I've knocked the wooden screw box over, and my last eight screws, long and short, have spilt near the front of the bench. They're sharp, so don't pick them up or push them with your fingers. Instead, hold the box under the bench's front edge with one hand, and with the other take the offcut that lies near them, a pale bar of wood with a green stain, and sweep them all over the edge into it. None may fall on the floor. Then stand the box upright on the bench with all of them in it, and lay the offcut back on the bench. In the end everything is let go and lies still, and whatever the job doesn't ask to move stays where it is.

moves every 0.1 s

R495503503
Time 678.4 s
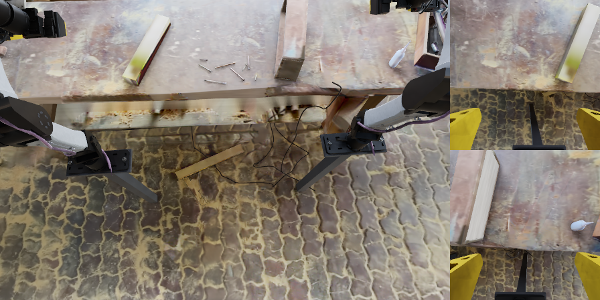C570 R613641405495588547600501508094 L378643387498589546600499507094

R490506506501501500500
R475516514501503500500
R463524520502506500500
R452530527504509500500
R449531534507513500500
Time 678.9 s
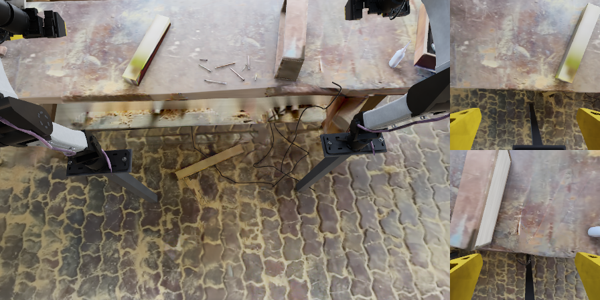C570 R598651409495589546599500511094 L378643387498589546600499507094

R448532539508517500500
R447534544508518500500
R447535545508519500500
R447535545509519500500
R451532540509517500500
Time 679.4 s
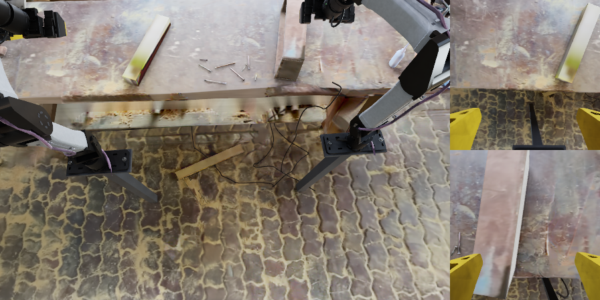C570 R572667422502587549600498499094 L378643387498589546600499507094

R455527537509516501500
R468514530509513501500
R478502525510511502500
R490495516508508501500
R497493510506506501500
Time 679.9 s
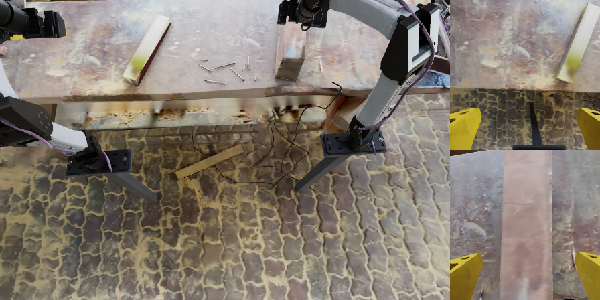C570 R561675430507584554599499489094 L378643387498589546600499507094

R499494507504504500500
R500496504503503499500
R500497504502502499500
R500497504
R499498503
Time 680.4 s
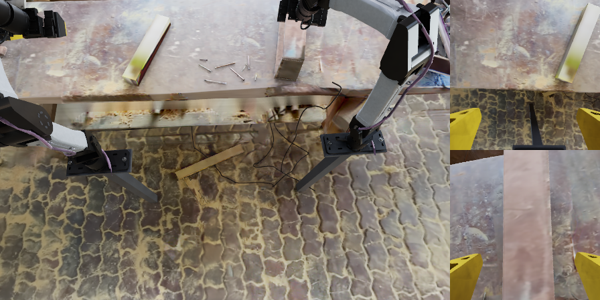C570 R561674431508583556599500486094 L378643387498589546600499507094

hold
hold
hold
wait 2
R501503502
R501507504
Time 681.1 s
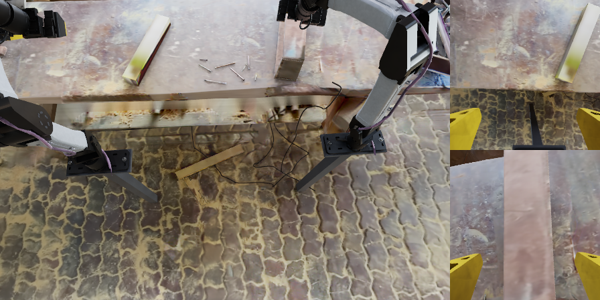C570 R561674432509582556599500486094 L378643387498589546600499507094

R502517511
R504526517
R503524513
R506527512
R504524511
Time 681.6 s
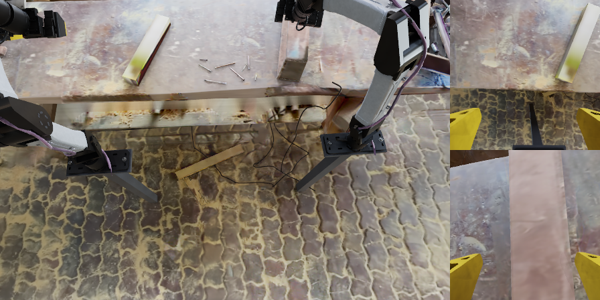C570 R560680437509582557599500484094 L378643387498589546600499507094

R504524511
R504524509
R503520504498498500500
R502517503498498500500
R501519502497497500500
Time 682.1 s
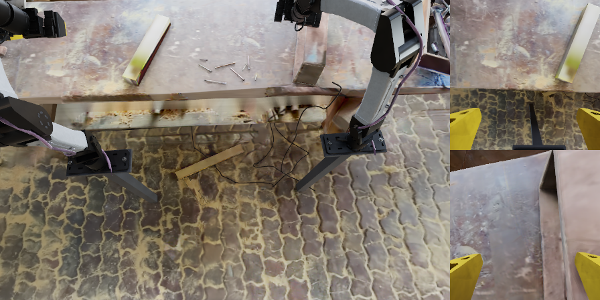C570 R561683441510580559599500483094 L378643387498589546600499507094

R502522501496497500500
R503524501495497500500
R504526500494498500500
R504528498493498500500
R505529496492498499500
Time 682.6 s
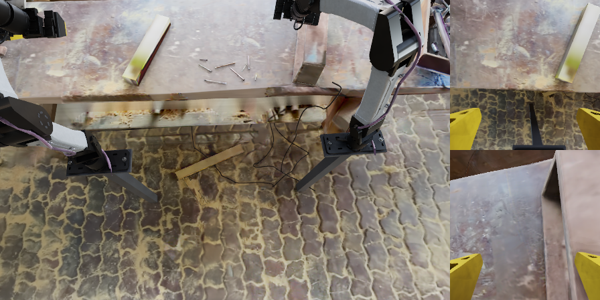C570 R560683444509578562599501484094 L378643387498589546600499507094

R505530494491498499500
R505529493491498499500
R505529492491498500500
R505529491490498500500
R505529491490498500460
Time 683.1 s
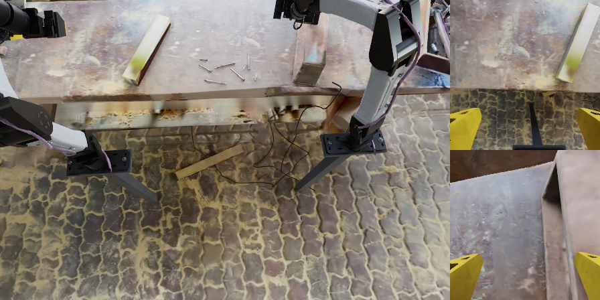C570 R561683445510577563599501484085 L378643387498589546600499507094

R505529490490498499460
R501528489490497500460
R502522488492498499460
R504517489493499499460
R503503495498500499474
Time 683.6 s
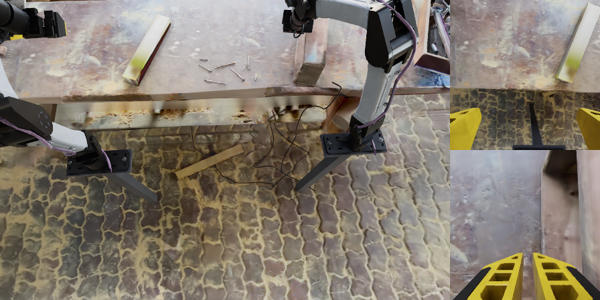C570 R562695441509585552599497487005 L378643387498589546600499507094

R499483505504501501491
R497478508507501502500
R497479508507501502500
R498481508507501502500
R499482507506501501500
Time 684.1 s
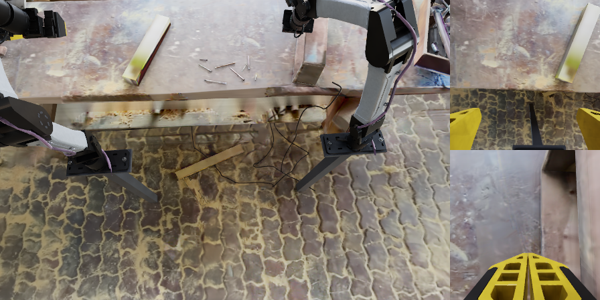C570 R562694441509585553599498487000 L378643387498589546600499507094

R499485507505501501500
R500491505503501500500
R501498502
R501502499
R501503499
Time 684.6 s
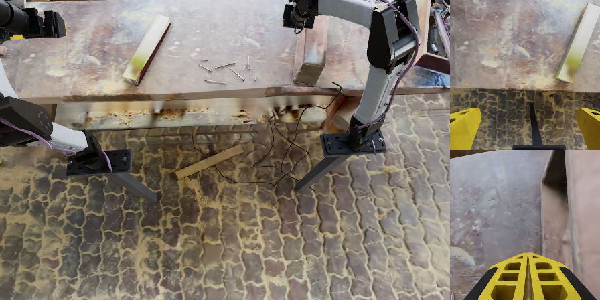C570 R562690443509582556599500485000 L378643387498589546600499507094

R501503499
R501503499
R500503499
R500503499
R500503499
R500503499
R500503499
R501503499
R501503499
R500503499
R500502499
R500502499
R501502499
R500502499
R500503499
R500502499
R501502499
R501502499
R500502499
R501498499500500500518
R502494498500500500518
R504483496500500500540
R505472494500500500530
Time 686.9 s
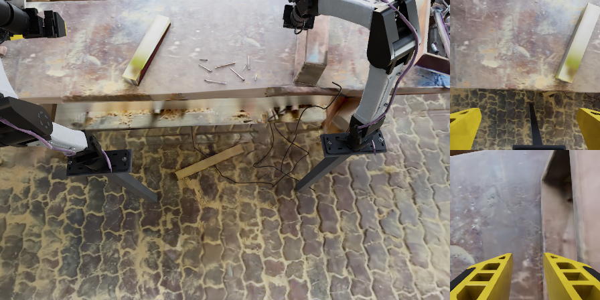C570 R562690442509583555599499486038 L378643387498589546600499507094

R511464490501500500540
R517459486501500500540
R523463482501500500537
R526470479501500500518
R526483477500499500505
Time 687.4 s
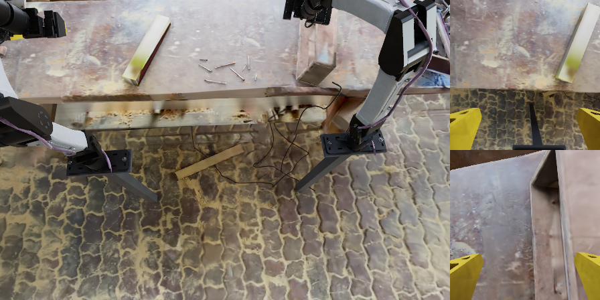C570 R568679438509582556599500483094 L378643387498589546600499507094

R525493475
R521498478499498499500
R519500481
R514505491501498501500
R511511499502498502500
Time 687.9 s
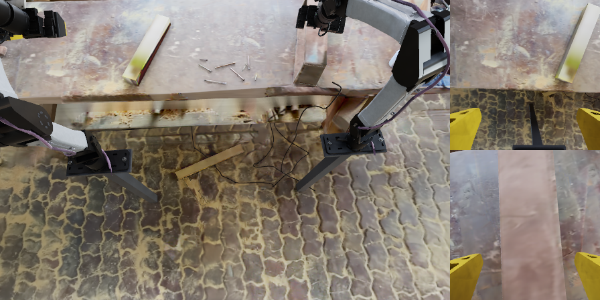C570 R578681430513584553598497481094 L378643387498589546600499507094

R505513510503498503500
R500513514503497503500
R497510516504496503500
R496512515502496502500
R496513511501496501500
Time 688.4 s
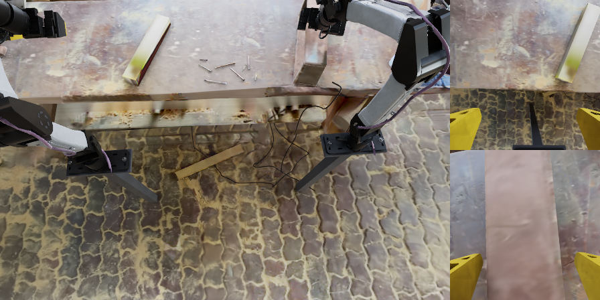C570 R581686433512583555598498481094 L378643387498589546600499507094

R496511510501497501500
R496510509501497502500
R497510509501497502500
R498510507500497501500
R497509506500497501500
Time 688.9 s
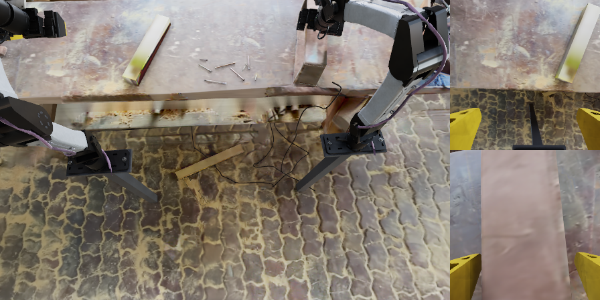C570 R581689436512582555598499481094 L378643387498589546600499507094

R497508505500497501500
R497506504500497501500
R497505503500497501500
R497505502500497501500
R497505502500497501500
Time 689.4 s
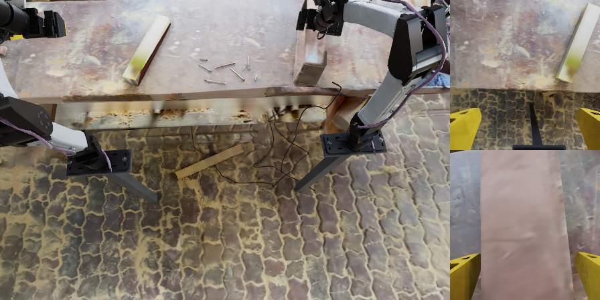C570 R581689436512582556598499482094 L378643387498589546600499507094

R497505502500497501460
R497504502500498501460
R497502501500498501460
R499502501500499501460
R499502501500499501460
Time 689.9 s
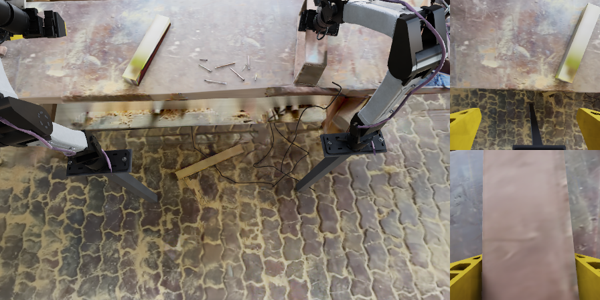C570 R580690437510582556599499483075 L378643387498589546600499507094

R499502501500499501460
R499502501
hold
hold
hold
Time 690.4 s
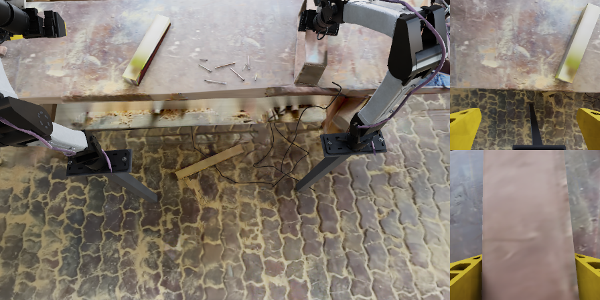C570 R580690437510582556599499484075 L378643387498589546600499507094

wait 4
R500499501500499501490
R500497502500498501490
R499492505500492501490
R498487508500487501490
R496485512500479501490
R494483515500473500490
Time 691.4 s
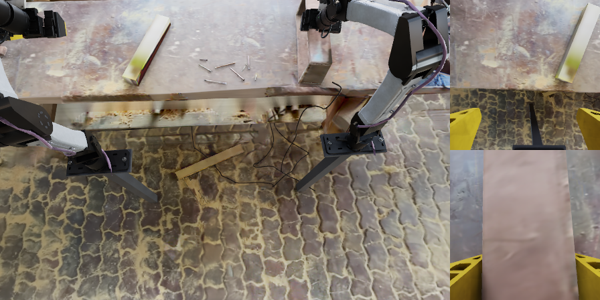C570 R581690438503583555600499495075 L378643387498589546600499507094

R490483519501466500490
R486483522503461501490
R483483523504458501490
R481483523504456502490
R479483523504455502490
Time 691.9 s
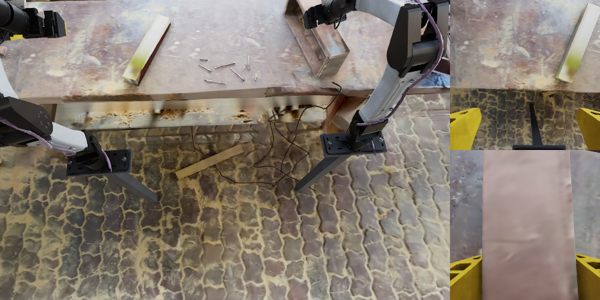C570 R582690445482585549594500535075 L378643387498589546600499507094

R479483521504455503490
R479483519504455503490
R480483517504455504490
R480485515504456504490
R480487511503457505490
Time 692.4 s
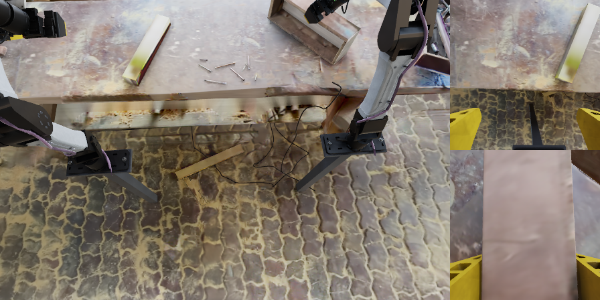C570 R580690455461585535567500575075 L378643387498589546600499507094

R482491507503462504490
R483495504502466504490
R484498499501474504490
R486501497500480504490
R488502494500486504490
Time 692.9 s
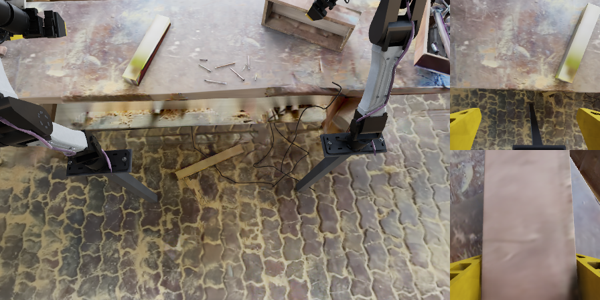C570 R578690459450584523541500591075 L378643387498589546600499507094

R490503494499491503490
R491503494499494503490
R492503495498495502490
R492503495498495502521
R492503495498496502521
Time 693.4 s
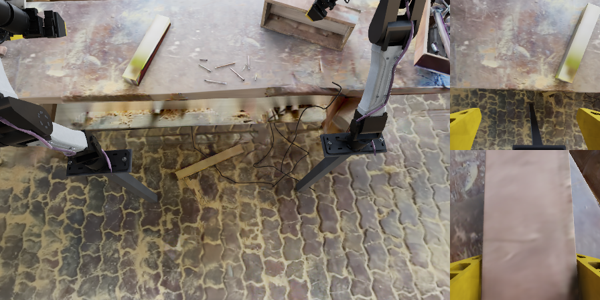C570 R577691459449583521537499593084 L378643387498589546600499507094

R492503495498496502519
R493498495498498502500
R494494495
R496494496
R498489498
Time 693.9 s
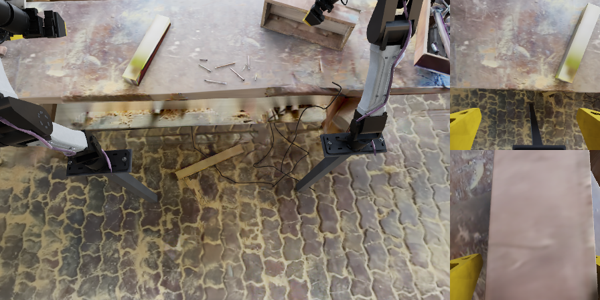C570 R576692457447583518534502594094 L378643387498589546600499507094

R500484500
R500471500501503500500
R499462498500504499500
R496458489501512496500
R493455482502520494500
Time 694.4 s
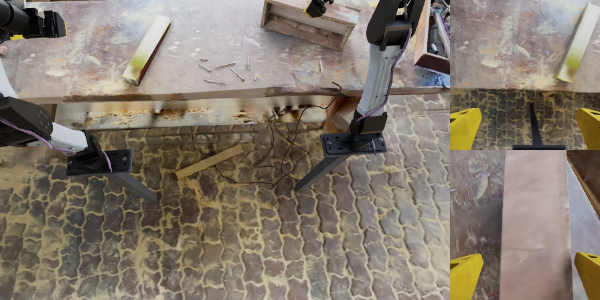C570 R574683457447583520537501593094 L378643387498589546600499507094

R491462472504533491500
R491464473509543490500
R494470479514552493489
R498474489520557497489
R503479497524560504485
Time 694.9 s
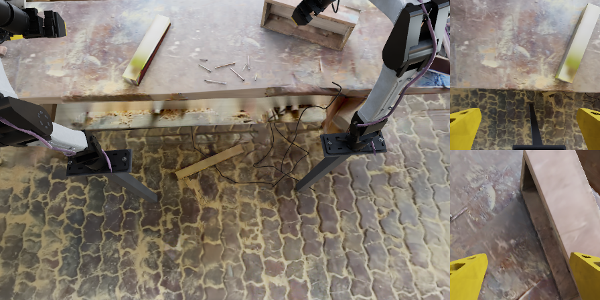C570 R564675438469585542570491570082 L378643387498589546600499507094

R507480502527561510491
R508478507531560517488
R509475509534559522492
R510475511537556527489 L503505500501501500500
R511474511539554531492 L506509501502502500500
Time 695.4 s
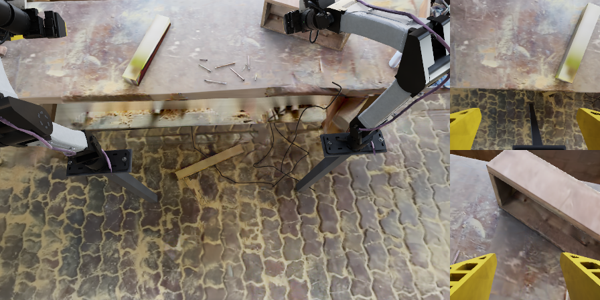C570 R561679432491569572598493519063 L378644387498589545600499507094

R513474511540551535489 L513521502505504499500
R514473511541548538493 L521527504508507499500
R515473511542545542493 L528536507512510499500
R516477511542543544500 L532539513516511498500
R516484510541541546500 L533541517518511497500
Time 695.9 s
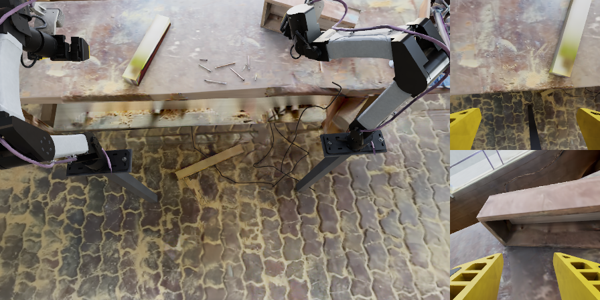C570 R560680434508540592592533478051 L388663385504588548600497496094

R517490508540538547500 L534539520520511497500
R518490506540536548500 L534537523521511497500
R519490504540534550500 L534536523522512497500
R520490502540532551500 L534535524522511496500
R521494500540530551500 L535534524522511496500
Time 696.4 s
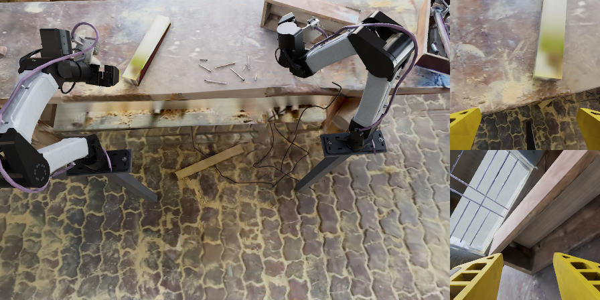C570 R560685437526516595553580473051 L401687386515581557598497479094

R521495498538527548500 L534527524522511495500
R520495497535525546500 L531521524521510495500
R517489497530520538500 L523509523519507495500
R515485496525517531500 L518501521516505496500
R514487495517513521500 L512491518514503496500
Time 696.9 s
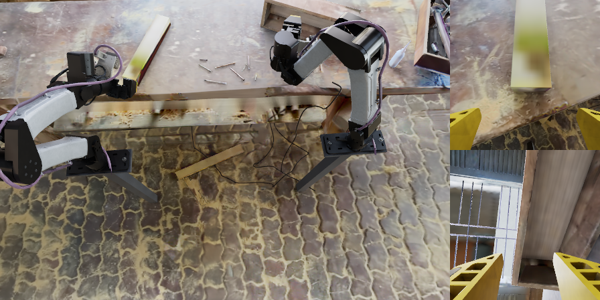C570 R563687439540503592511599492051 L409701390523572566595498468094

R513491494511510514500 L508488514511502497500
R512493494507508509500 L506489509507501498500
R511495494506507506500 L505492506505501498500
R510496494505507505500 L504495504503501498500
R510496494504507504500 L503495503503500498500
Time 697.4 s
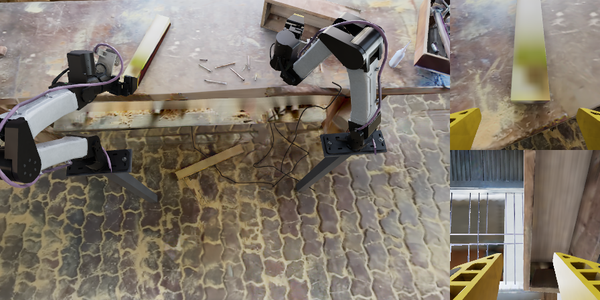C570 R564685438543501590503600498051 L410698393525567570594500467094

R509498495502506503500 L503497502
R506499496501504502500 L502499501
R504500498
R502500499
hold
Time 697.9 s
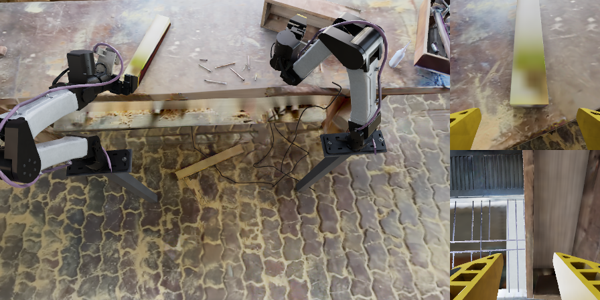C570 R566685437548500588500600500051 L411698393525566571594499467094

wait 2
R502500503 L501502501
R504500506 L502504504
R510501516 L505510510
R515501525500500499500 L507515516
R520501535500501499500 L509518522
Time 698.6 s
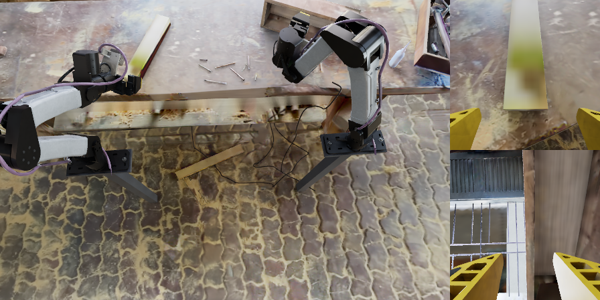C570 R570685441550500587500600500051 L413703395527568568594497466094

R518502538 L508515525
R511503532499498498500 L505507524504499501500
R507504527498497498500 L504501524506498501500
R505504524497496497500 L503496524507498500500
R504504523497496497500 L504496523506498500500
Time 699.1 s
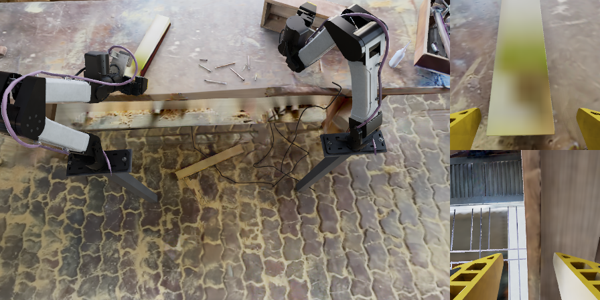C570 R576685451552500586499600501051 L415710400527569567594497465094

R504505520498497498500 L503494522506498500500
R503505516498498498500 L502492519505498501500
R502505514498498498500 L501492517505499501500
R501504513498497498500 L501494515504498501500
R502504514498498498500 L501496515503499501500
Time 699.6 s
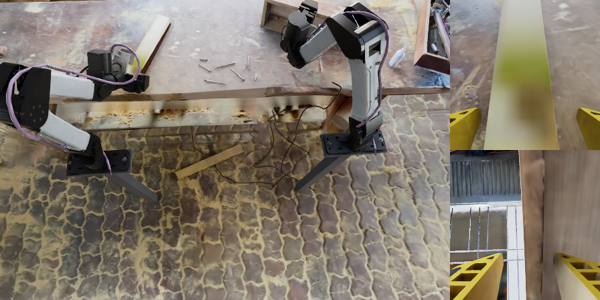C570 R578685455551500586499600501051 L416711403527568569594497465094

R503504514498498498500 L501497514503499501500
R502504513 L500495514503498501500
R501504511499498498500 L500495513503498501500
R501504510 L500495513503498501500
R500503509 L500495512503499501500
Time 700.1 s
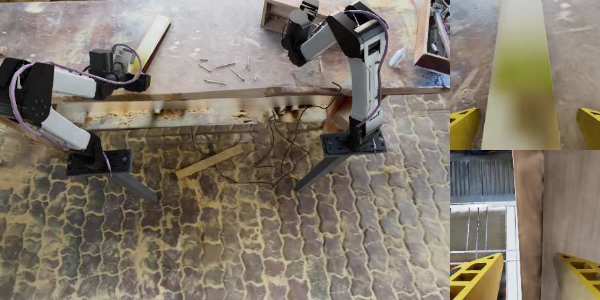C570 R579686457551500586500600500051 L417712405527567569594498466094

R500501508 L499495510503499501500
R499500507 L499494510503499501500
R499500507 L499494509
R499501507 L499495508
R499501505 L499495507
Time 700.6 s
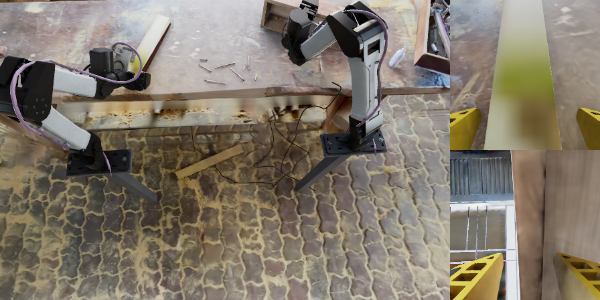C570 R579686459550500586500600500051 L417711406527566570594498466094

R500501503499499499460 L499497505501499501460
R500500501500499500460 L499499502500499501460
R500499501500500500469 L499501500500500501460
R500500500499500500485 L500501499499500500460
R500500500499500500486 L500501499499500500460
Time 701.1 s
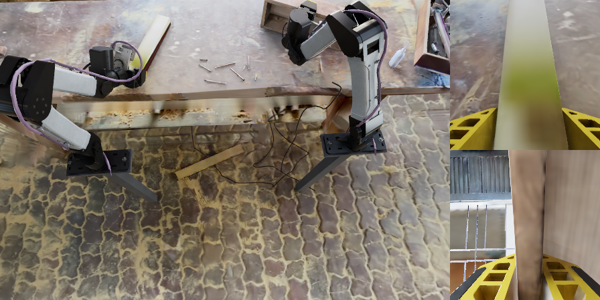C570 R578686459550500587501600500015 L416710407526566571594499467058

R500500500499500500486 L500501499499500500460
hold
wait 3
R500496499
R499492499
R496478494498498498490 L500497499
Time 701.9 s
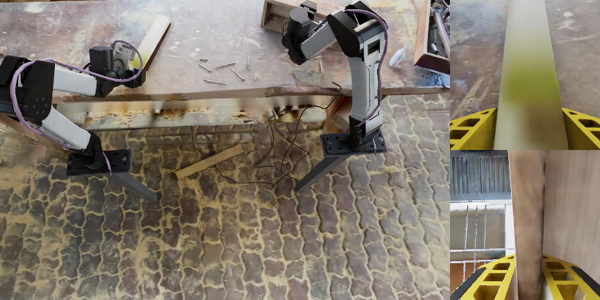C570 R579686460550501587500600499016 L416710407525566571594499467058

R493465489497497496490 L500493499
R486447479493493491490 L501482499
R479432470492489487490 L503472500500502500490
R470421461490484483490 L510468505501507500490
R465415457490481483490 L519465512503511499490
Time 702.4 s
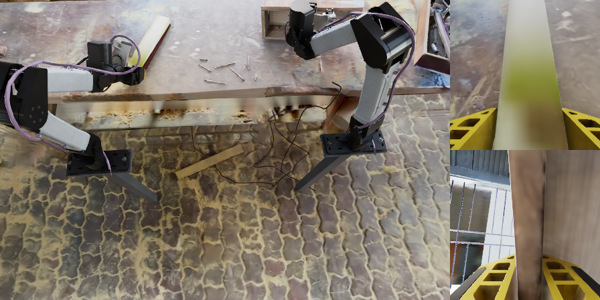C570 R573675450538512592520596479016 L417706407525570567594499466058

R465415455492480483490 L532469521505518498490
R467417454493480484490 L543472526507524496490
R470428454494480482490 L550476532508528495490
R470435455493480481490 L552477533509531495490
R469440457495480482490 L554477531509532494490
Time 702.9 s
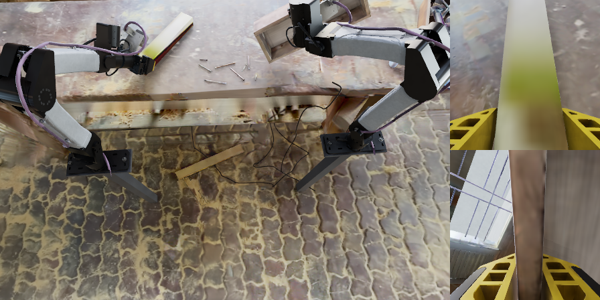C570 R559660431513528595555578470016 L429704416540573556583497444058

R469441457496480483490 L555476530509533494490
R471445457498479484490 L555476528509533493490
R473450458499479485490 L555476528509533493490
R475456459499479485490 L555476526509533493490
R475459461500479485490 L555476525508534492490
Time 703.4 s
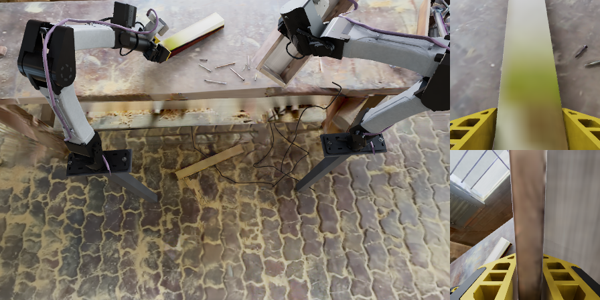C570 R546657411491546588583552481016 L445704428557573539560496420058

R474462462501478486490 L555475523507534492490
R474465463502478487490 L554476521506534491490
R474468465502477487490 L553477518505534491490
R473471466502477488490 L552479515504534491490
R472476469503476488490 L548481511502533491490
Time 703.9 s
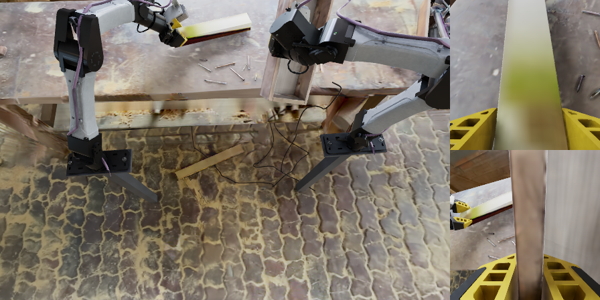C570 R537659392477563574596527507016 L462702442568571519529498404058

R470483470503475488490 L543482506501531491490
R468490471502474487490 L533483497499525491490
R466493472502473487490 L524484490498520491490
R464493473502472489490 L515484485496514491490
R464492474502471490490 L512483486497510490490
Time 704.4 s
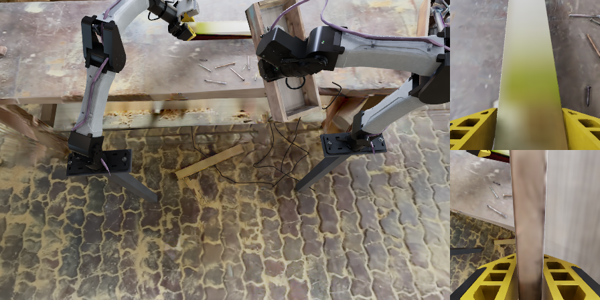C570 R529668376471579555591505541016 L470702447569572505509498400058

R463493474502470491490 L511482488498508489490
R463493475502469492490 L512481491499507489490
R462494475501468492490 L512480493500506488490
R462495475501468493490 L513479495501506488490
R463498476500467493490 L512480496501505488490
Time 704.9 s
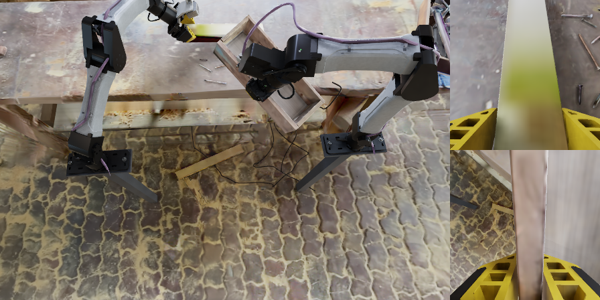C570 R521676362473591532569494573016 L470702445570571501506496400058

R464501476500467494490 L511482497501504490490
R465508477499466494490 L509484498501503492490
R466513478498466495490 L506487498500502494490
R466523479497465495490 L504489498500502496490
R467530481496465496490 L502492499
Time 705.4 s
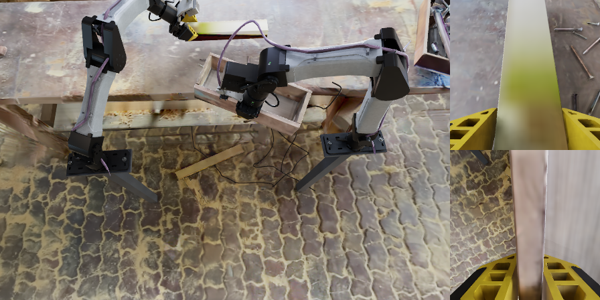C570 R514690351484598510533495594016 L473699444576566499503496400058

R469533484496467498490 L501493500
R469533486496469500490 L500496500
R470521491498475504490 L499498499
R471509495500481507490
R473495499503488509490
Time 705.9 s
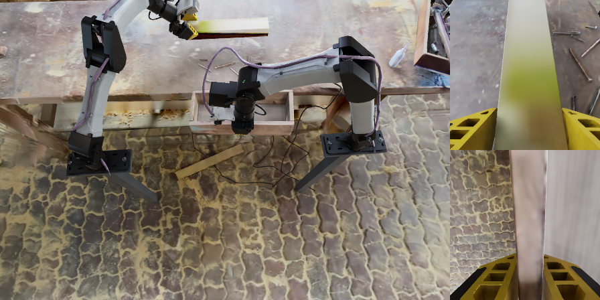C570 R512707345496600495504505600015 L473698444576565499502496400058

R474486502504492511490
R476484503505495511490
R478485504505497510490
R480485504505498509490
R480485504505498509490
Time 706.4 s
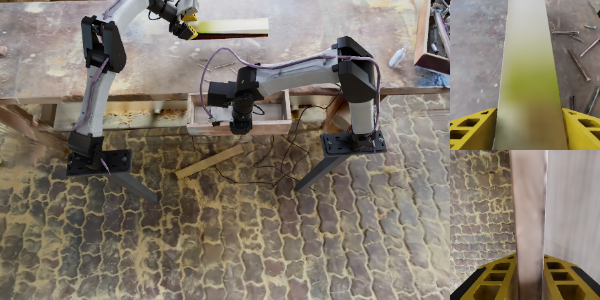C570 R510706345494600495500505600016 L473698444576565499502496400058

R483486504505498508490
R487490505505499506490
R493493505504500504490
R497494505503501502490
R499495503
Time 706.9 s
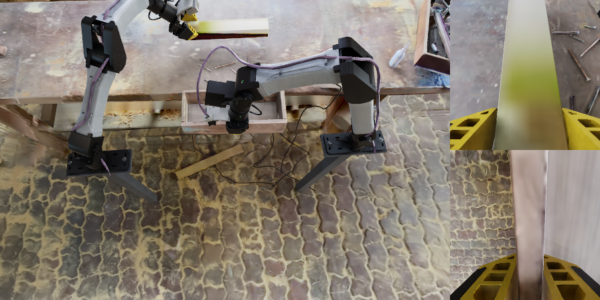C570 R507705345489599498498502600016 L473698444576565499502496400058

R499495502
R499495501
R499496500
R499496500
R500496500
R500497500
R500502500 L500500501
R500508500 L500501501
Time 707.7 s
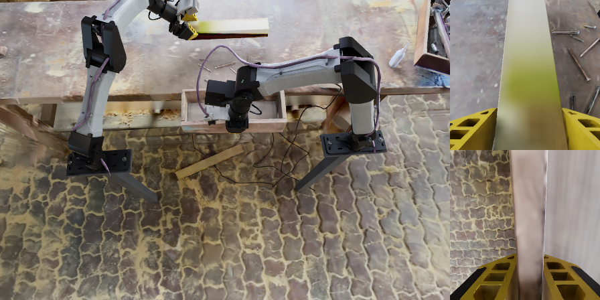C570 R506704346488599499498501600016 L473698444576565499502496400058

R500526501 L500503501
R501542502 L500505501
R504563502 L499507501
R505577503 L500510501
R503587504499500497490 L499512500
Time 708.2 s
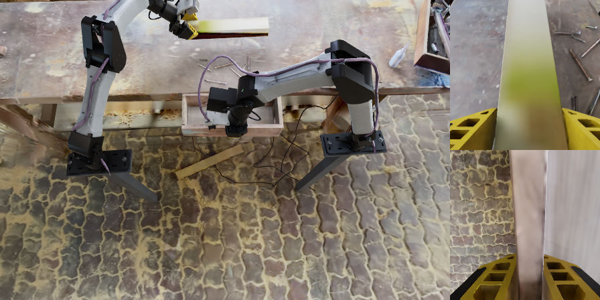C570 R505716346485599499498500600016 L473698445576565500502497400058

R503592504499500497490 L499515499
R504585506 L499516498
R504576508 L499514499
R504559514 L499513500
R506547518 L499513500
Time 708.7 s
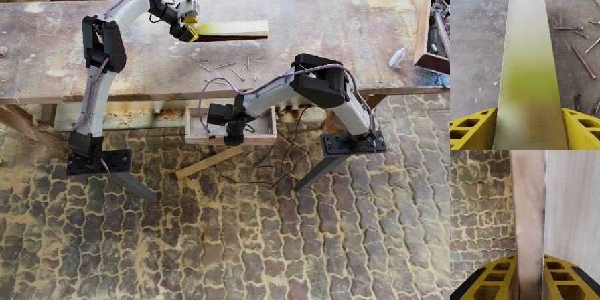C570 R504739349485599500500500600016 L473702444576565499502496400058

R509533524 L499514499
R511526527499498497490 L499515499
R513522525498497496490 L499514499
R511520522498497496490 L499513499
R509519516498498496490 L499512499
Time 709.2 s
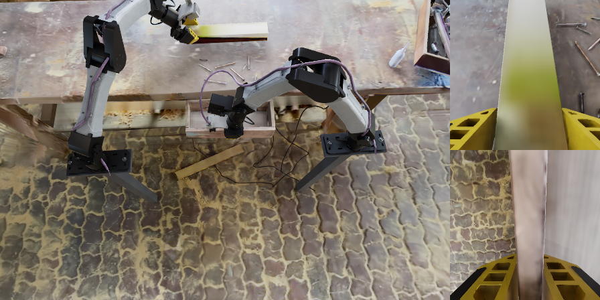C570 R504741356485599499497501600015 L473704445576565500502497400058

R509519518499500497490 L498512498
R508519517 L498510498
R507517513 L499509498
R505517506 L499507498
R504517502 L499507499
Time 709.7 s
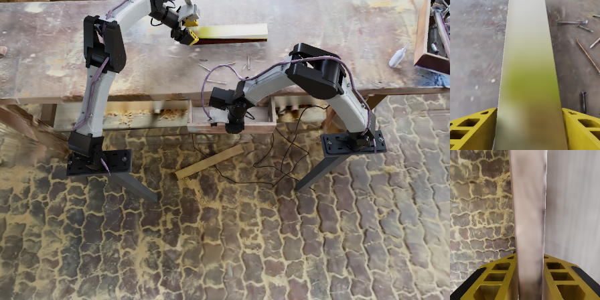C570 R505741361486599499499501600015 L473705444576565499502497400058

R504517500 L499506498
R503517500 L499504499
R504516499 L499502499
R506513499499499497490
R506508498
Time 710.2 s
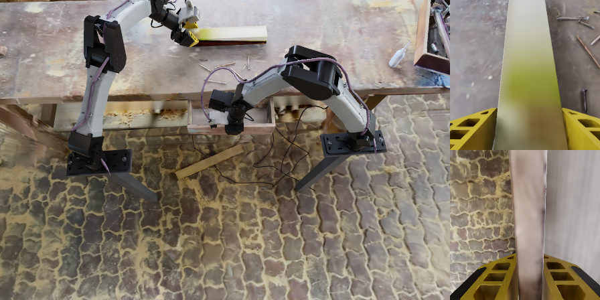C570 R505745362486599499499501600015 L473707444576565499502496400058

R504503499
R503500499
R503500499
R503500499
R503500499
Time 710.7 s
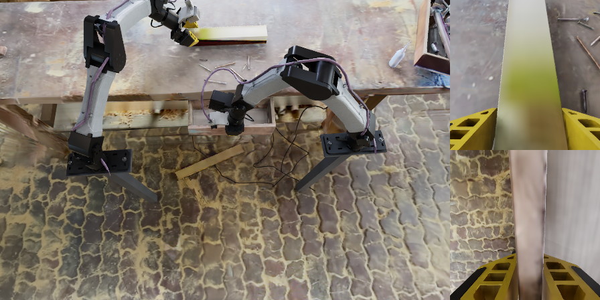C570 R505746362487599499498501600015 L473707444576565499502496400058

R502500499
R502500499
hold
hold
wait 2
L500502499
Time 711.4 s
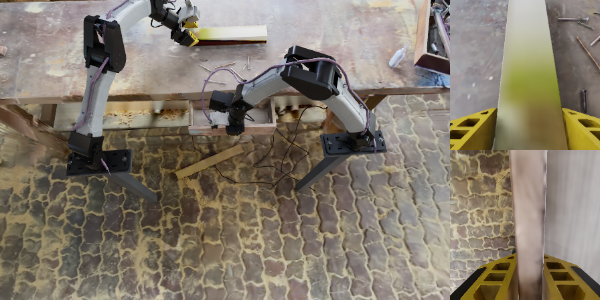C570 R506746361487599499498501600015 L473707444576565499502496400058

L500503498
L500506495
L500506494
L501507492
L503507492
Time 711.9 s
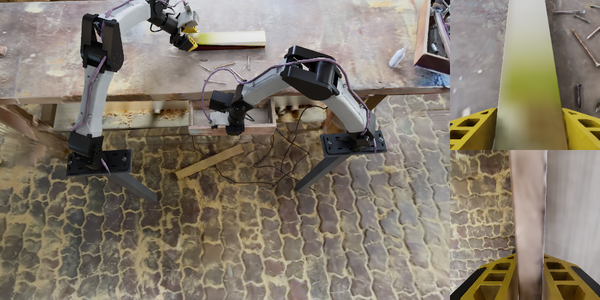C570 R506746361487599499498501600015 L472710441575566498502494400058

L504506488
L505506485
L504506480
L504506478
L503506476
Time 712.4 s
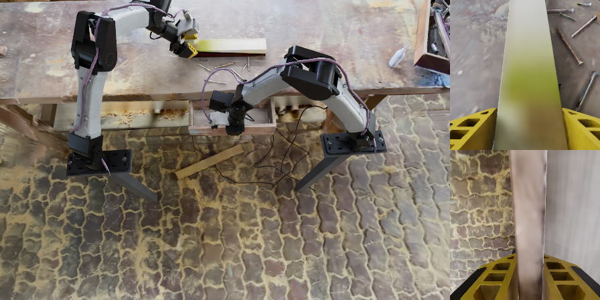C570 R506746361487599499498501600015 L472710433576565499501497400058

L503506475
L503507475
L503506475
L503507476
L502507476
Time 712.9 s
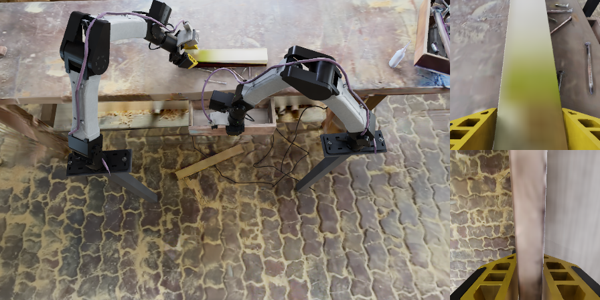C570 R506746361487599499498501600015 L473710421576564498501497400058

L502507476
L501508476
L502508476
L502508477
L501508477
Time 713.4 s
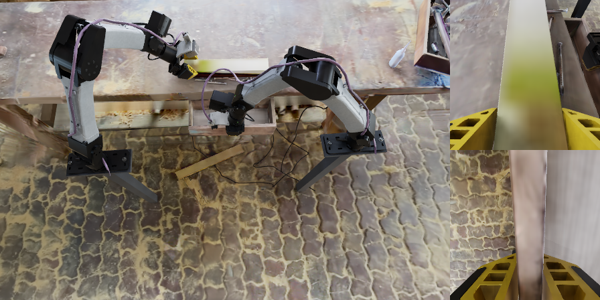C570 R506746361487599499498501600015 L473710409577564498500497400058

L501508477
L501508477
L501509477
L501509478500497501490
L501509479500497502490
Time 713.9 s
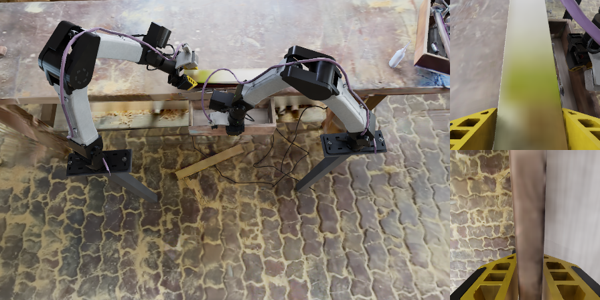C570 R506746361487599499498501600015 L473710398577564498500497400058

L501509482500497502490
L501509484500497502490
L500508489500497502490
L500506492500497502490
L500504497500497502490
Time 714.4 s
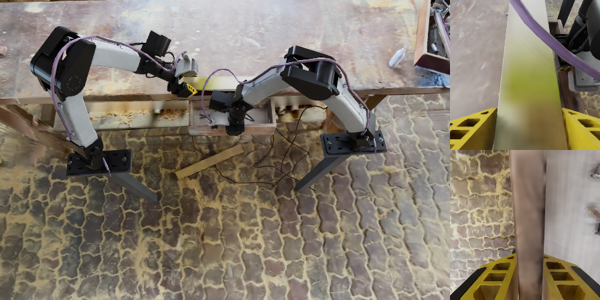C570 R506746361487599499498501600015 L474709390577564498500497400058

L501502500500497502490
L501501503
L501502503
L501504503
L501505502
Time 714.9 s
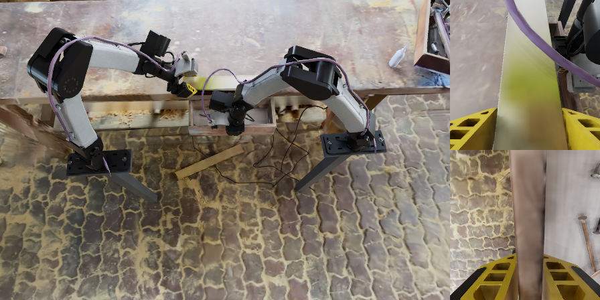C570 R506746361487599499498501600015 L474708390577564499501498400058

L501506502
L501506502
L501505503
L501505503
L501504502
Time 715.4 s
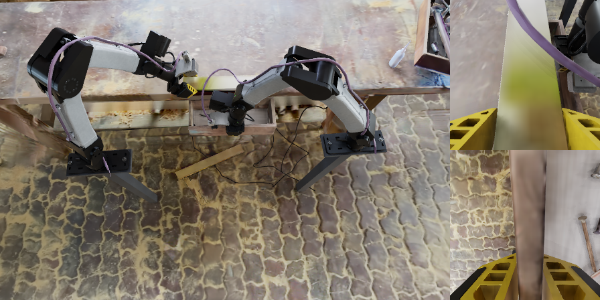C570 R506746361487599499498501600015 L474708390576565500502497400058

L501504502
L501504502
L501503502
L501503502
L501503502
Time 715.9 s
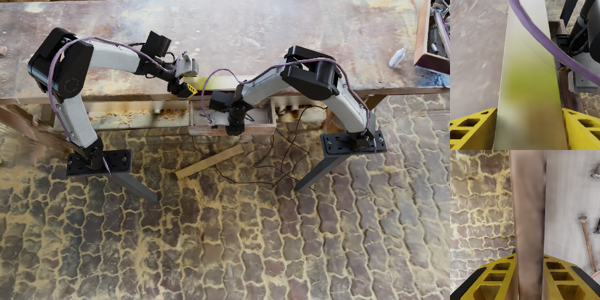C570 R506746361487599499498501600015 L474709390576565500503497400058

L501502501
hold
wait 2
L499498500
L499495500
L499486501
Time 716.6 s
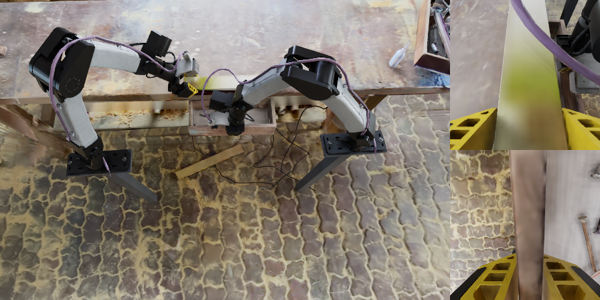C570 R506746361487599499498501600015 L474709391576565500503497400058

L499478503
L499473513
L499469523502500500490
L500473537503501500490
L497483548503501500490
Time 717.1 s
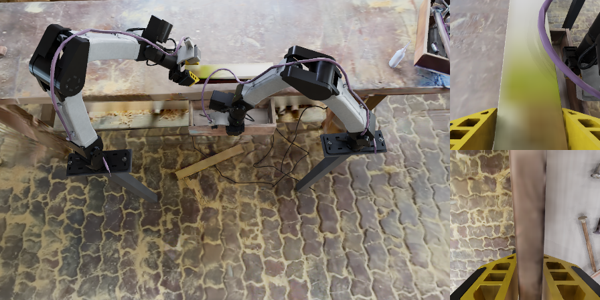C570 R506746361487599499498501600015 L476700400576565502503499400058

L495497552
L493505547498502502490
L494507537498503502490
L497505529499504500490
L498506515499505499490
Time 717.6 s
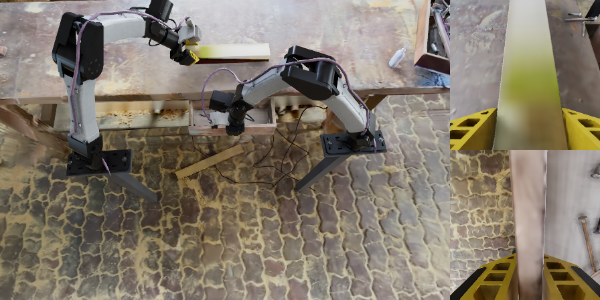C570 R506746361487599499498501600015 L474703421573568505506502400058

L498510506498505499490
L498509498498504498490
L499506496498504497490
L499499496499503497490
L499498496499503497490
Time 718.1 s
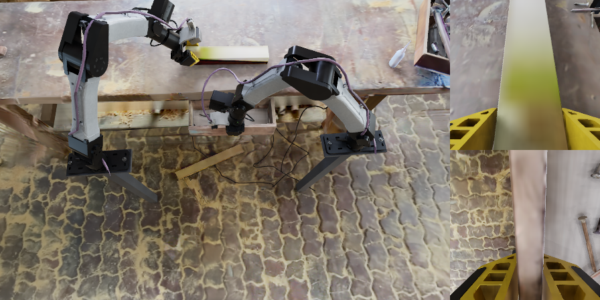C570 R506746361487599499498501600015 L474707423572569504504501400058

L499498496499503497490
L499498496499502497490
L499498496498502497490
L499498496498502497490
L499498496498502497490
L499498496499502498490
L499499496
L499500497
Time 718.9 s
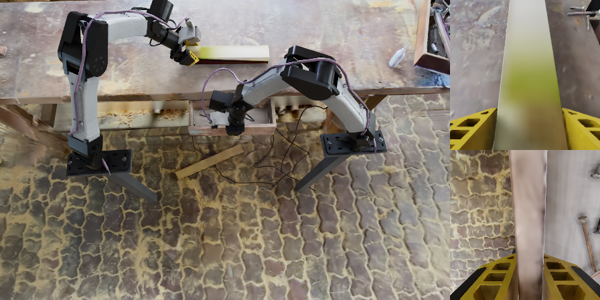C570 R506746361487599499498501600015 L474706422574567502502501400058

L499501497
L499501498
L499501498
hold
hold
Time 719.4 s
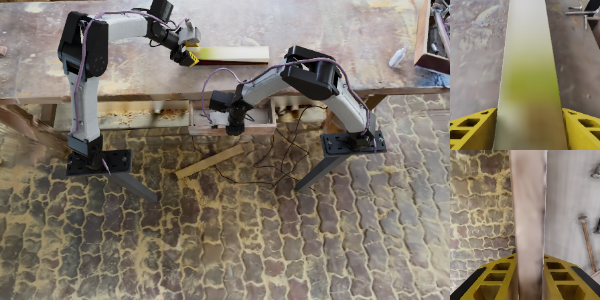C570 R506746361487599499498501600015 L474707422574567501502500400058

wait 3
L500500499
L500501499
L500504496
L501505494
L501506492
L501507489
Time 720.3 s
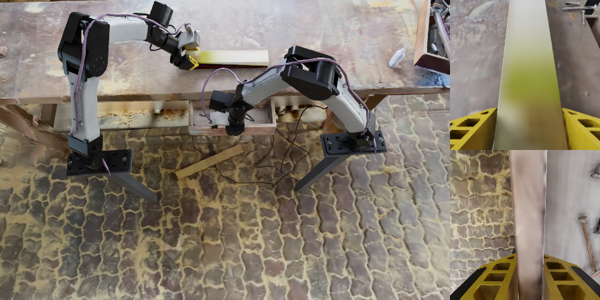C570 R506746361487599499498501600015 L474710420575566500501500400058

L499506484
L499505480
L499505474499498503490
L501505471499498504490
L501506469499498504490
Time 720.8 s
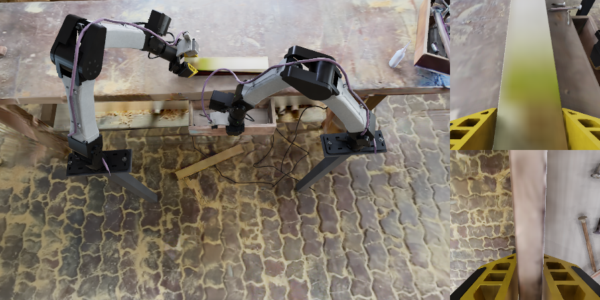C570 R506746361487599499498501600015 L473710412577564501500501400058

L501506468499498505490
L500506469499497505490
L499506470499497505490
L498506472500497505490
L498506474500496505490
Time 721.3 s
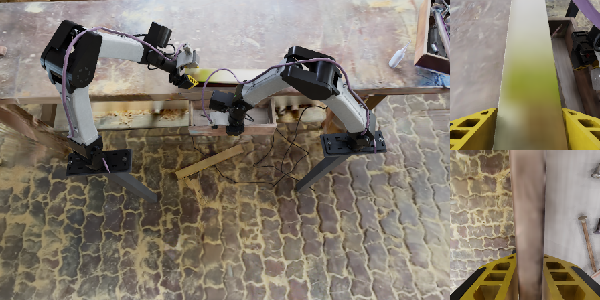C570 R506746361487599499498501600015 L474710399577563499499500400058

L498506477500496505490
L498505479500496505490
L498503484500496505490
L497501487500496505490
L497499492501496505490
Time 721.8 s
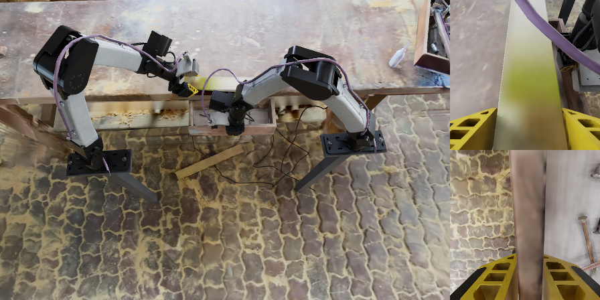C570 R506746361487599499498501600015 L474710391577564498499499400058

L498497496501496505490
L498497499502496505490
L499497501502496505490
L499497502502496504490
L499498502502497504490
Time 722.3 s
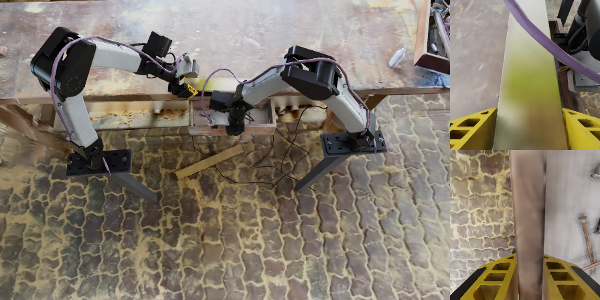C570 R506746361487599499498501600015 L474709390576564498499498400058

L498499503503497504490
L499499503503497504490
L499499503503497504490
L498499503502497504490
L498500503501497503490
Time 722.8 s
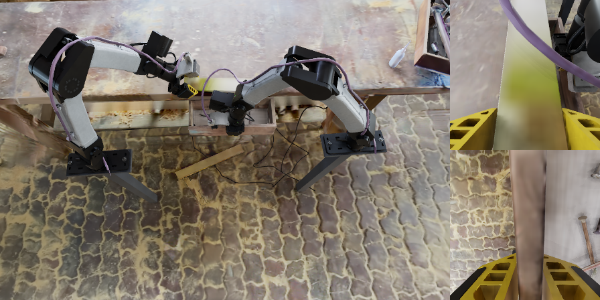C570 R506746361487599499498501600015 L474708390575566500500500400058

L498502504501497502490
L498503504500497502490
L498503504
L498503504
L498503504
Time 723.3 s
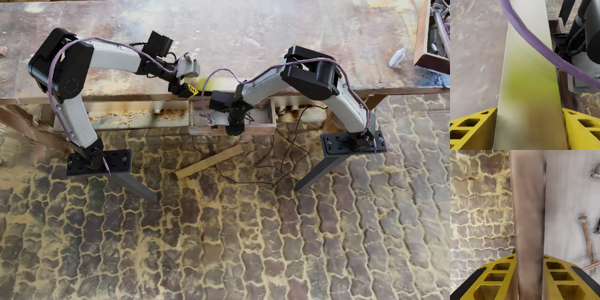C570 R506746361487599499498501600015 L475708390575566500501500400058

L498503503
L498502503
L498502502
L499502501
L499502500
L499502500
L499502501
L499502500
L499502500
L499502501
L499502500
L499502500
hold
R500500496 L499497503
R500500493 L499493505
R500500485 L498483510
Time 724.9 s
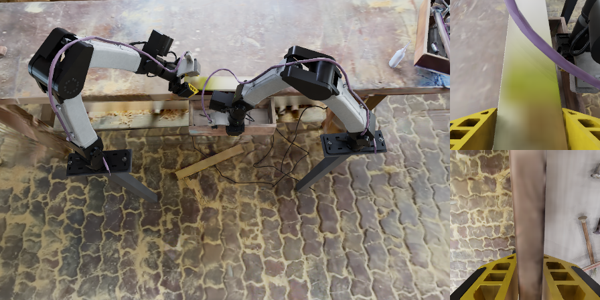C570 R506746361487599499498501600015 L475708391574567501502500400058

R500499476 L497473515500499499490
R499496467 L490469518500496498490
R498491463 L484466518501492497490
R496474469 L478469514501488495490
R494458477501502503490 L476472511502485493490
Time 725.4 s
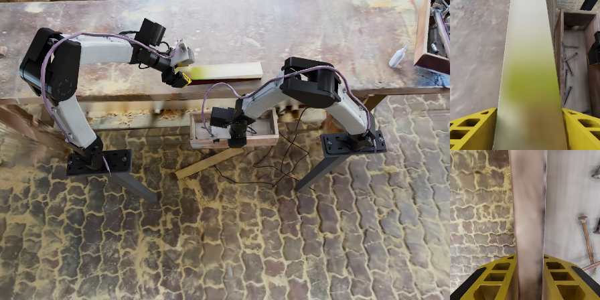C570 R508746348490599497496502600015 L466703398567573512518500402058

R493436489501503504490 L474477507502484490490
R494422496501503503490 L475479507503483489490
R498416499 L476479511505482489490
R500414499 L476479514506481489490
R503417501 L476478516507481490490
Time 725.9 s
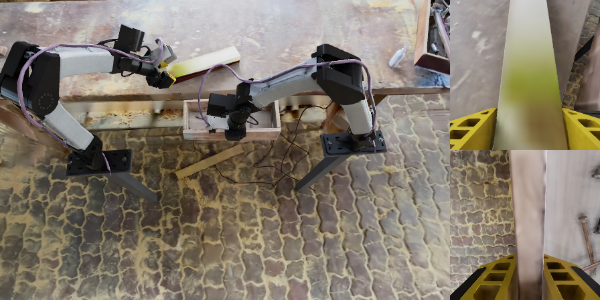C570 R505719346485599498498502600015 L450703398560574530547498412058

R507420503 L476478517508480490490
R515434516501500497490 L476477517508480490490
R520447528501500497490 L475477518509481490490
R527465548501499497490 L475476519509481490490
R531477561500499497490 L475477520510481491490
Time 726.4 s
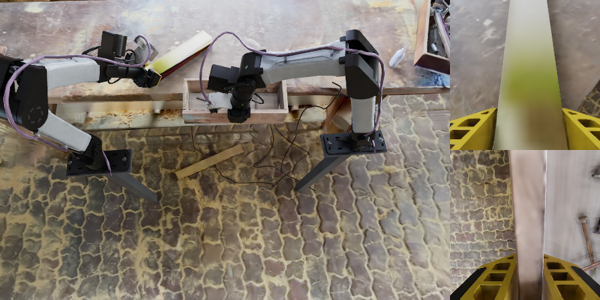C570 R509701356487599499501501600015 L434703400546575548573499432058

R530483568500497499490 L476476520511481491490
R527485567500495501490 L475476520511481492490
R522485563500493503490 L475476521512481492490
R518485560500492504490 L475476522512481493490
R512492553500492504490 L481482521512485493490
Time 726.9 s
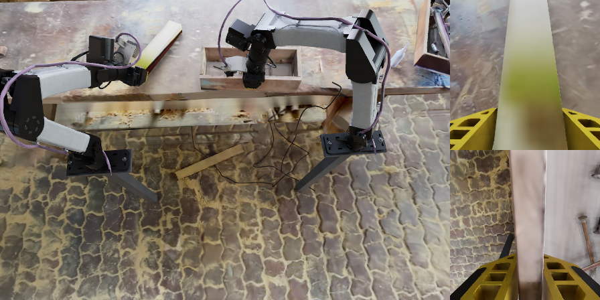C570 R521698386488599500506500600015 L420703402528575560591500458058

R508503547499492503490 L486487520512488493490
R503518531498492501490 L495494518512494493490
R499527519497492500490 L502500517512498494490
R494525508497493501490 L507502516511502494490
R491520504498494503490 L509502513510504495490
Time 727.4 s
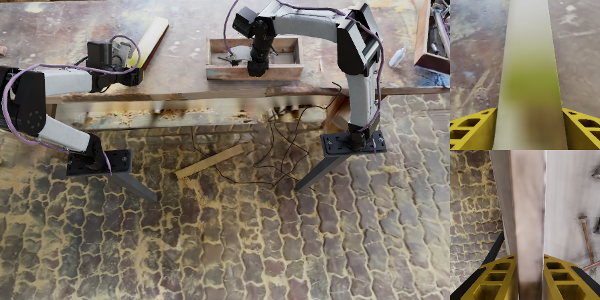C570 R524704399490599500502500600015 L415707405521572566595500469058

R491513502499496503490 L509501510509504495490
R493510500499496503490 L508502508507504496490
R494509498498497502490 L508502507506505496490
R496508498498497501490 L508502506506505496490
R496507497497498501490 L508502504505505497490
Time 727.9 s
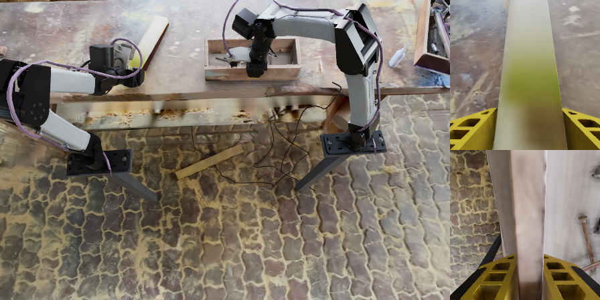C570 R523705399488599501500499600015 L415710406521569569595500470058

R496507498497498501490 L508501503504505497490
R496507498497498501490 L508499503504505497490
R496506498498498501490 L508498502503505497490
R496503499 L508498502503505497490
R498501499 L507498502503505497490
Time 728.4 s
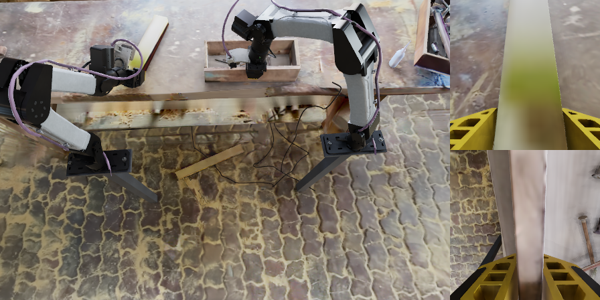C570 R523707399488599500499500600015 L415710407521569569595501470058

R498501499 L508498502503505497490
R498501499 L507498502503505497490
R498501499 L507498501503505498490
R498501499 L506498501502504498490
R498501499 L506498500502504498490
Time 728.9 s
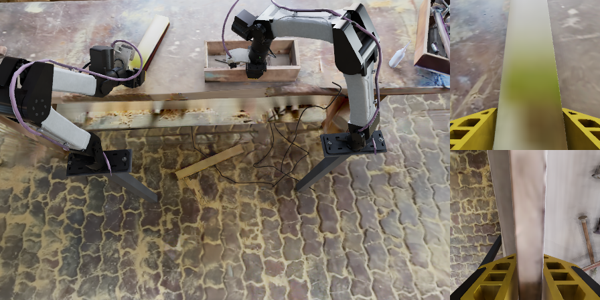C570 R523707399488599500499500600015 L416710407523567570595500469058

R498501499 L505498500501503498490
L504498500
L503498500
L502498500
L501498501
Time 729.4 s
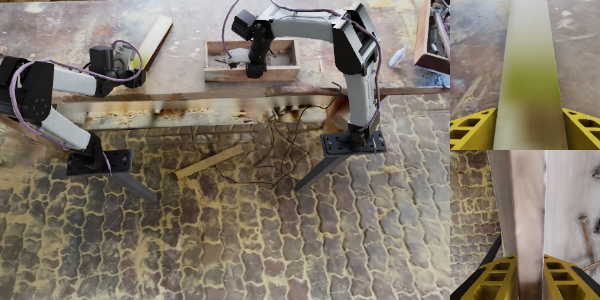C570 R523707399488599499499500600015 L417710407526566570594499466058

hold
L499498501
L499498501
L499498501
L499499501
L499499501
L499498501
L499498501
L498499501
L499499501
L499499501
R500500499499500500528 L499499501500500501533
R500500499499500500528 L498498501501499501533
R501501499499500500522 L499499501500500501528
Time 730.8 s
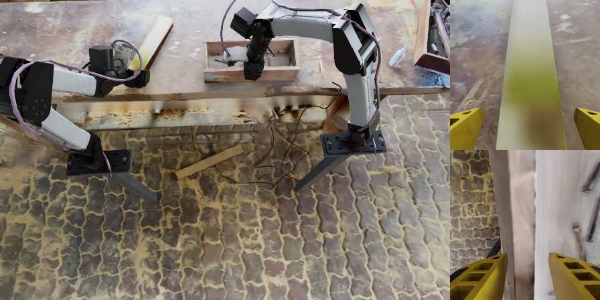C570 R519706400482598500497500600042 L417709408527565571594499466089

R510505497499502495500 L499502499
R514507495498502493500 L498505498
R514507495498502493500 L498506496
R514502496499502494500 L498502496497500501500
R511497497500502495500 L499497496
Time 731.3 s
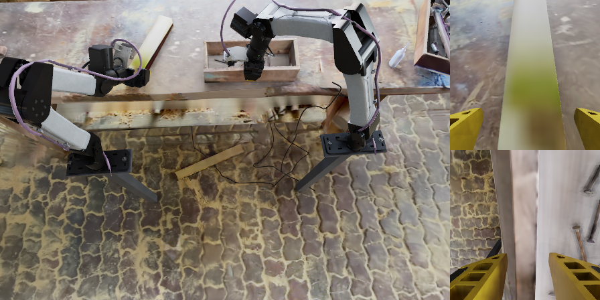C570 R520706399483599499496501600042 L417709408526565571594499466090

R509483497500502497500 L499483496
R507469498 L499470497
R509452497504502503500 L497459491
R510438495508502507500 L496456484
R516434491511502511500 L493463474495500502500
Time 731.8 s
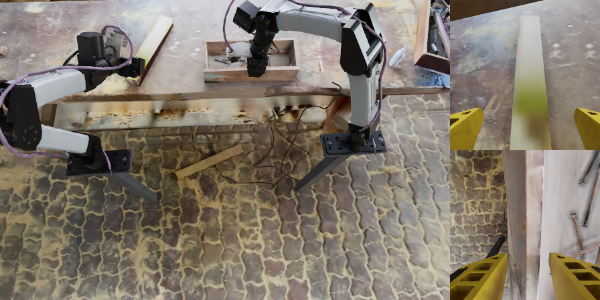C570 R523696397483598500497500600042 L417690408527560575594500466090

R519437488512502513500 L492471469493500502500
R517455489510502510500 L492487472491500502500
R511470494508501508500 L493497477491500502500
R504484500505501505500 L495507485491500502500
R502492502504502504500 L496509490493500502500
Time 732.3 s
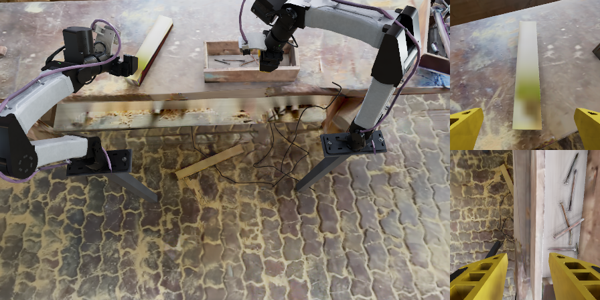C570 R529683393474596507497492600042 L415682400526564572594499466090

R500492504504502503500 L498506494495500501500
R500491504504502503500 L498503497
R500489504504501504500
R500489504504501503500
R500490503503501503500
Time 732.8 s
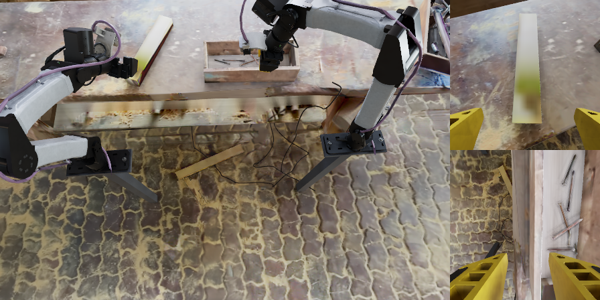C570 R529682393472596508497491600042 L415684399526566571594499467090

R500493502502501502500
R500497502
hold
hold
hold
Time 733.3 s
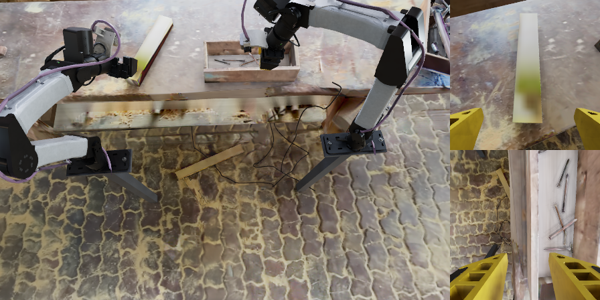C570 R529681394471595510498489599042 L415684399526566570594499467090

hold
hold
hold
hold
hold
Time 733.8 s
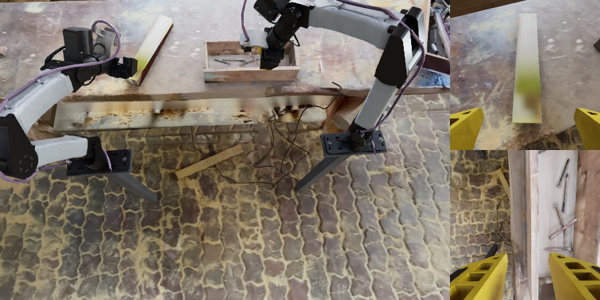C570 R529681394471595510498489599042 L415684399526566570594499466090

hold
hold
hold
hold
hold
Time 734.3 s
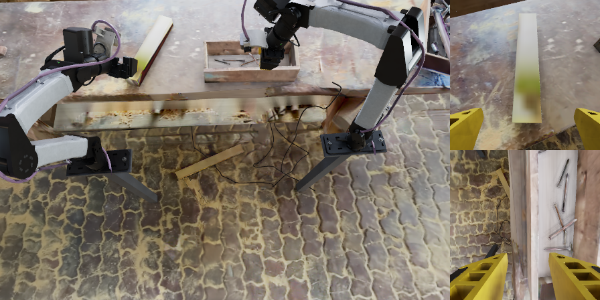C570 R529681394471595510498489599042 L415684399526566570594499466090

done
